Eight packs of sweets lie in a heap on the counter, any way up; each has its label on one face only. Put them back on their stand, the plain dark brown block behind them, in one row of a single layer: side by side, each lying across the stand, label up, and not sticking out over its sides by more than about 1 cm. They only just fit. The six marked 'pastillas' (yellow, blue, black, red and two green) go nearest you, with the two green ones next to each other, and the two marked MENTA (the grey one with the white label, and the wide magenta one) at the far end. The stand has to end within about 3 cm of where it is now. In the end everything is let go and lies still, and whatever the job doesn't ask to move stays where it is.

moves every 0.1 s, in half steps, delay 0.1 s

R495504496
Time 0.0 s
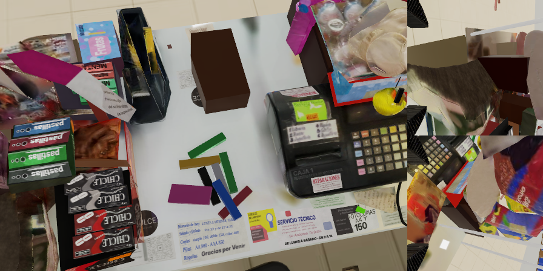C570 R630627319438557553564498577106e655631216 L401665225500558581600498501106e452664128

R490506493502498501500
R462524475506490506500
R439538462510484509500
R416554448511478512500
R402560440513474512500
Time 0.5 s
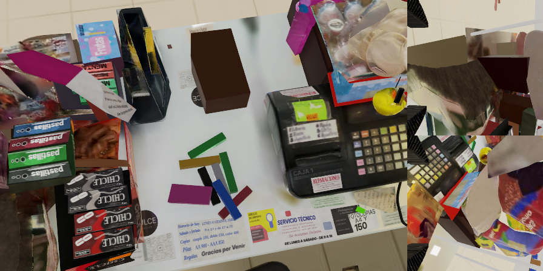C570 R618634312429550550556496583106e651639209 L401665225500558581600498501106e452664128

R395562435510474514500
R393560435508474513500
R389556434507472513500
R387554433505470512500
R387550433501470511500
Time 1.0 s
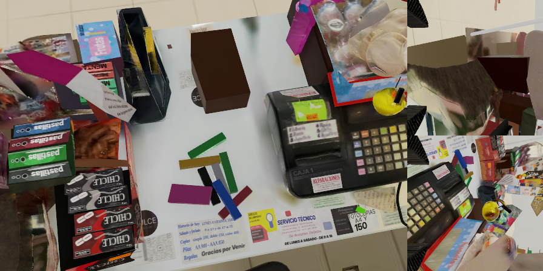C570 R588650294413538532532494594106e641654196 L401665225500558581600498501106e452664128

R385548432497470510500
R385544432496468505500
R383542432494468505500
R397536440495472503500
R412530447495476503500
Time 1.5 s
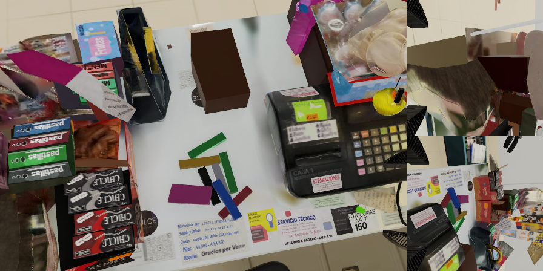C570 R563659280407535510510498599106e636659193 L401665225500558581600498501106e452664128

R446518466496484501500
R471510480497490501500
R490506493
R495502496e507490498
Re507490498
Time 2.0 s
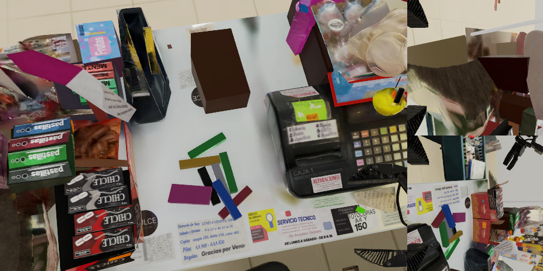C570 R556662275406534502502499600106e637659194 L401665225500558581600498501106e452664128

hold
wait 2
R497500497500498500500
R491502495499496502500
R464506482500482506500
R441512473501470511500
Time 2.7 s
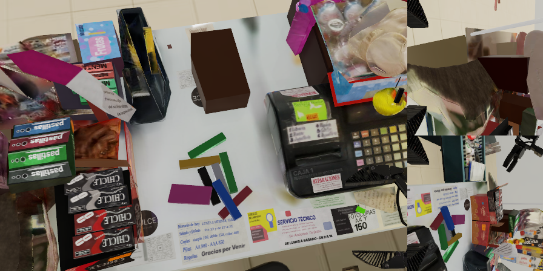C570 R553663274405533497497499600106e639658199 L401665225500558581600498501106e452664128

R417516457501456511500
R403520448502448507500
R399518441511442493500e537488669
R400518437516438482500e531456715
R414516446532432466500
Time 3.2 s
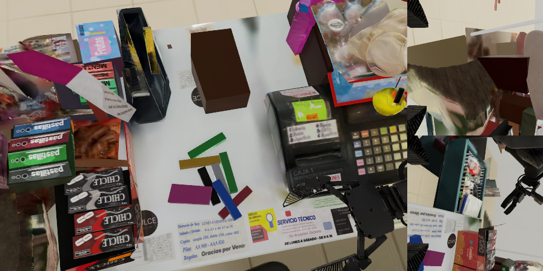C570 R529667261416535458453494588106e642658228 L401665225500558581600498501106e452664128

R431516459545428456500
R453512496567422448500e352476755
R460510519588408440500e289474758
R461500557609398440500e267432754
R464492587626390439500e260384737
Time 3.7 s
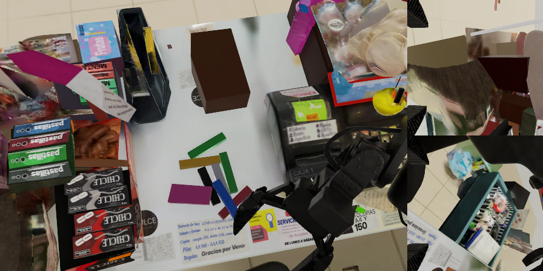C570 R520670257449565443419487558106e629649270 L401665225500558581600498501106e452664128

R458488625631396443500e275356702
R455484658627406450500e302332662
R445482682610426457500e335328618
R439480686586448466500e370348574
R446480651551472478500e409394536
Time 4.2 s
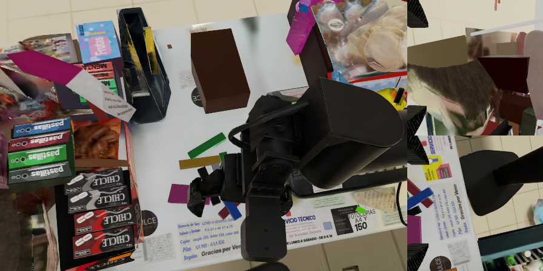C570 R509668285493599489400493494106e599633296 L401665225500558581600498501106e452664128

R459486604523490486500
R476494557511496493500
R485498527
R494500511e497472501
R499500504e502472501
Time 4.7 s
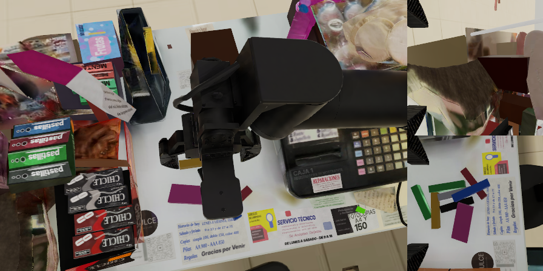C570 R502666299499600499401499488106e587621300 L401665225500558581600498501106e452664128

R503498505
hold
hold
Re504470499
Re509440497
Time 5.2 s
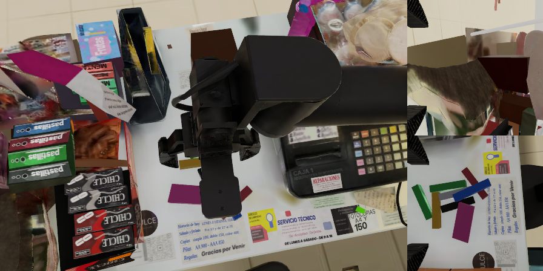C570 R502666299499600499401499488106e588615300 L401665225500558581600498501106e452664128

R505498506e508426494
R506498508e506424489
R506498508e502424486
R506498508e499424483
R506498506e493426481
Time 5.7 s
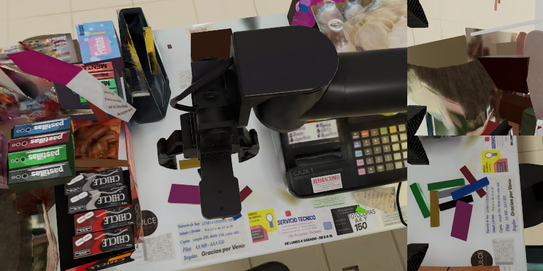C570 R502666299499600499401498488106e588598297 L401665225500558581600498501106e452664128

R506498506e490428478
R504498508e487430475
R504498508e482432471
R506498508e485444474
R506498508
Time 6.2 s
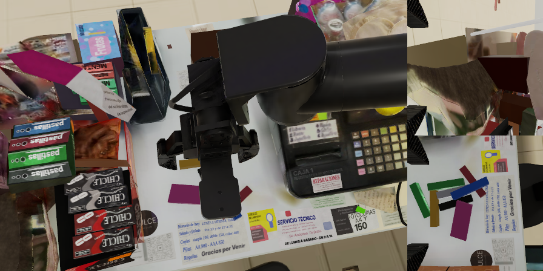C570 R502666299499600499401499488106e586584292 L401665225500558581600498501106e452664128

R503500505
hold
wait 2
R499500497496502499489
R497500497492504498489
R489502488475512494490
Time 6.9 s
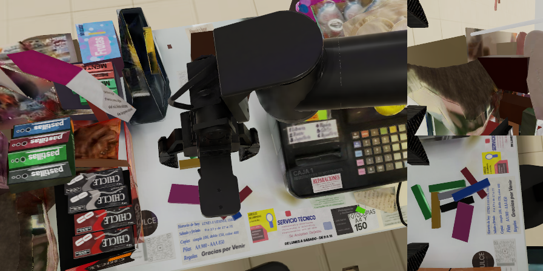C570 R503666299500600497401500490100e583583292 L401665225500558581600498501106e452664128

R481502481459520489495
R471520478442530490500
R465536472431536493500
R471558478437534495500
R474566481446530498500
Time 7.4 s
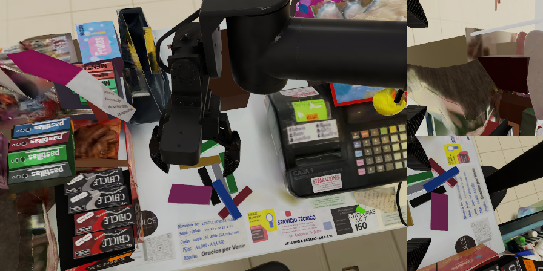C570 R496671293500586449401508513094e575596297 L401665225500558581600498501106e452664128

R485548487465518497500
R494530494484508499500
R495510496494502500500
R499504497
hold
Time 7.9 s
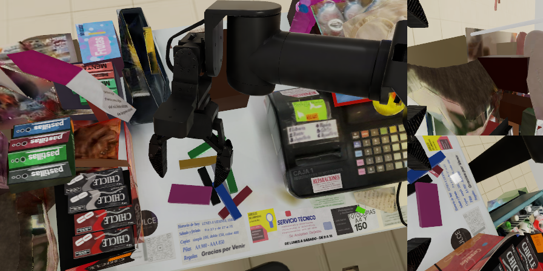C570 R494678291496576435403512520094e572608299 L401665225500558581600498501106e452664128

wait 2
R500508494499500502493
R499516489499500502493
R501526484500500500494
R502532480
R503530482
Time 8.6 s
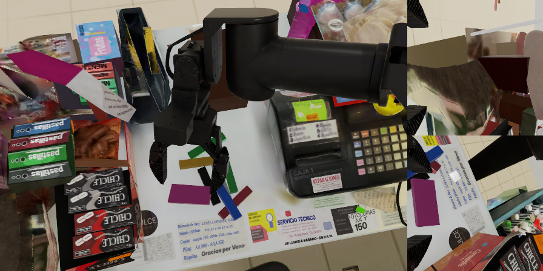C570 R493682288495576435403510521088e572609299 L401665225500558581600498501106e452664128

R504526487
R503518490
R504512493
R503506497500500500481
R503504499500500500481
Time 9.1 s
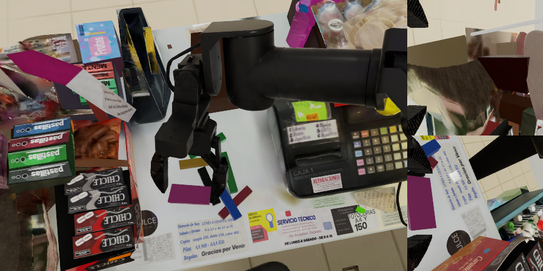C570 R493686286495576435403511521084e572610299 L401665225500558581600498501106e452664128

R502504501500500500485
R502504501500500500491
R502504501500500500491
R504504501501500498491
R504504501
R503502503
R503502503
R502504501
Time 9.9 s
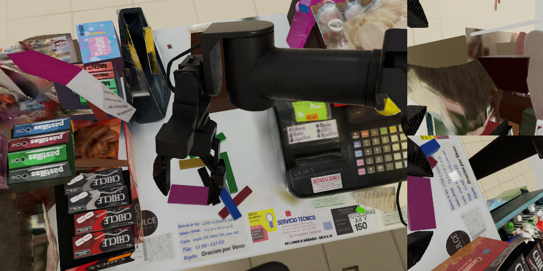C570 R493686286495576435403510520079e573610299 L401665225500558581600498501106e452664128

R502504501
R502502501
R501502503
R502504501
R502504501
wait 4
R502494501
R502486501
R502472501
R500460500501498503490
R499470496518486503490
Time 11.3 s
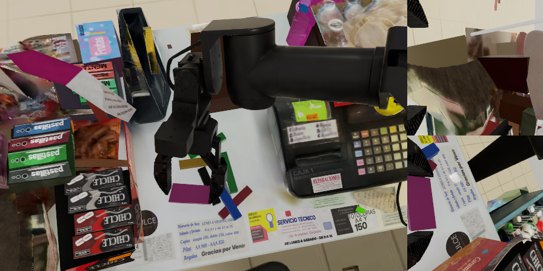C570 R494682286496578438402511519079e573605298 L401665225500558581600498501106e452664128

R499484491532476504490
R500490481554460509490
R503494476572448512490
R504492468576444520490
R506494468576444526490
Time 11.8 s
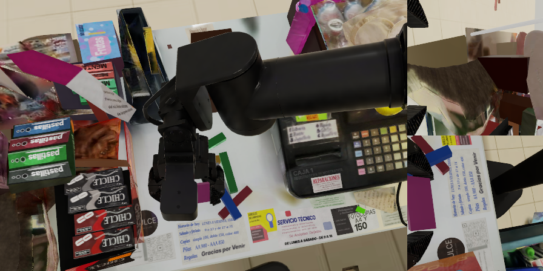C570 R493682284500599483401498488079e573590294 L401665225500558581600498501106e452664128

R510500468573448534490
R511502466570450539490
R515506465558458537490e518460476
R517510466547464536490e493482487
R517512472526478523490
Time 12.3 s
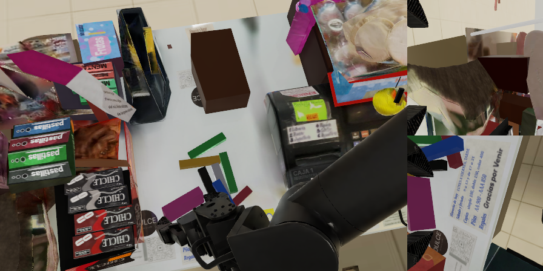C570 R492682279461585535418485445079e576574287 L401665225500558581600498501106e452664128

R521514479510488507490
R507504498505496504490
R506502500
hold
hold
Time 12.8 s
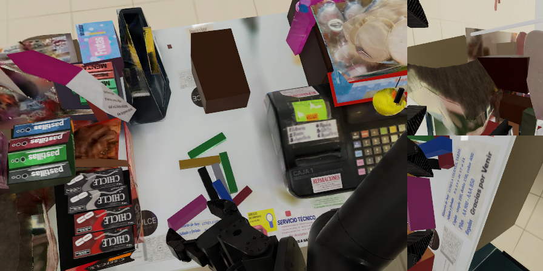C570 R494684276456582537421484441079e574574286 L401665225500558581600498501106e452664128

hold
R501508498
R501516498
R503520497
R503520499e495526517
R503514499e502528520
R502512501
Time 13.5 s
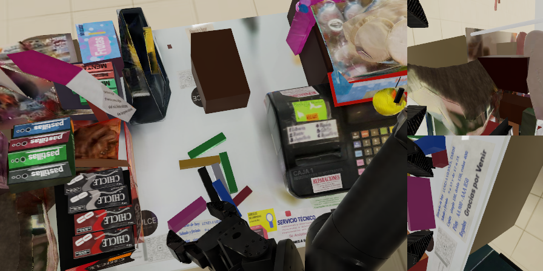C570 R494687276456582537421485440079e572577288 L401665225500558581600498501106e452664128

R499504502500500500514
R499502502500500500509
R499500502500500500506
hold
hold
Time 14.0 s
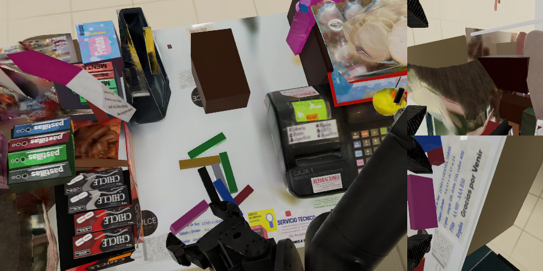C570 R494688276456582536422485440087e573578289 L401665225500558581600498501106e452664128

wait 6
R502496501
R503490499
R504472495
R507456490e543490497
R504458493496498499508e553494498
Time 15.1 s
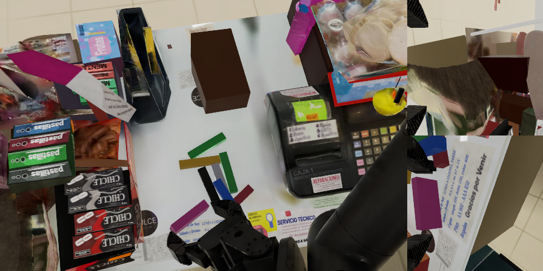C570 R496683276457582537421485441087e577576288 L401665225500558581600498501106e452664128

R500468494491498495508
R492480504474494481506
R488490511459490470500
R480488525449492467500
R481488521461494477500
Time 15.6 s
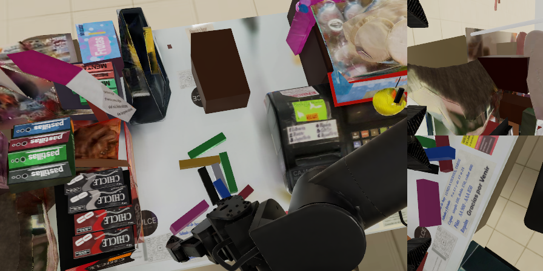C570 R497680275474596510422485439094e583578289 L401665225500558581600498501106e452664128

R481492521455492469500
R488500513449488461500
R480500523451490464500
R485508520469496478500
R489514513486500491500e468554515
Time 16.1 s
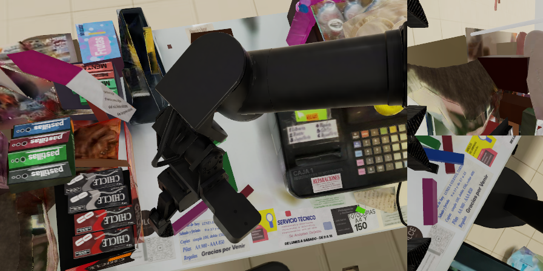C570 R494679278502596472423483439094e568588293 L401665225500558581600498501106e452664128

R497508501495500496500e493532510
R497502495
R496500499
R498500499
hold
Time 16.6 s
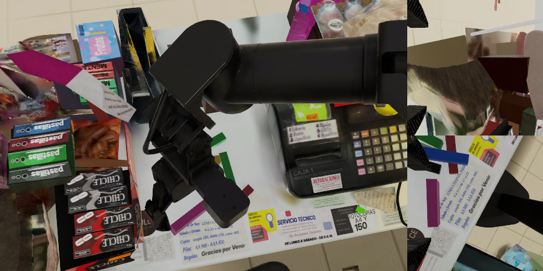C570 R494680279503595470422483440094e564593294 L401665225500558581600498501106e452664128

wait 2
R499510496500498500500
R500520494500496500500
R501532490
R502538488497498501500e505536512
R502534488e507538513
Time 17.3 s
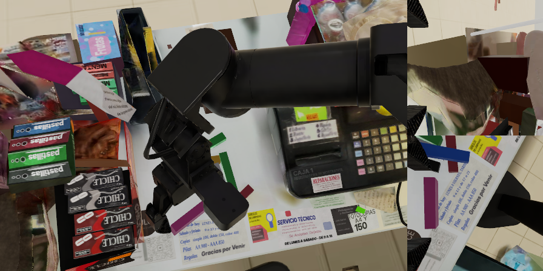C570 R494685278503595470423483438094e564596295 L401665225500558581600498501106e452664128

R502530488
R500518492
R501512496
R500506500500500500474
R500504500500500500474e503512503
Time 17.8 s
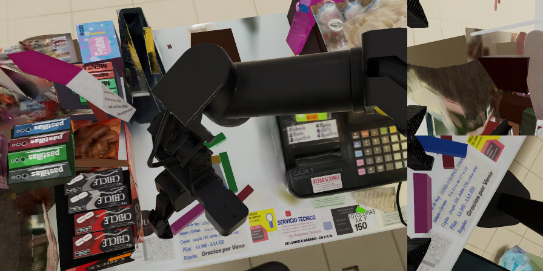C570 R494690276503595469423482438090e565601296 L401665225500558581600498501106e452664128

R500502500500500500479e503510503
R501502498500500500491
R501502498500500500491
R500502500500498500490
hold
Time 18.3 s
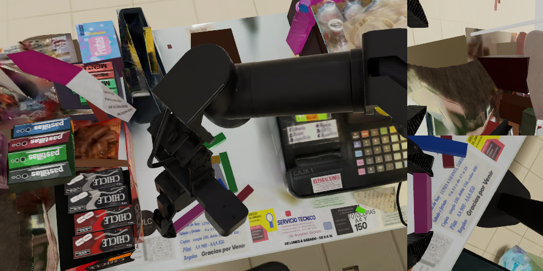C570 R494690276503595469424482438079e565602297 L401665225500558581600498501106e452664128

hold
hold
hold
R500494500
R500488500
R500456500
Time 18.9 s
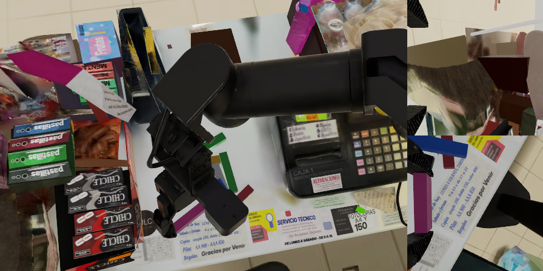C570 R494689276503595469424482438079e566600296 L401665225500558581600498501106e452664128

R500430500
R500418519510504507490
R502422534519508512490e556454495
R504446573538516527490e594456494
R506470600553520538490
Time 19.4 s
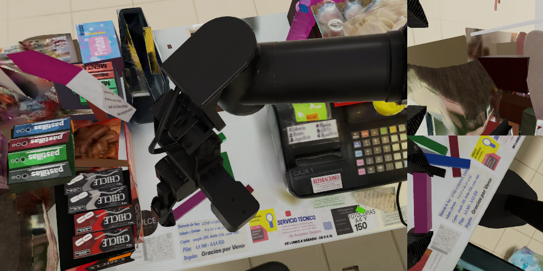C570 R494674285492598484421484440079e577592295 L401665225500558581600498501106e452664128

R514482616563522541490
R515488618567524540490
R520494617568522538490
R520498615566522536490
R522506610551520524490
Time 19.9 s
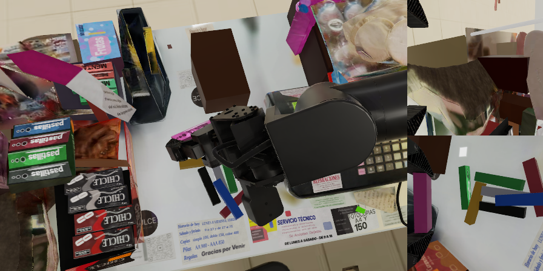C570 R496669321461578550414489450079e600591293 L401665225500558581600498501106e452664128

R523514608535518515490
R522510622520518504490
R522510629507516498490
R518498636506516495490
R520500636504516495490
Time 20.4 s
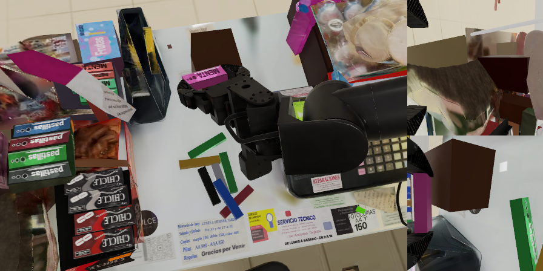C570 R501670351467566568408494461079e601596294 L401665225500558581600498501106e452664128

R515500618501514496490
R516500603501514496490
R509498566501508496490
R506500533
R503502511
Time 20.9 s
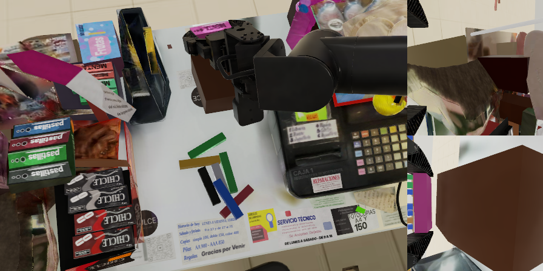C570 R503670372474566571405497468079e594596296 L401665225500558581600498501106e452664128

R503502503
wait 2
R501502498
R499504496
R500506494
R500506494
R502506494
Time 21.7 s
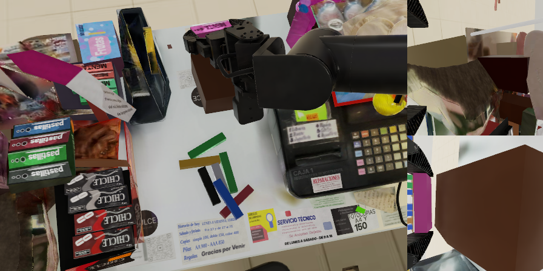C570 R503671372474566571405497468079e593596296 L401665225500558581600498501106e452664128

R502504494
R502502494500500500514
R501500498500500500509
R502500501500500500506
hold
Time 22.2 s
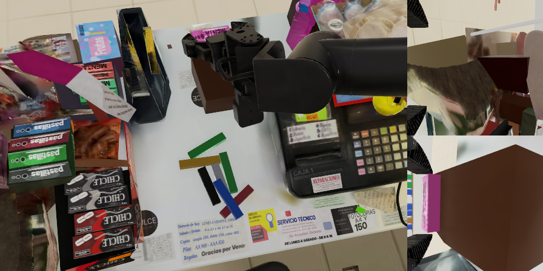C570 R503672371474566571405497468087e594596296 L401665225500558581600498501106e452664128

hold
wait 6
R501494496
R502488494
R502472488
R503460484
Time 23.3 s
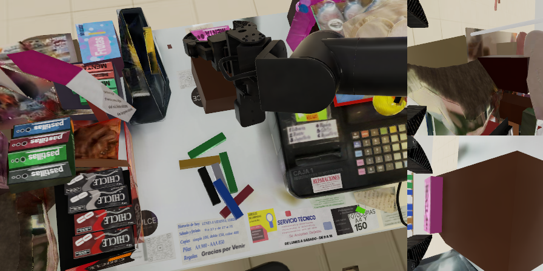C570 R504670370475566571405498468087e594595296 L401665225500558581600498501106e452664128

R502466473492508500511
R504482461484516497511
R502492427469528492509
R507496397454542492500
R504492382446550498500
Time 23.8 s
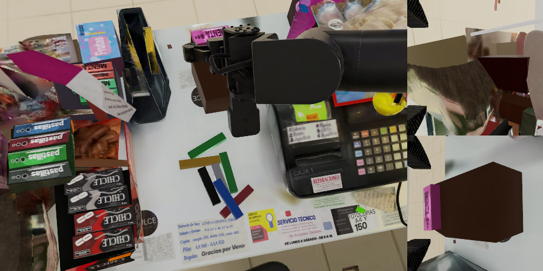C570 R509666352496585552400498496098e593591295 L401665225500558581600498501106e452664128

R507494377443556501500
R506508374441556509500
R507518372441556515500
R512532369443558522500
R512538368445558527500
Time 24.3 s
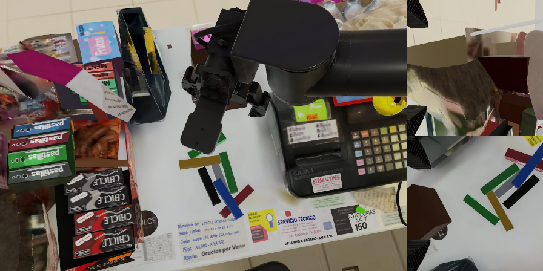C570 R511670322500600506411498545098e594594295 L401665225500558581600498501106e452664128

R515542366448556532500
R515540366451556537500
R516534383459550535500
R515530398468542534500
R510518434481524521500
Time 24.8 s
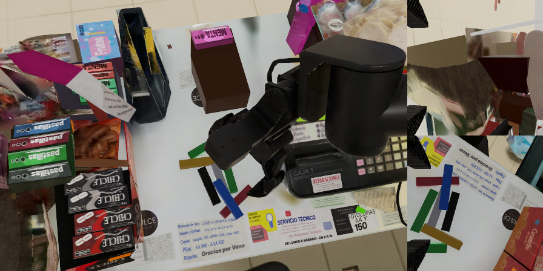C570 R513679292463590475443499582098e613606292 L401665225500558581600498501106e452664128

R510512463489512509500
R500502485496504505500
R502502494
hold
hold
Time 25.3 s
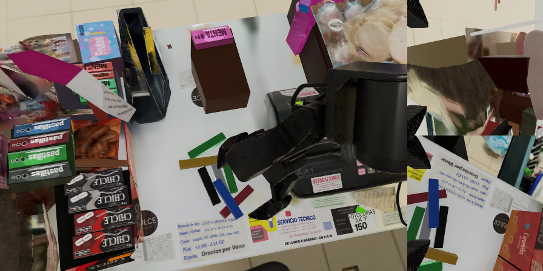C570 R514680288458587473447500585098e621610289 L401665225500558581600498501106e452664128

hold
R497508495
R494518494
R490528491
R489536488
R491534489
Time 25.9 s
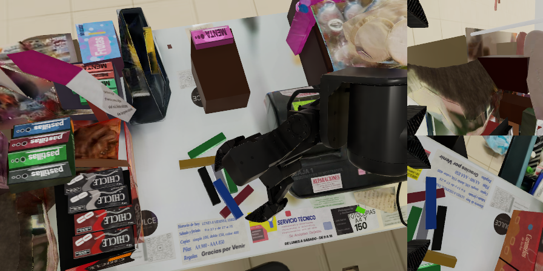C570 R513685287457586474447500585098e620612290 L401665225500558581600498501106e452664128

R492528491
R495518496
R497512497
R498506499500500500474
R498504499500500500474
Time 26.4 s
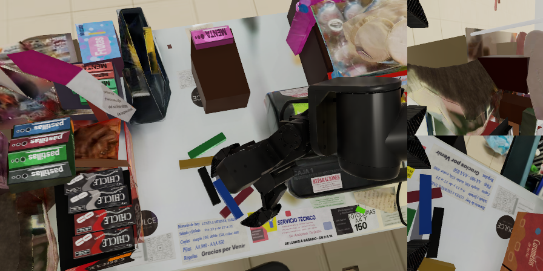C570 R512689285458586473447500585095e618613291 L401665225500558581600498501106e452664128

R500502500501500498478
R503504497499500497490
R503504497499500497490
R503504497498500499490
R503504497
R503504497
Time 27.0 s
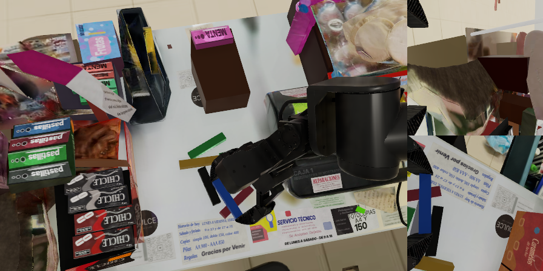C570 R511689286457586474447499585083e618613291 L401665225500558581600498501106e452664128

R503504497
R503504497
R503504499
R503504499
R503504499
R503504499
R503504499
R503504499
R503504499
R503504499
R503502499
R503496499
R503488499
R501474498
R497460501502498501490
R497468501508484494490
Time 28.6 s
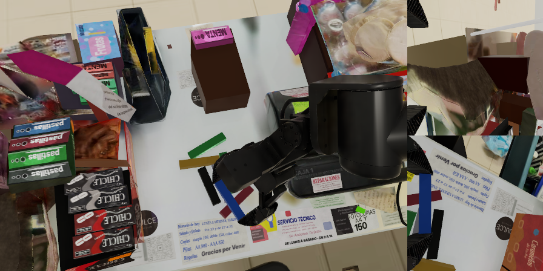C570 R512685285459587472446502584083e616611291 L401665225500558581600498501106e452664128

R498482499512470489490
R502492494523448480490
R505494491533430477490
R505494485540420479490
R508496488544418480490
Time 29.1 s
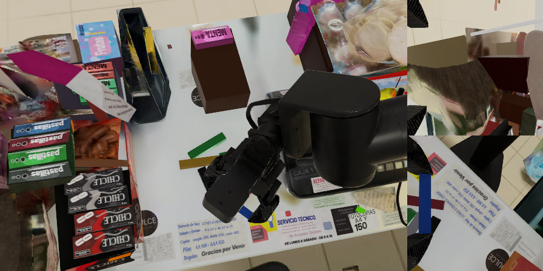C570 R514684283488597480413499548083e605602294 L401665225500558581600498501106e452664128

R509496484546418487490
R507496483546418494490
R510496482548416500490
R508496482548416507490
R511496478544418514490
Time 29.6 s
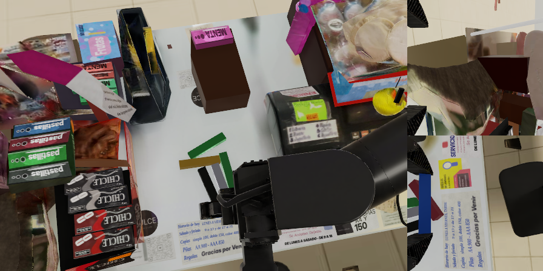C570 R516684280492598519403497475083e600592293 L401665225500558581600498501106e452664128

R511496478540418519490
R513498479536424524490
R515500480531428527490
R514506481519448521490
R512510489510466514490
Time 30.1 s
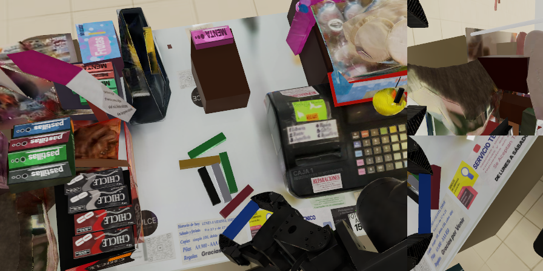C570 R517683275455584531440497420083e615592287 L401665225500558581600498501106e452664128

R504516495506484508490
R503522499
R501514496
R501504498
R497498501
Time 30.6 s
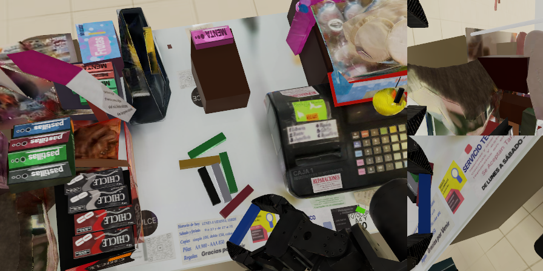C570 R518687275450582529446497416083e622597285 L401665225500558581600498501106e452664128

R497496501
R497496501
R497496501
R497496501
R497496501
R497496501
R497496501
R497498501
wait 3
R498508499
R498516499
R503520499
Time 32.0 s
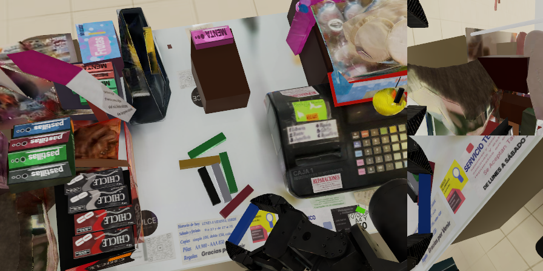C570 R518688275449581529446497416083e621598286 L401665225500558581600498501106e452664128

R503520499
R502514501
R502510501
R500506500500500500514e504512499
R500504500500500500509e506512500
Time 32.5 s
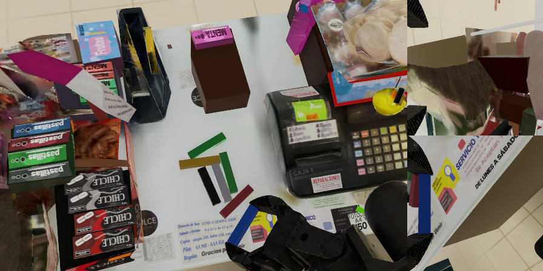C570 R518691275449581529446497416084e620600287 L401665225500558581600498501106e452664128

R499502502500500500506
hold
hold
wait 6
R503492499
R505484497
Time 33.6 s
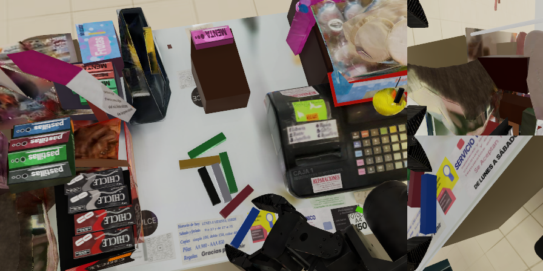C570 R518691275450581529446497416091e621600286 L401665225500558581600498501106e452664128

R506464494
R509450492
R503460497493498489507
R497478501484498476507
R489486513473498452506
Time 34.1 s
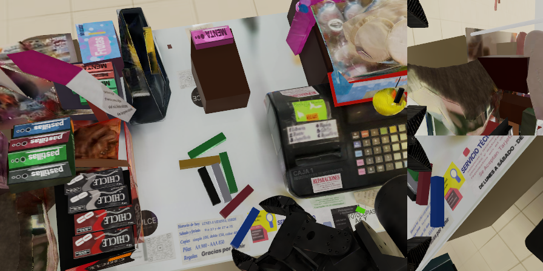C570 R521684272458588522446495416095e615592285 L401665225500558581600498501106e452664128

R488492513462498434500e321402530
R478486523462498434500e306438525
R478492518462498440500
R485500514477500461500
R490504512490502480500
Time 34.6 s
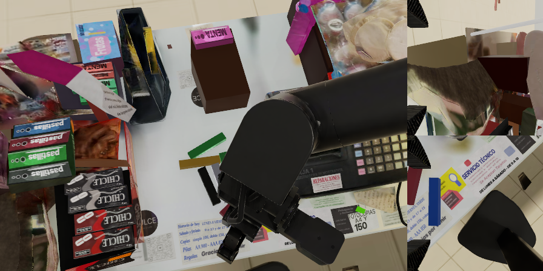C570 R519683274509599490446496416098e582578289 L401665225500558581600498501106e452664128

R499502504494502492500
R499502502
R502502501
hold
hold
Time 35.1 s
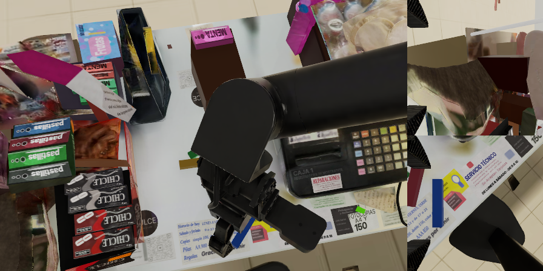C570 R519683274512598487445496416098e575580290 L401665225500558581600498501106e452664128

R503510499
R503520497
R506532495
R506538494
R506536494
R506530494
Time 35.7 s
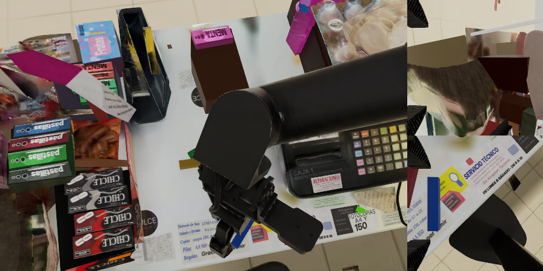C570 R519691274512598488445496417098e575583292 L401665225500558581600498501106e452664128

R506520495
R504512495e505518510
R501506496500500500474e506514508
R499502496500500500474
R501500498500500500478
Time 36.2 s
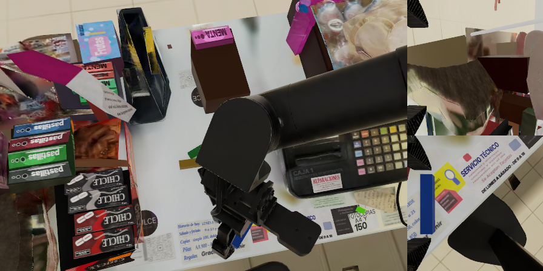C570 R520693274512598487445496417083e575586293 L401665225500558581600498501106e452664128

R501500498500500500490
R501500498500500500490
R501500498500500500490
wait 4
R501494498
R500488500
R499462502
R499438502
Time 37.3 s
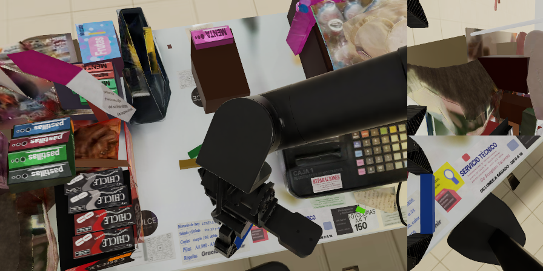C570 R520690272513598487445496417083e577583292 L401665225500558581600498501106e452664128

R494418519506504506490
R492410533509508511490
R485420567519520525490
R480436596528530536490
R480462615535536541490
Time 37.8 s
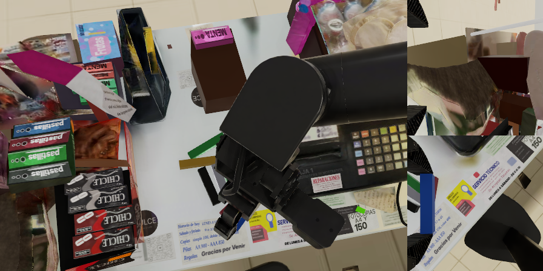C570 R517671285496600499435497424083e590577287 L401665225500558581600498501106e452664128

R481484622541538542490
R483496620544538539490e590540495
R484498617545538537490e565546501
R483502614546538533490
R487504613548538528490
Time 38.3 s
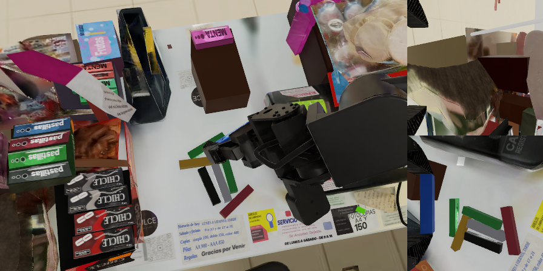C570 R511667320470583547413497451083e607583287 L401665225500558581600498501106e452664128

R488508612549538524490
R486514611548538519490
R487518594542532513490
R490518585537528510490
R495514555523518505490
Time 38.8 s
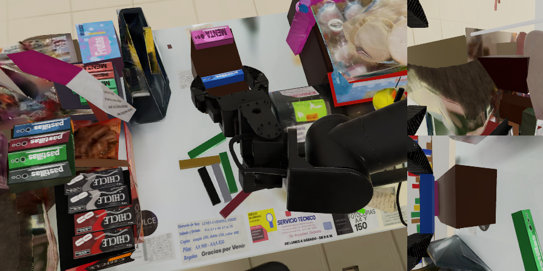C570 R508666348479548585402495479083e597592294 L401665225500558581600498501106e452664128

R498514527510510501490
R500504513504504499490
R498502506
hold
hold
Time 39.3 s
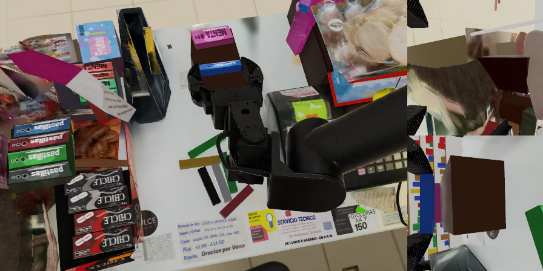C570 R507668351482544588402496482083e589596297 L401665225500558581600498501106e452664128

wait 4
R501508503
R501518503
R501522504
R498518506
R498512506
R498508506
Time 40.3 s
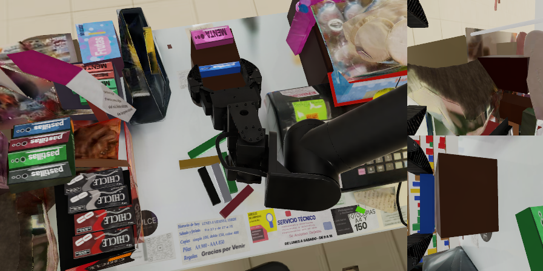C570 R507672352482544588402496482083e588598297 L401665225500558581600498501106e452664128

R499504504500500500514
R499500502500500500509
R500500500500500500507
hold
hold
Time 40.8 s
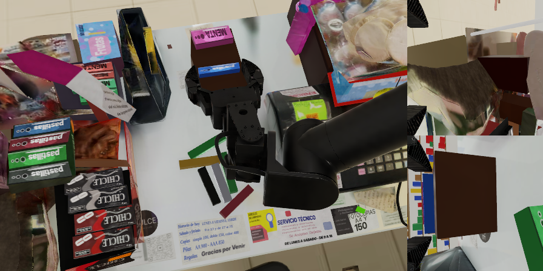C570 R507672353482544588402496482091e588598297 L401665225500558581600498501106e452664128

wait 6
R501494496
R502486492
R503472484
R502464480497500501500
R502474461484492497500
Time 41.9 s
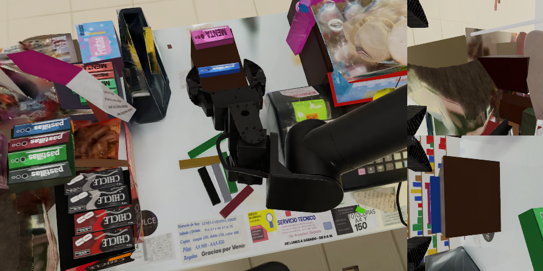C570 R508668350483544588402496483091e592595296 L401665225500558581600498501106e452664128

R505488445472484495500
R505488409451474489500
R510490382435466481500
R505484372433460479500
R509500373431460472500
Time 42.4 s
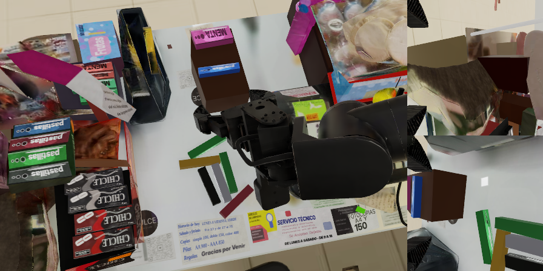C570 R512672320477588542410497457091e600585290 L401665225500558581600498501106e452664128

R511522373434462464500
R512540376435462459500
R513550387444466459500
R510550401451470462500
R507536437470480474500
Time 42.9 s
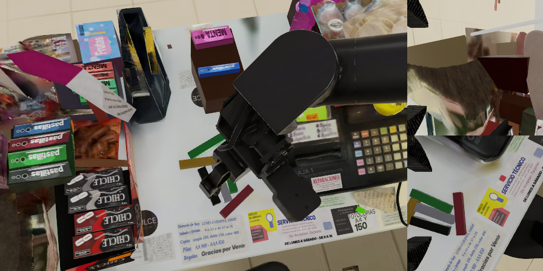C570 R515680291503600491425497434091e587582291 L401665225500558581600498501106e452664128

R503522470486490485500
R501506490495498494500
R501502496
R500500500
hold
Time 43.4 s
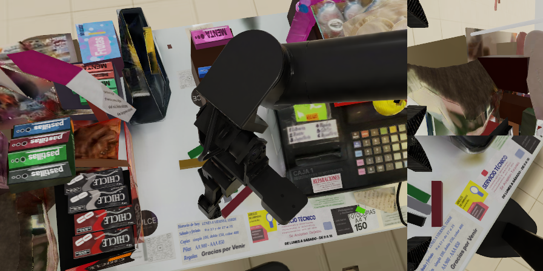C570 R516683287510599486428497431091e578586293 L401665225500558581600498501106e452664128

hold
R501510498
R503520497
R504532493
R504538493
R504534493
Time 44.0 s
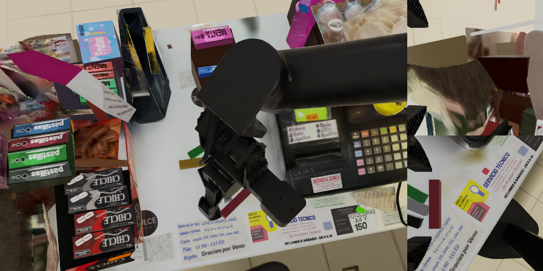C570 R516689287510599486428498431091e578588294 L401665225500558581600498501106e452664128

R504530493
R504520495
R504512495
R501506498498498499477
R501502498498498499477
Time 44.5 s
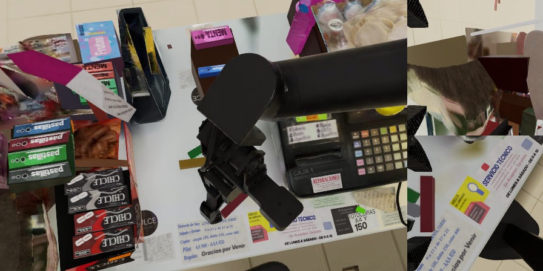C570 R517693286510598486428497431088e577590295 L401665225500558581600498501106e452664128

R500500500500500500481
R500500500500500500490
R500500500500500500490
R500500500500500500490
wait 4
R500492500
R500486500
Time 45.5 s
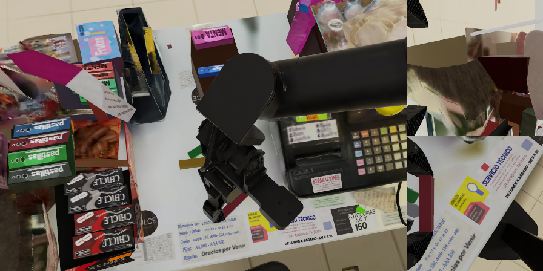C570 R516693286510598486428498431079e578589295 L401665225500558581600498501106e452664128

R500456500
R500428500
R494410525510506509490
R490406545519512519490
R487426582537524530490
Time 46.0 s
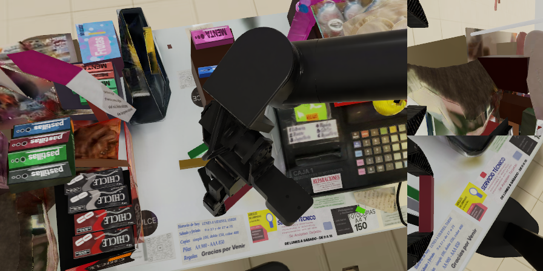C570 R516676290505599491425497434079e585583291 L401665225500558581600498501106e452664128

R482446612550532541490
R484470623560538542490
R484486625565540539490
R486498619567538534490
R488502618566538529490
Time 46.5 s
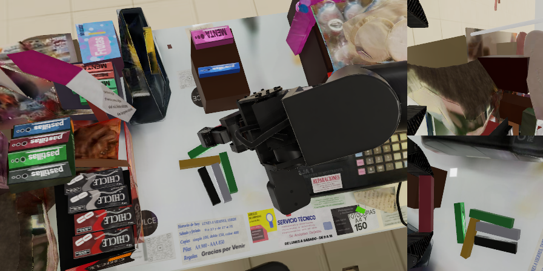C570 R510667329477579557406497466079e599581288 L401665225500558581600498501106e452664128

R492510600559532521490
R493516588552530514490
R496518551532518506490
R499518525515510500490
R500506513506504500490
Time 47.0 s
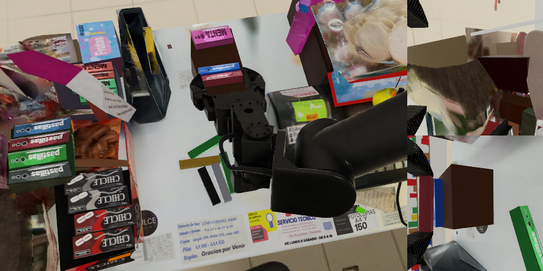C570 R509668345484554583402497483079e590587293 L401665225500558581600498501106e452664128

R499504504
hold
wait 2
R499508502
R499516504
R501520504498500499490
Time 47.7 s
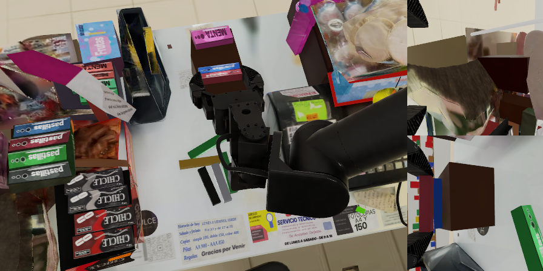C570 R508670346484553583402497483079e588588294 L401665225500558581600498501106e452664128

R501518504
R500514506
R500510506
R499504504498500499514
R500502500498500499509
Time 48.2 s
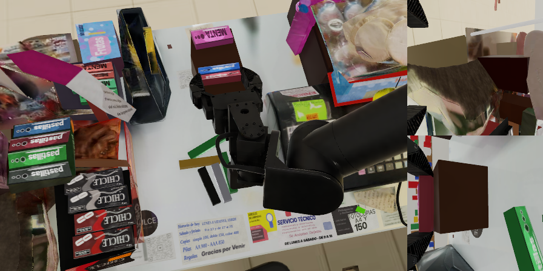C570 R508673347484554582402497482080e587590295 L401665225500558581600498501106e452664128

R500498500500500500506
hold
hold
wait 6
R501494496
R500488494
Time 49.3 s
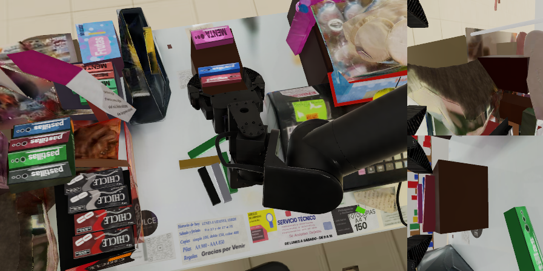C570 R508672347484554583402497483087e589589294 L401665225500558581600498501106e452664128

R500474487
R502464482
R500470479499490502512
R499484477500480500512
R504496459501460498509
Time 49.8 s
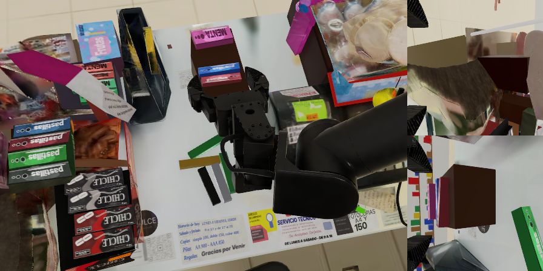C570 R508666343478554581403497476095e596586291 L401665225500558581600498501106e452664128

R503500444501442498500
R513504437492434493500
R514504435487430489500
R515504438475428473500
R518514443466430456500
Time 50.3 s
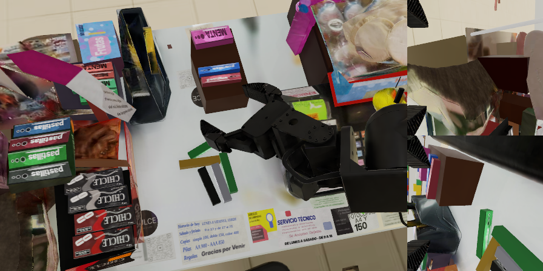C570 R509671323441568545437496423099e609578281 L401665225500558581600498501106e452664128

R513510452471430438500
R511520451477428428500
R504526447485426420500
R505534445492426418500
R498532445501434429500
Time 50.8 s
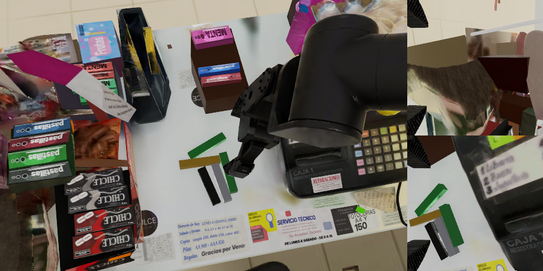C570 R514677308487599499498499400099e580563276 L401665225500558581600498501106e452664128

R499530449507444439500e360526485
R498520466506464462500e422530501
R491514476501482484500
R497506491502494494500
R497502495e496508505
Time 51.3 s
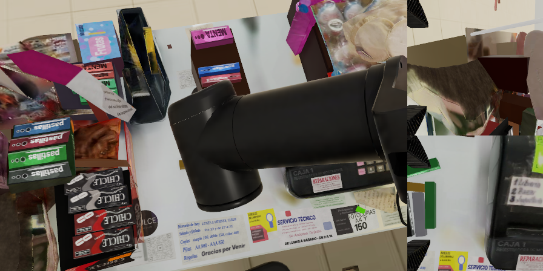C570 R514681301517599504526500404099e556566274 L401665225500558581600498501106e452664128

Re501508509
hold
hold
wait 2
R500510500
R500518500
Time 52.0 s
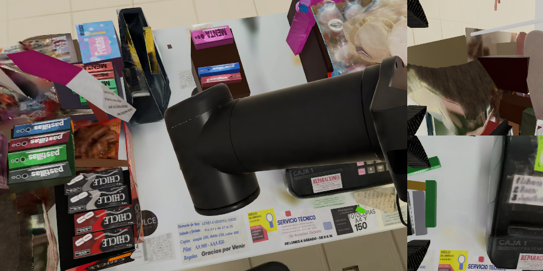C570 R514682301517598505526500404099e556568276 L401665225500558581600498501106e452664128

R503530497e506534533
R504538499e510544543
R502538492
R502532494
R501520496e508532528
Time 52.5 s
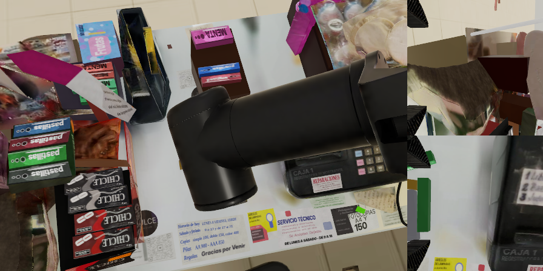C570 R515690301517599505526500404099e557574282 L401665225500558581600498501106e452664128

R503512497e514534529
R495508494497498501473
R497504497498498499473
R499500496498500499478
R499500497500500500490
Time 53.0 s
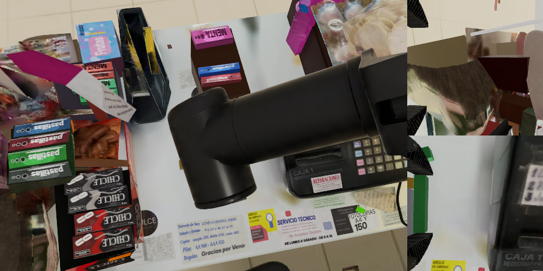C570 R515691301517598504527499404083e559578285 L401665225500558581600498501106e452664128

R501500498500500500490
R501500498500500500490
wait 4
R501494498
R501486498
R500456500
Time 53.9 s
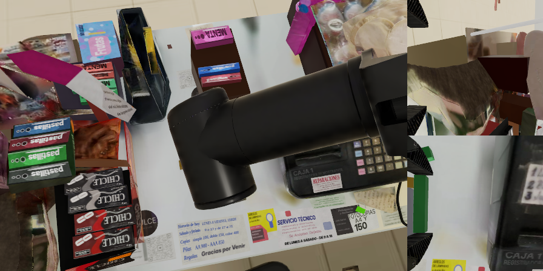C570 R515690300517598504527499404083e560577284 L401665225500558581600498501106e452664128

R500430500e523476493
R496408505e529466486
R494402500499502504490
R491412514497518522490
R491426529494534538490
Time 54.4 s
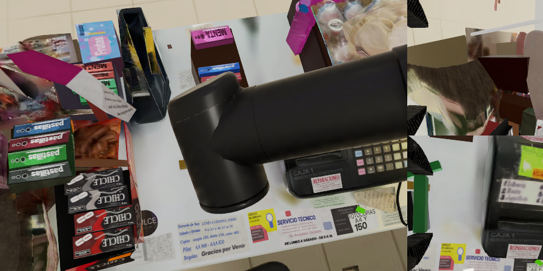C570 R514670301512599502522499403083e572572282 L401665225500558581600498501106e452664128

R491456548495554561490
R486480557500568580490
R493492561508576587490
R498498558516578583490e711602476
R501502551528576578490e678624462
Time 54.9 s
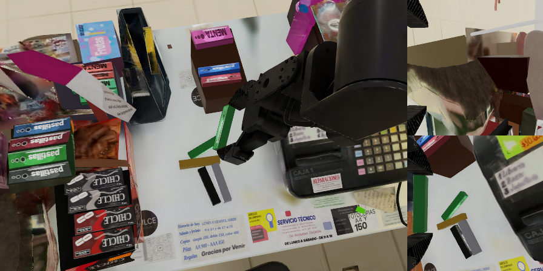C570 R510662317450584521462501407083e609583284 L401665225500558581600498501106e452664128

R501508544535570570490
R500514506516538541490
R500518506513542525490
R498500547527566527490
R494520534514570517490
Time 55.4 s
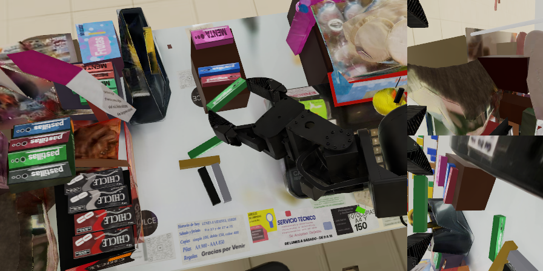C570 R511659331449546573418499443083e624602284 L401665225500558581600498501106e452664128

R492530531499568504490
R483522533499552502490
R485528527499538502490
R493534517498522499490
R492530506500506500490
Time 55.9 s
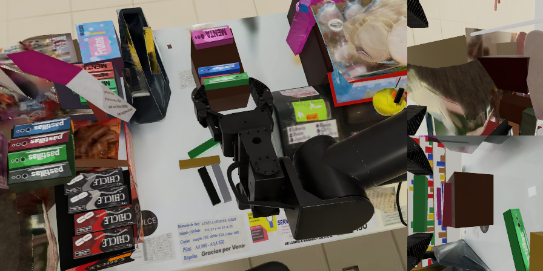C570 R510666338484546587401497483083e600606297 L401665225500558581600498501106e452664128

R497518503
R502510501e491496501
Re494492500
hold
hold
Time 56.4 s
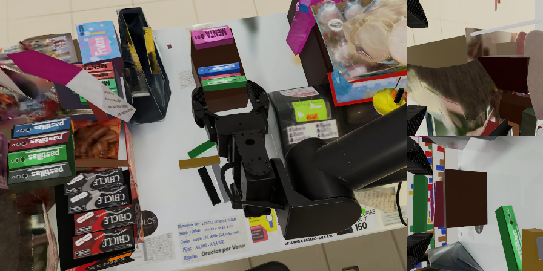C570 R510668338484545588401497484083e596608298 L401665225500558581600498501106e452664128

hold
R497508501
R497518503
R500522506498502499490
R500520506
R500512506
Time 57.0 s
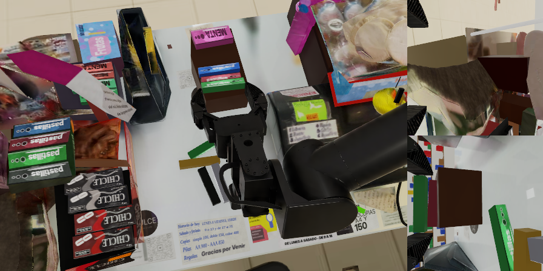C570 R510671339485546587401497484083e595609298 L401665225500558581600498501106e452664128

R500508506
R500504508
R500502508e496488501
R500502508e494486500
R500498508
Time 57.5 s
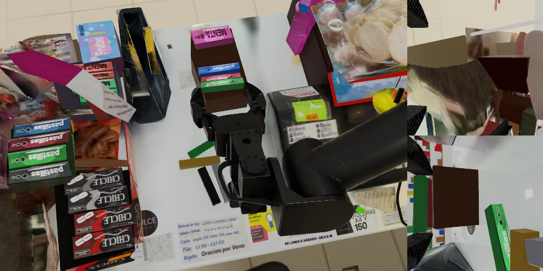C570 R509672340484547587401497484083e595609299 L401665225500558581600498501106e452664128

R500498506500500500514
R501500504500500500509
R501500504500500500506
hold
R503500503
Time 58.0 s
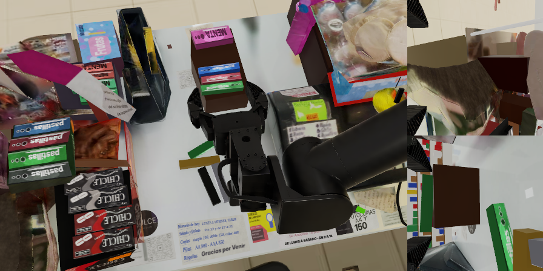C570 R509672340484547587401497483091e594608298 L401665225500558581600498501106e452664128

R503498503
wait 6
R501494498
R500488494
R500462487
R502442482
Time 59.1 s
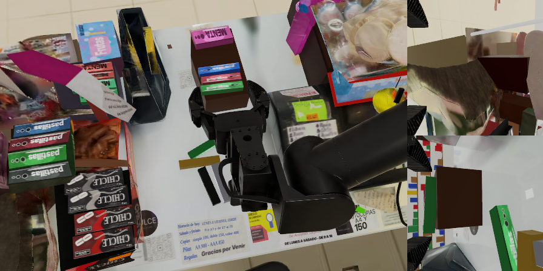C570 R510670340485547587401498484091e596605298 L401665225500558581600498501106e452664128

R500416487501500503507
R498404493501500503507
R496404499503498503506e517438478
R496414501e513442479
R498448499
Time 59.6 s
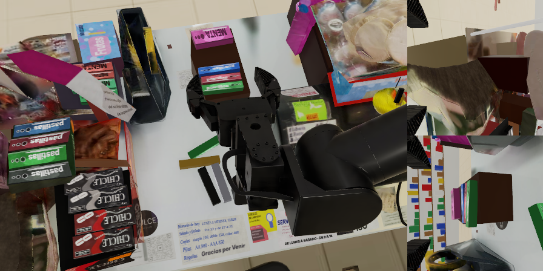C570 R510650338484547587401497484098e600595294 L401665225500558581600498501106e452664128

R496472499500500500500
R488496484480500496500
R477496472466500496500
R458486455445498493500
R449488442426496489500
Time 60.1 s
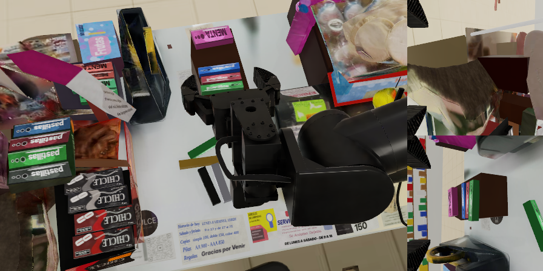C570 R507650331488570571401499485098e597589293 L401665225500558581600498501106e452664128

R447476441417498491500
R454480446415500490500
R469490452413500489500
R478498455413502489500
R489502463418502489500e410542514
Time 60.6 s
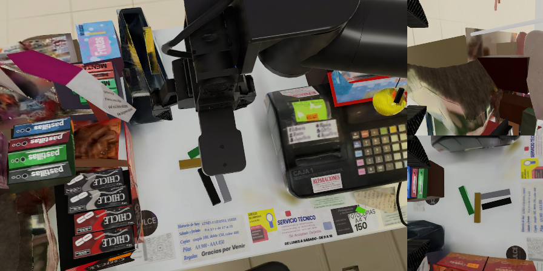C570 R499647313498600498401498483098e582589294 L401665225500558581600498501106e452664128

R492506464424502489500e409548509
R500522485451502489500
R500540494471502493500
R501570496487502496500
R505596506
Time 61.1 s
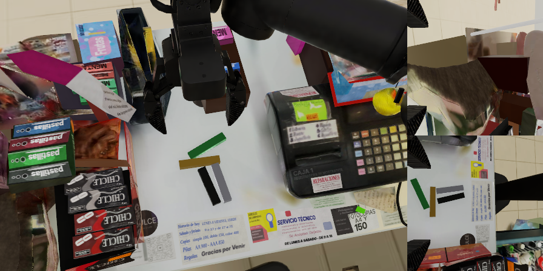C570 R498653308503591458401497485098e567599297 L401665225500558581600498501106e452664128

R504612499
R505616497
R506604495e485534502
R503590497e481530500
R506558502
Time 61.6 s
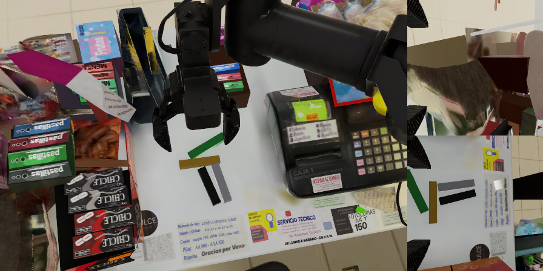C570 R498680308504591458401497485098e565608298 L401665225500558581600498501106e452664128

R504534499
R500512500
R500506500
hold
hold
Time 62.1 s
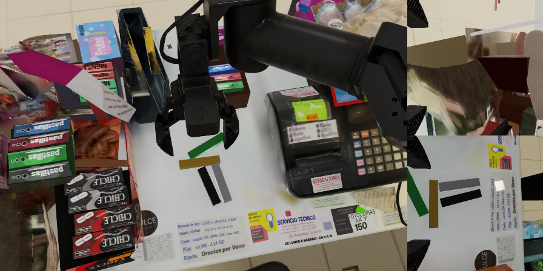C570 R498683308504591458401498485098e564610298 L401665225500558581600498501106e452664128

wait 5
R501510498
R500518494
R499528489
R500534485
R502534486
R502528488
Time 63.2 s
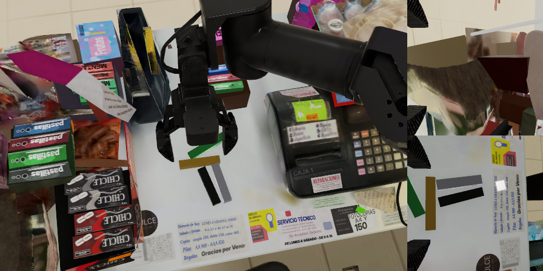C570 R498690306504591458401498485098e564612298 L401665225500558581600498501106e452664128

R502518494
R501512496
R499506496500498500474
R499502497500498500474
R499500497500500500478
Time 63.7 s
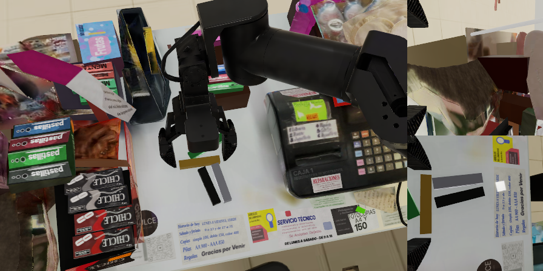C570 R498692305505591458401498484083e564613298 L401665225500558581600498501106e452664128

R500500500500500500490
R500500500500500500490
R502500501500500500490
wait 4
R500492500
R500484500
R498454499
R498428499
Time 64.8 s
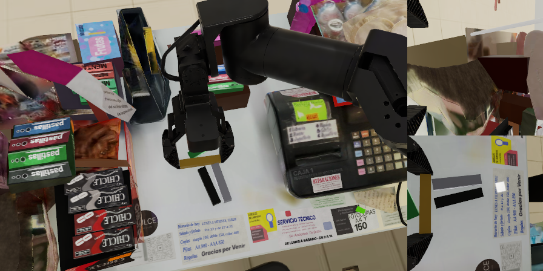C570 R499689305506590458401499484083e565610298 L401665225500558581600498501106e452664128

R495442494507494504490
R497468489513488504490
R505488464533470508490
R508494448552456516490
R513488426559442525490
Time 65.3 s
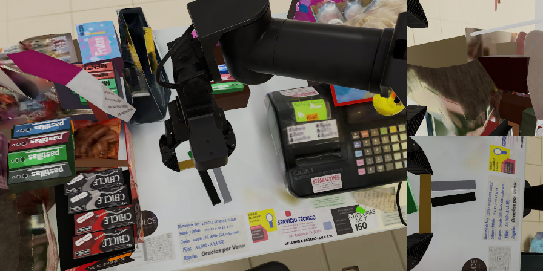C570 R499682300504598481406497466083e573597296 L401665225500558581600498501106e452664128

R514488421563436532490
R513488412558436541490
R512490407552436548490e608484484
R515494406544438554490e618524493
R516498402537438556490
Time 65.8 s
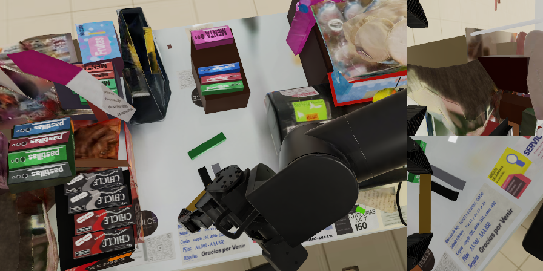C570 R500680283461588527441498419083e595586291 L401665225500558581600498501106e452664128

R519514420524452545490
R517530434514464536490e589590499
R517538459503482518490
R513540479495496503490
R504520493
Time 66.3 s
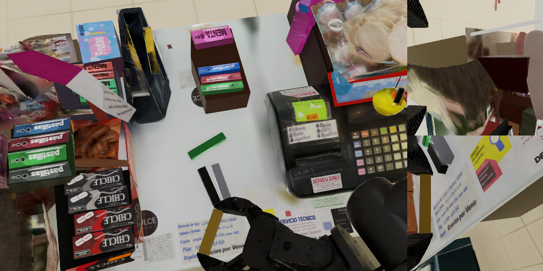C570 R502685270432570523466498406083e613600291 L401665225500558581600498501106e452664128

R501508498
hold
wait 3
R499508502
R499516502
R502520501
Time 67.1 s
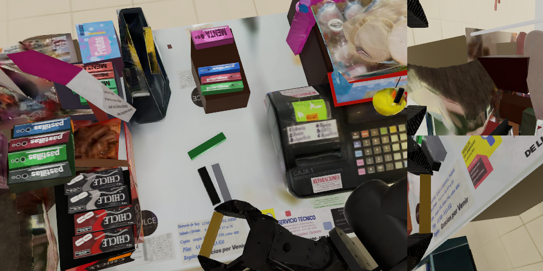C570 R502687270432570523466498406083e613602292 L401665225500558581600498501106e452664128

R502520501
R502514501
R501510498
R500504500500500500514
R500502500500500500509
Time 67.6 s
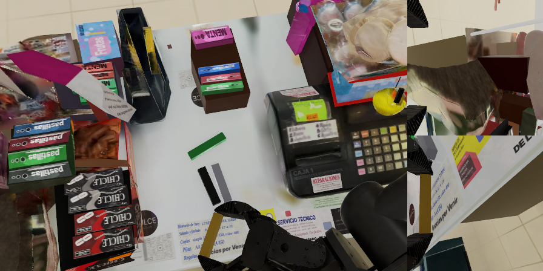C570 R502690270433570523466498406084e612604292 L401665225500558581600498501106e452664128

R500500500500500500506
hold
hold
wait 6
R504494499
R507486498
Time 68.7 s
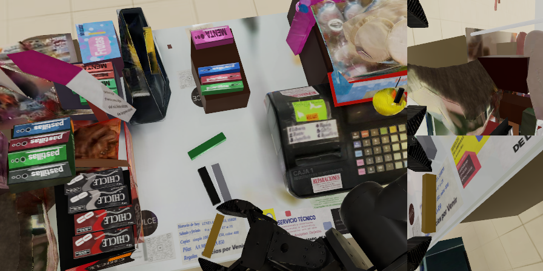C570 R503689270433570523466498406091e613603292 L401665225500558581600498501106e452664128

R510464495
R513446493
R508456509499490491500
R504478522496480480500
R500486561498464460500
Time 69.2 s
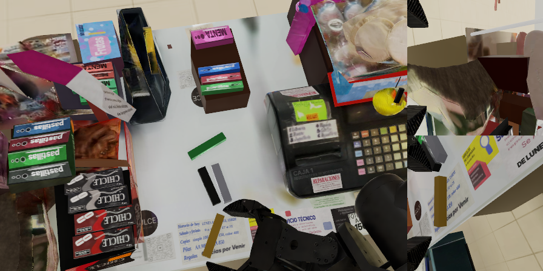C570 R506683270438577514472496404091e610592288 L401665225500558581600498501106e452664128

R503490578495450442500
R499482602505446432500
R500486601510444430500
R498490585513450437500
R497496570517458445500
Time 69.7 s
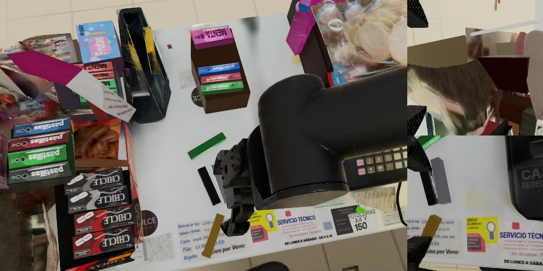C570 R509682289491600497520499402091e581573285 L401665225500558581600498501106e452664128

R498500539511472464500
R497500518505486483500e460522506
R501500509502496494500e493522515
R497502497
hold
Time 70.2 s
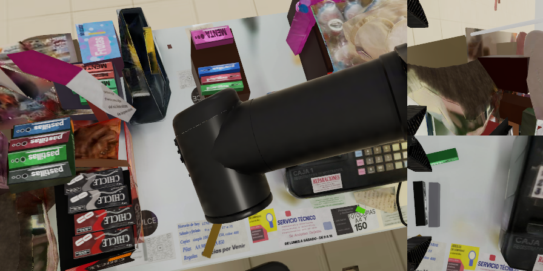C570 R509682295508600502533499406091e563574284 L401665225500558581600498501106e452664128

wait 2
R498512499
R497522497
R497534495
R499540496e493540523
R501538496e496542526
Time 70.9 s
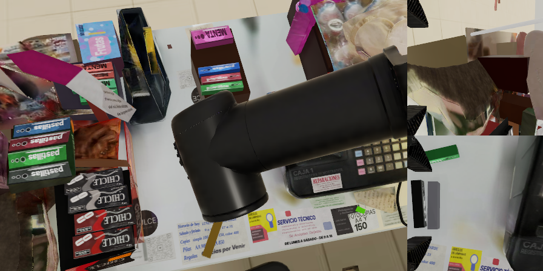C570 R509688295508600503533500406091e563577285 L401665225500558581600498501106e452664128

R500532494
R501520498
R500512500
R500506500500500500476e501516509
R500502500500500500476e502514507
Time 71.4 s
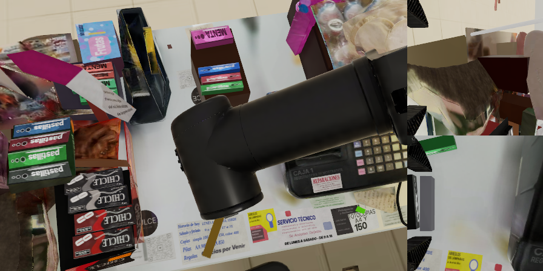C570 R509692295508600503533500406087e562582289 L401665225500558581600498501106e452664128

R499500497500500500481
R500502500500500500490
R500500500500500500490
R500500500500500500490
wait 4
R500494500
R500488500
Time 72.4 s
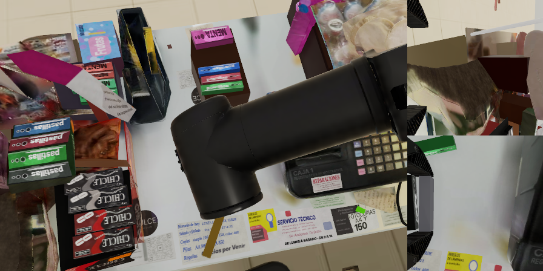C570 R509692294508600502533499406079e563582289 L401665225500558581600498501106e452664128

R500460500
R500436500
R497412503
R499402504
R496398505
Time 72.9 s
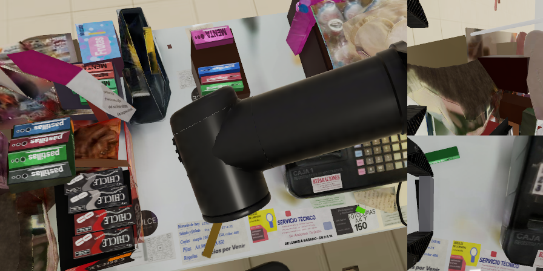C570 R509676294509600501533498406079e566575285 L401665225500558581600498501106e452664128

R497398503
R486424519499514510490
R477448533497528518490
R465476558495552530490e527504508
R453492575496568541490e534514517
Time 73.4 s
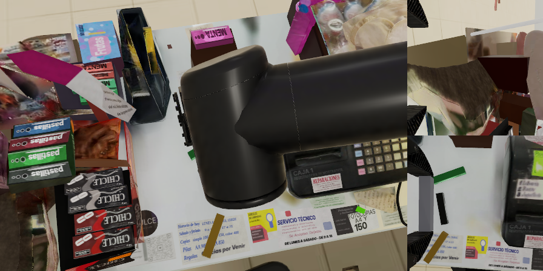C570 R504660299496600498514498401079e573569282 L401665225500558581600498501106e452664128

R461496599502578547490
R466498601506580548490
R483500606513580546490
R497502608518578541490
R514504607524578537490
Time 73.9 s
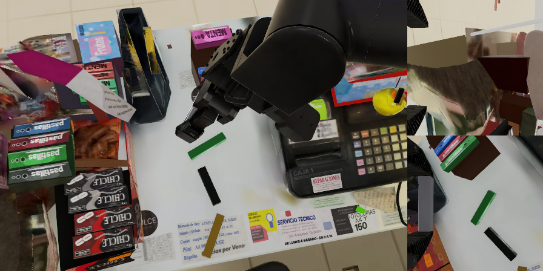C570 R495658326460588525445499416079e588575286 L401665225500558581600498501106e452664128

R521506605528576536490
R533510603532574531490
R541514603534576525490
R538518587533564517490
R533528569527550508490
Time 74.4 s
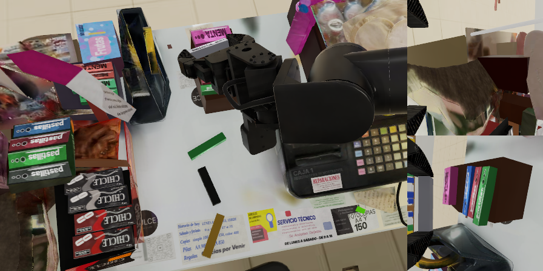C570 R503657357475561575405497470079e598585291 L401665225500558581600498501106e452664128

R517548539515528505490
R507566517506512502490
R507556504
R503538499
R500516500
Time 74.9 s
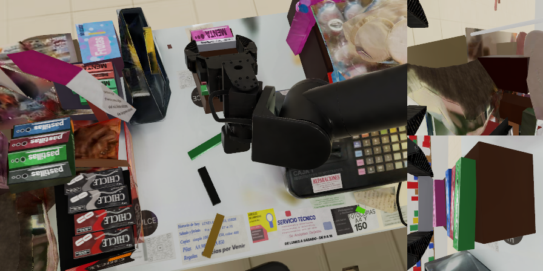C570 R506668362484555582401496483079e590592295 L401665225500558581600498501106e452664128

R500506500
hold
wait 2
R499508502
R499516504504500501490
R499520504
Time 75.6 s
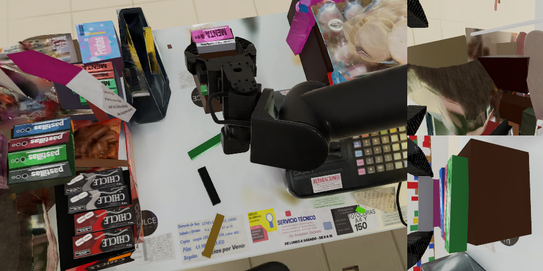C570 R505669363484553583402496483079e590594296 L401665225500558581600498501106e452664128

R499522502503500499490
R498512506
R501512504
R499506502502500501514
R500504500502500501509
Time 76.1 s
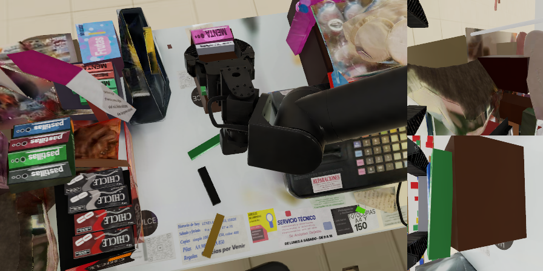C570 R505672364484552584402496483080e588596297 L401665225500558581600498501106e452664128

R501502498500500500506
hold
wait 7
R501496498
R502490494
R502474488
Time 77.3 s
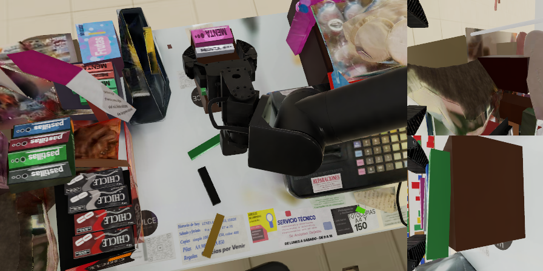C570 R506672363484552584401497483087e589595296 L401665225500558581600498501106e452664128

R501462484
R498468472497496501513
R497482463496492501513
R497494430490484497511
R495498402487476496505
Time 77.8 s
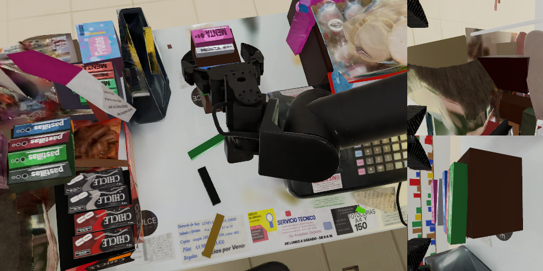C570 R506667354480555581403497478099e594591294 L401665225500558581600498501106e452664128

R492496380485470495500
R493496374485468495500
R492498372485468495500
R493502374485470495500
R494524400489476494500
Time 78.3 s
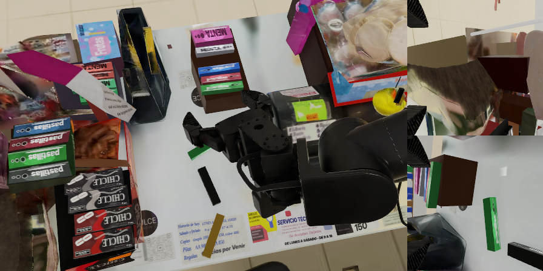C570 R505668322464568564412497453100e603588291 L401665225500558581600498501106e452664128

R495548423493482496500
R499572456495490496500
R501582477496494499500
R502560492
R505538497
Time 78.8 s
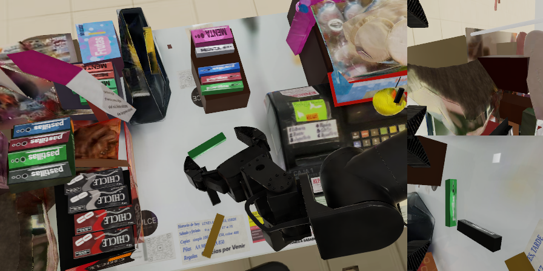C570 R504682311459570558416497445100e602592293 L401665225500558581600498501106e452664128

R499514502
R499506502
hold
hold
R496508507
R494516511
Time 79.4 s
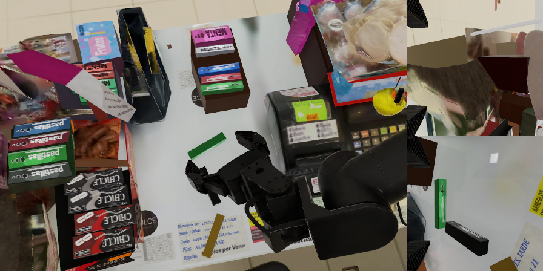C570 R504683312459570558416496445100e600594294 L401665225500558581600498501106e452664128

R491526514
R490532518
R491530516
R494526513
R495516509
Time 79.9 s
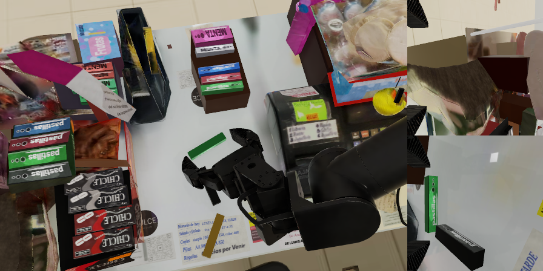C570 R501690315459570558416496445100e597597296 L401665225500558581600498501106e452664128

R496512505
R497506503501502498474
R499502502501500498474
R497498501500500500478
R499500502500500500490
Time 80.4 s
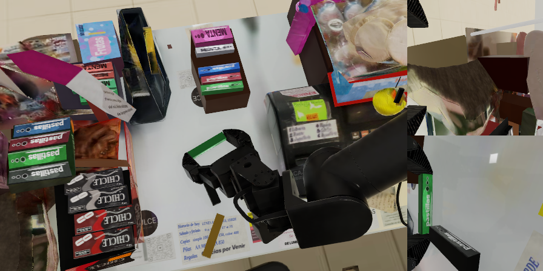C570 R501691316460571558416497445085e596597296 L401665225500558581600498501106e452664128

R499500502500500500490
R499500502500500500490
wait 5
R500492500
R500484500
R498456499
R498434499
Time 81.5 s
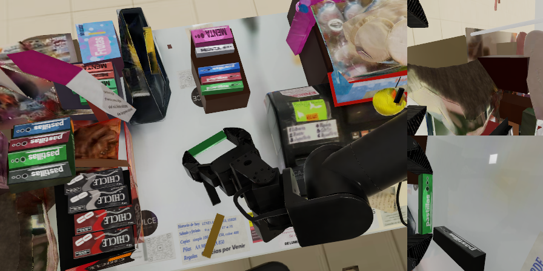C570 R502688316461572558416498446085e597595295 L401665225500558581600498501106e452664128

R496406501
R496394501
R493390502501500503490
R495394503
R492424506487518494490
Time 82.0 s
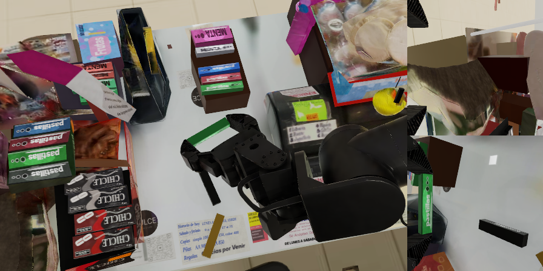C570 R501665315461573557416497446085e600584290 L401665225500558581600498501106e452664128

R489454507473536485490
R477472505452556481490
R475486507435572481490
R469490511425578493490
R473496512420582500490
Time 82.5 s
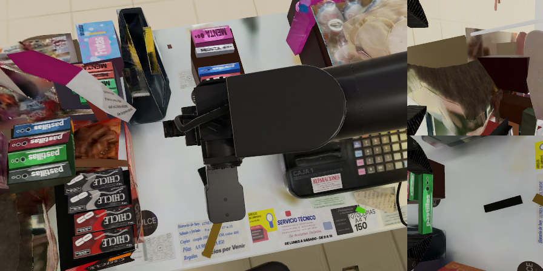C570 R499660315497597522400497499085e588581290 L401665225500558581600498501106e452664128

R479500514420584515490
R479502514423584526490
R488502517427584538490
R493502517433586546490
R500502519450586547490
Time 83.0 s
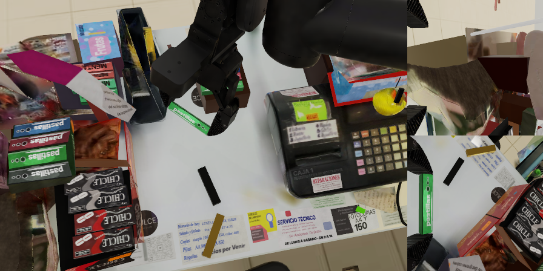C570 R494659317463586465430498571085e591594295 L401665225500558581600498501106e452664128

R506506514465584544490
R512504508483580526490
R518506510493580510490
R515496507497578501490
R516496509498572499490
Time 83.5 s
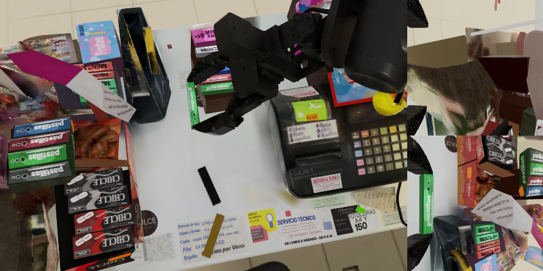C570 R495660324428570500502501600085e614603291 L401665225500558581600498501106e452664128

R513498504500546500490
R515500507500546500490
R512502508500538500490
R517502505498548499490
R527502521498572499490
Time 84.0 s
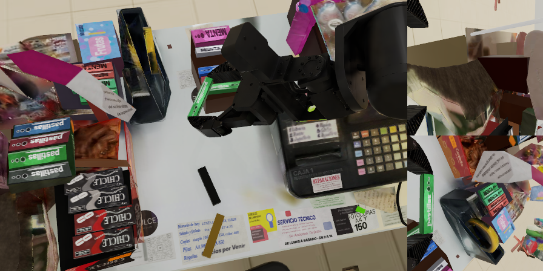C570 R499658328436569533547501588085e618604289 L401665225500558581600498501106e452664128

R532508518498582499490
R533510515498582499490
R532512510496580501490
R527514508497568501490
R519520506497554501490
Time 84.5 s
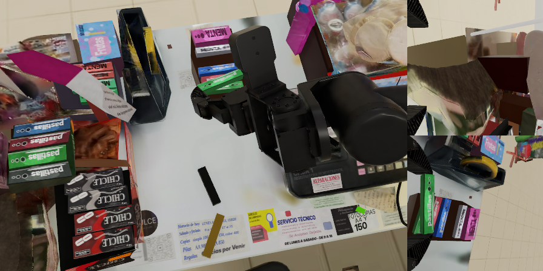C570 R509659335475569568595503532085e612606293 L401665225500558581600498501106e452664128

R510542501498532499490
R501562498498514499490e469502511
R503556499e482492505
R503534499
R501514498
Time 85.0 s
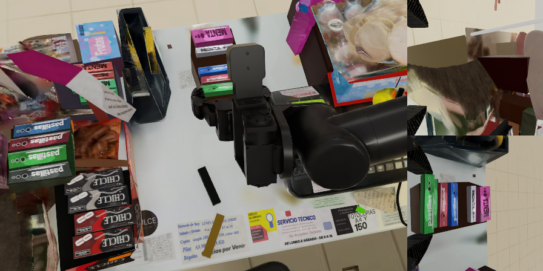C570 R511669336486570570599503516085e604607296 L401665225500558581600498501106e452664128

R499508496
R499502497
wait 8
R500508500496498499490
R498514499490498497490
R501514503488500498490
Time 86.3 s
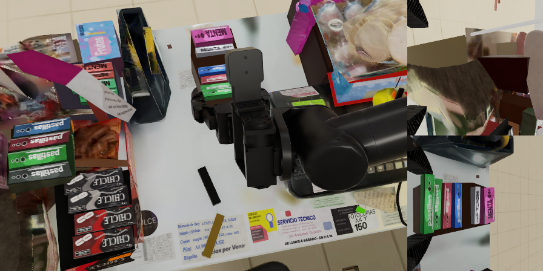C570 R511672335486573567598502518085e603607296 L401665225500558581600498501106e452664128

R499510504492500500490e492476498
R501506504494502498490e492472498
R500502506
R498500508
R498500506
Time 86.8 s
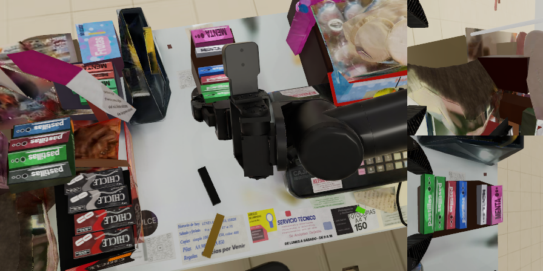C570 R510673335487576564598502517085e602603296 L401665225500558581600498501106e452664128

R498500512e495480496
R497500518e492476498
R499500529
R497502535
R497502537
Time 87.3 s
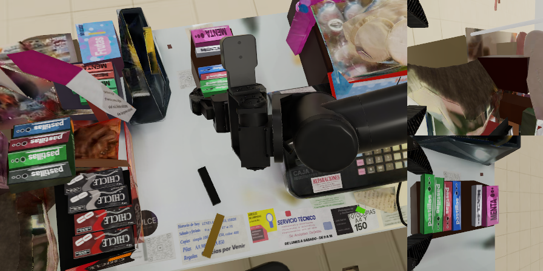C570 R509674341487576564598503518085e600601296 L401665225500558581600498501106e452664128

R495502536
R497502530
R497500524e492486500
R500500515e494486498
R501500509
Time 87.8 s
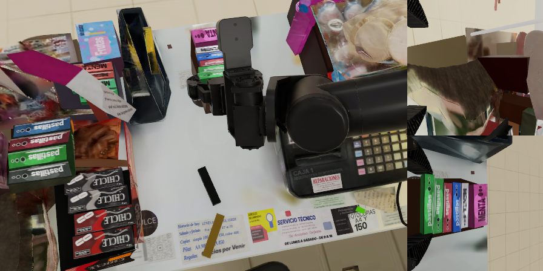C570 R508674346487576564598503517085e599600296 L401665225500558581600498501106e452664128

R501500504500500500514
R499500502498500499509
R501500503500500500506
R501498504
hold
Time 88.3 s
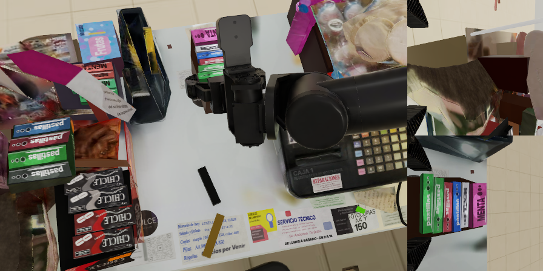C570 R508674347487576564598502518093e598599296 L401665225500558581600498501106e452664128

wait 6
R499492497
R499484496
R501468490
R502456486
R499464477496484501500
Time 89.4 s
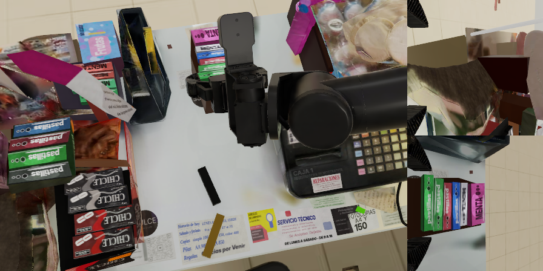C570 R509669345487576564598502517093e601597295 L401665225500558581600498501106e452664128

R496480467492470498500
R498492447487444494500
R492494424484422491500
R501496423485416487500
R501502418486410483500
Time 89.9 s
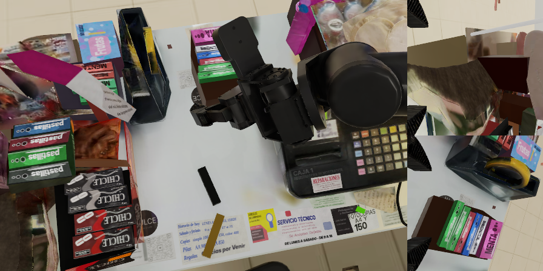C570 R507668328462585538573502568093e607593291 L401665225500558581600498501106e452664128

R501516418491410481500
R497528417494410479500e458478508
R495542410497408476500e448484513
R497546411501408475500
R495544410503416478500
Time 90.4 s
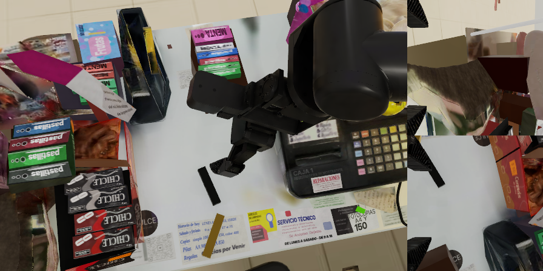C570 R506677306465594500497498600093e601589292 L401665225500558581600498501106e452664128

R496540419504428480500
R498526447502454488500
R501516471500476494500
R500508492501492498500
R500504494
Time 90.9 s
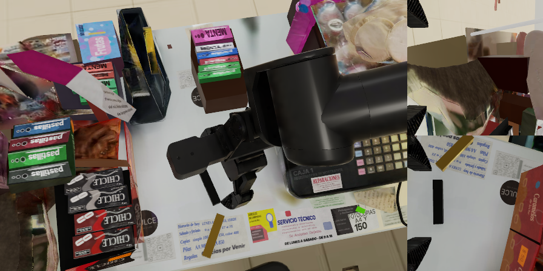C570 R506682295475597491461499592093e594588293 L401665225500558581600498501106e452664128

hold
hold
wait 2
R498510499
R496520499
R494530498
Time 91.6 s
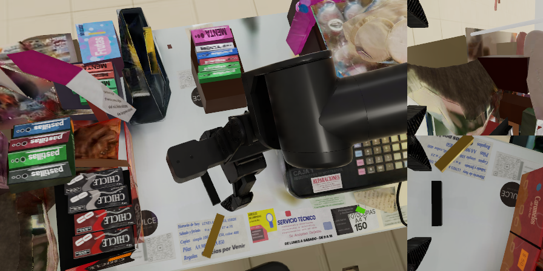C570 R506684294476597491460499592093e593589294 L401665225500558581600498501106e452664128

R494536498500498500500
R494534498
R494530498
R495520503
R497512501
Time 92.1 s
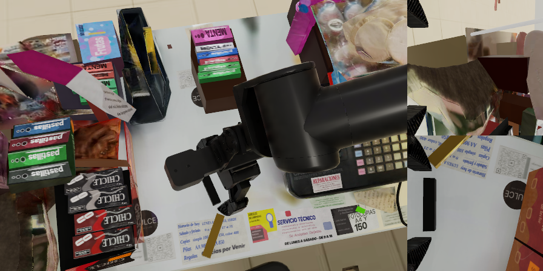C570 R504692294476597490459499591093e591592295 L401665225500558581600498501106e452664128

R499504504500500500475
R499502502500500500475
R499500504500500500479
R499500502500500500490
R499500502500502500490
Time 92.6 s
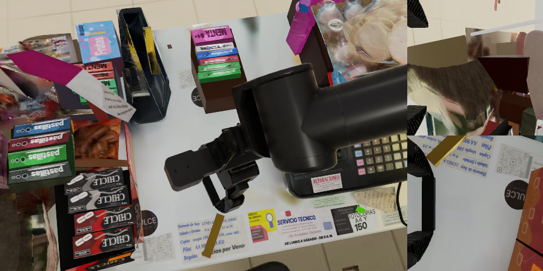C570 R504692294476597490459499591078e590593296 L401665225500558581600498501106e452664128

R499500502500502500490
hold
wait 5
R500492500
R500484500
R497452503
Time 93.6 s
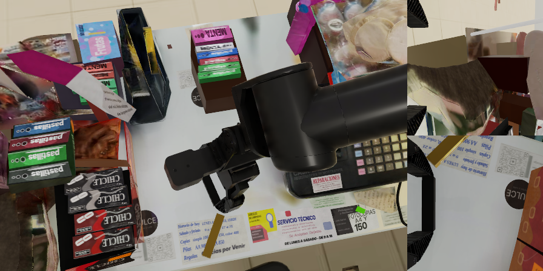C570 R505691294476597490460499592078e590591295 L401665225500558581600498501106e452664128

R497426503
R496406520508488494490
R500404534511478485490
R500426561526458470490
R506452582537444457490
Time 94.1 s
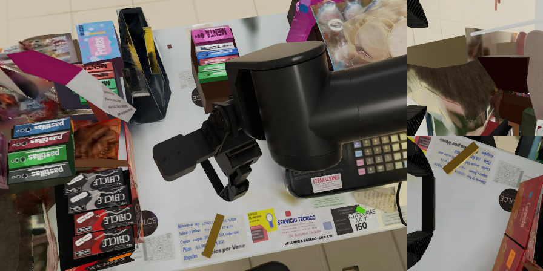C570 R505672300490599495444498583078e585580289 L401665225500558581600498501106e452664128

R510480587546436454490
R512492594551434457490
R515498591556434463490
R515500591560434469490
R517500585562434477490e491482482
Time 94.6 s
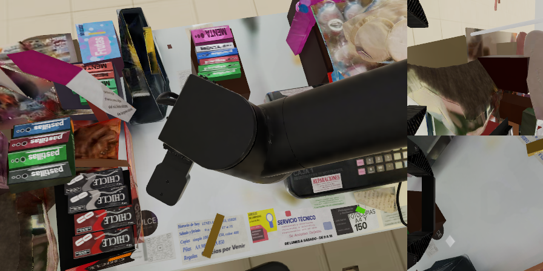C570 R506669324512588546406495534078e569569281 L401665225500558581600498501106e452664128

R519500586564434484490e502492492
R520506571555444492490
R523508562549450497490
R521506540532468498490e502514513
R526510519514486496490e516520522
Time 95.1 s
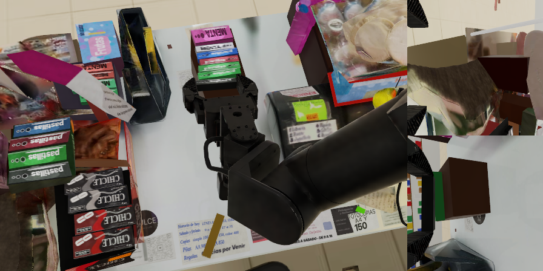C570 R508667342484555582401496483078e567567279 L401665225500558581600498501106e452664128

R511508506
R506506500
hold
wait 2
R500508500
R499518502
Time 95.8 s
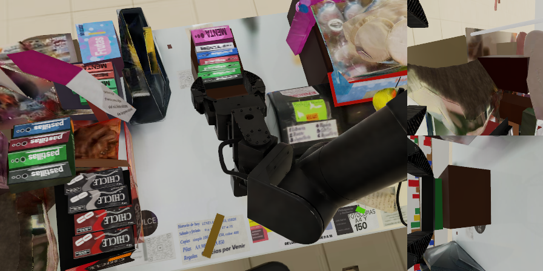C570 R509668343482554582402496481078e569570282 L401665225500558581600498501106e452664128

R499520504
R498518508e511530524
R498512508e519528525
R502512507
R499504504501500503514
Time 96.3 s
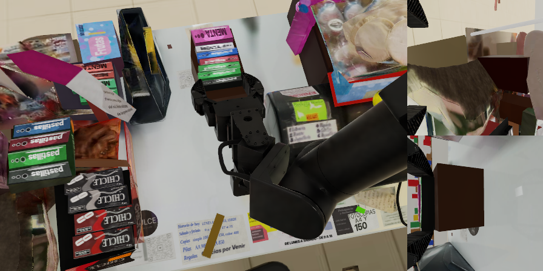C570 R509673344483554582402497481078e570574285 L401665225500558581600498501106e452664128

R499500504501500503509
R500502500500500500506
hold
hold
hold
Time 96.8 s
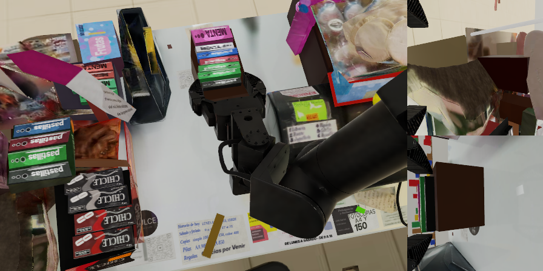C570 R509672344482553583402496481086e571574286 L401665225500558581600498501106e452664128

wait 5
R501494496
R502486494
R502472488
R503460482e538482493
R499470468490492499512e564480491
R495486456480484498512
R489490427465468491510
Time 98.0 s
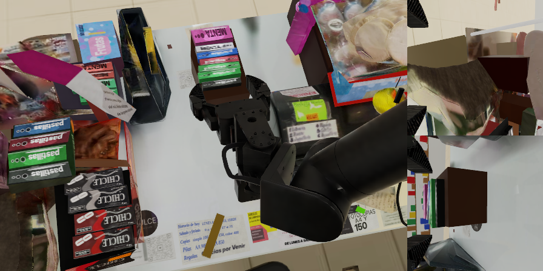C570 R509668337479560577403497476094e580570283 L401665225500558581600498501106e452664128

R491490443473474492500
R490482438471472491500
R492492451477478493500
R488488439473472487500
R492500445477476486500
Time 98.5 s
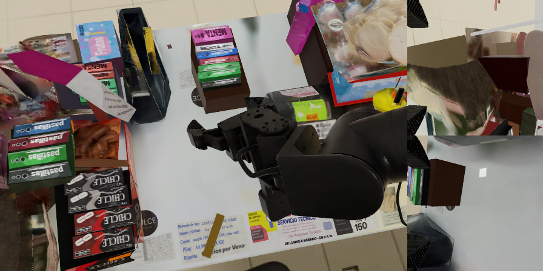C570 R508669319471582549412498452098e592564277 L401665225500558581600498501106e452664128

R486492433469468484500
R492500445475474486500
R486508431472466476500
R489532389458450461500
R483540373456444453500
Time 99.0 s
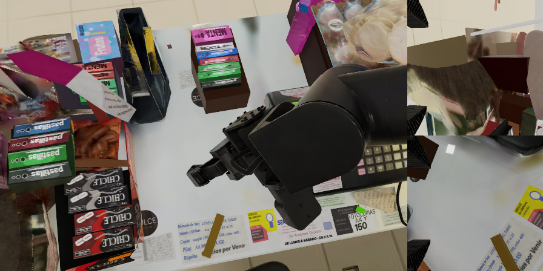C570 R506673294485598509435497424098e579567278 L401665225500558581600498501106e452664128

R480546376462444448500
R481544387469450451500e345580527
R481540400476456457500e373614538
R483528434483472474500
R485520460489486488500
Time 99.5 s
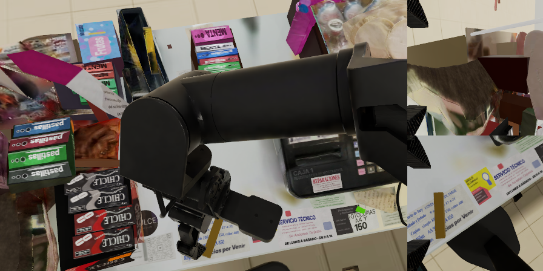C570 R504682271522597490465498406098e552578283 L401665225500558581600498501106e452664128

R495508488497496497500
R498504493
hold
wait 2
R502510501
R502520501
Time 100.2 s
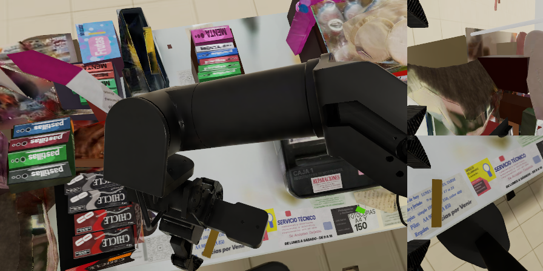C570 R503683270523597489467497406098e549586286 L401665225500558581600498501106e452664128

R506530495
R508536494e516550530
R508534494e519556533
R504530487
R502518492
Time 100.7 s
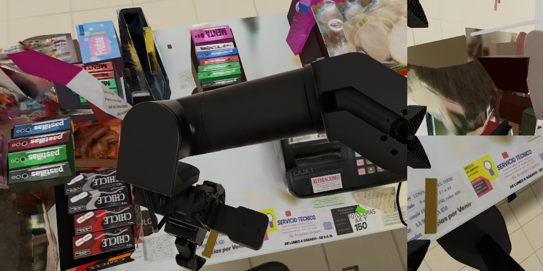C570 R504691270523597489467497406098e552593290 L401665225500558581600498501106e452664128

R501512496e510530514
R501506498500502500474e509526511
R500504494496502499474
R499500497498500499478
R500500500500500500490
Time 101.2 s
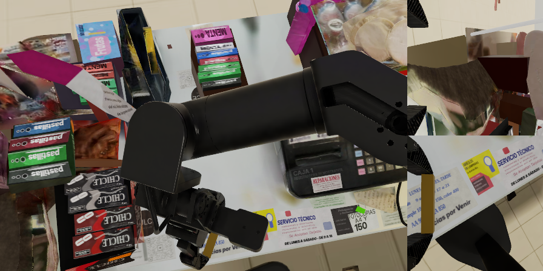C570 R505692269524596488466497406083e553597292 L401665225500558581600498501106e452664128

R500500500500500500490
R500500500500500500490
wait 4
R500494500
R500486500
R500456500
R501432503e519474500
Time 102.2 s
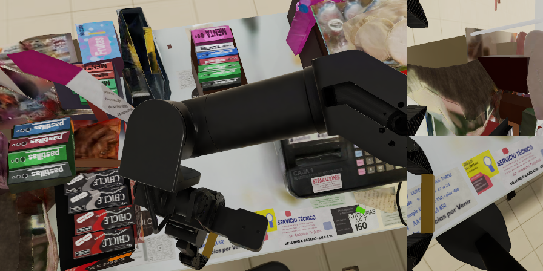C570 R505688269524596487466496406083e556595292 L401665225500558581600498501106e452664128

R501416523507508511490e555464507
R500412534508516521490
R502426572519532540490
R504450602529546555490
R511472619538554560490
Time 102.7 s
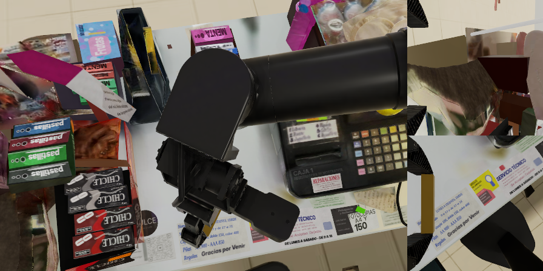C570 R504671285496600500446498416083e578589292 L401665225500558581600498501106e452664128

R513486619544556560490
R516494616550554554490
R517498612554554548490
R520504609558554541490
R521510607559556533490
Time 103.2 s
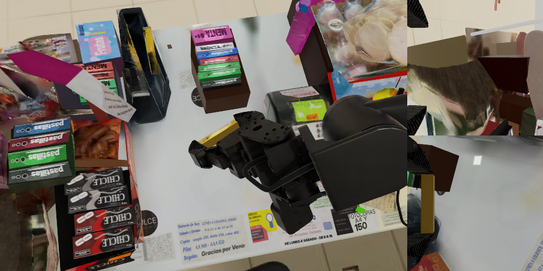C570 R507666321466572560412498453083e608598292 L401665225500558581600498501106e452664128

R518518590552548523490
R514526576545542516490
R509524551529528507490
R505524523512512502490
R503506511504504501490
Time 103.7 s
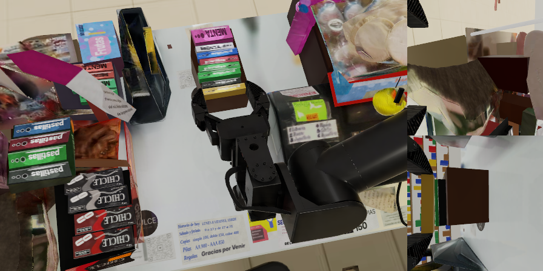C570 R509667338481540589402496481083e599611298 L401665225500558581600498501106e452664128

R503506503
hold
hold
hold
R499506504
R499512504
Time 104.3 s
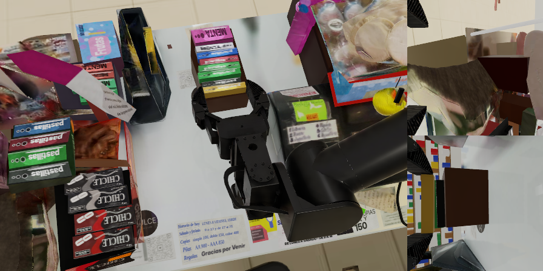C570 R510668339482541589402496482083e598612298 L401665225500558581600498501106e452664128

R499516504
R500518506
R500514506
R500512506
R498508506
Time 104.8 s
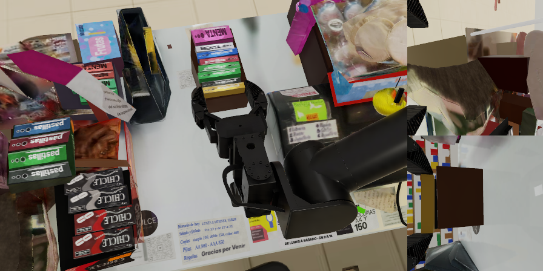C570 R509671340482541589402496482083e597613298 L401665225500558581600498501106e452664128

R500504506
R500502508e491490501
R500502508e491488501
R500500506503500499514
R501500503502500501509
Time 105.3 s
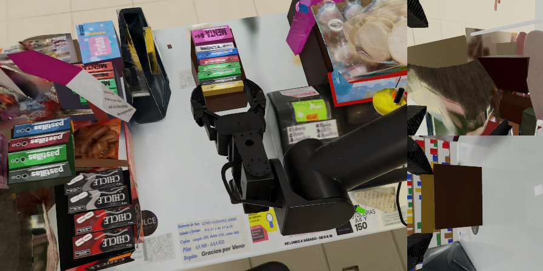C570 R509672342482540590402496481084e596612299 L401665225500558581600498501106e452664128

R501500503500502500506
hold
hold
hold
hold
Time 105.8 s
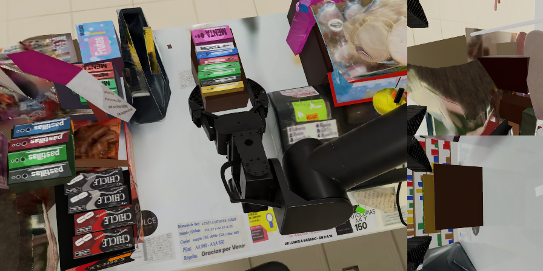C570 R509672342482540590402496482091e596611298 L401665225500558581600498501106e452664128

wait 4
R501492496
R502486492
R501458484
R502434480
R498408487499498502514
R499398496496498501514
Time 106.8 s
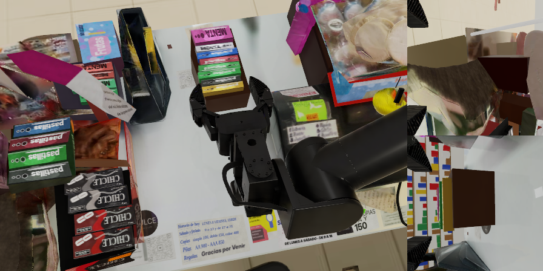C570 R510661339483542589402497483093e599605297 L401665225500558581600498501106e452664128

R496408499475498499512
R494426498456496494506e536416465
R495442503437496493500e520426469
R498460506423498491500
R496482511433500492500
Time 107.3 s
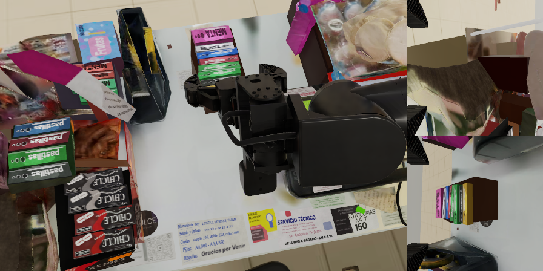C570 R511651336487582556402498481106e603590292 L401665225500558581600498501106e452664128

R493498515451502495500
R500522508472502495500
R501526509490502499500
R500520500
R502510501
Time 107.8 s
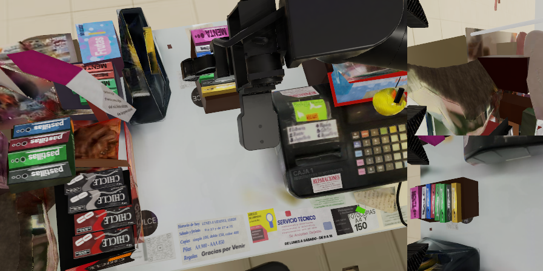C570 R510653337490593536402496482106e598589293 L401665225500558581600498501106e452664128

hold
hold
hold
hold
hold
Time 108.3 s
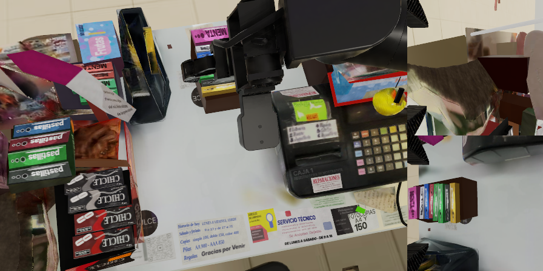C570 R510654337490593536402496482106e598589293 L401665225500558581600498501106e452664128

hold
hold
hold
hold
hold
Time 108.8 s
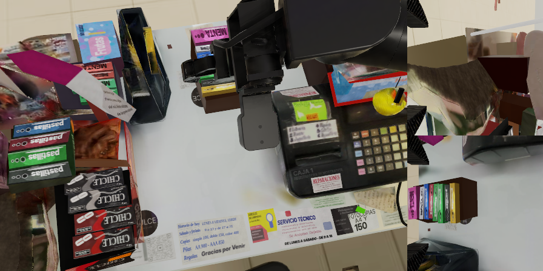C570 R510654337490593536402496482106e598589293 L401665225500558581600498501106e452664128

hold
hold
hold
hold
hold
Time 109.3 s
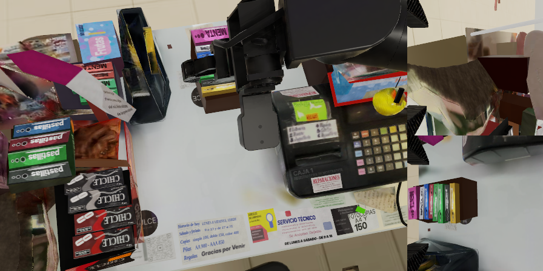C570 R510654337490593536402496482106e598589293 L401665225500558581600498501106e452664128

done
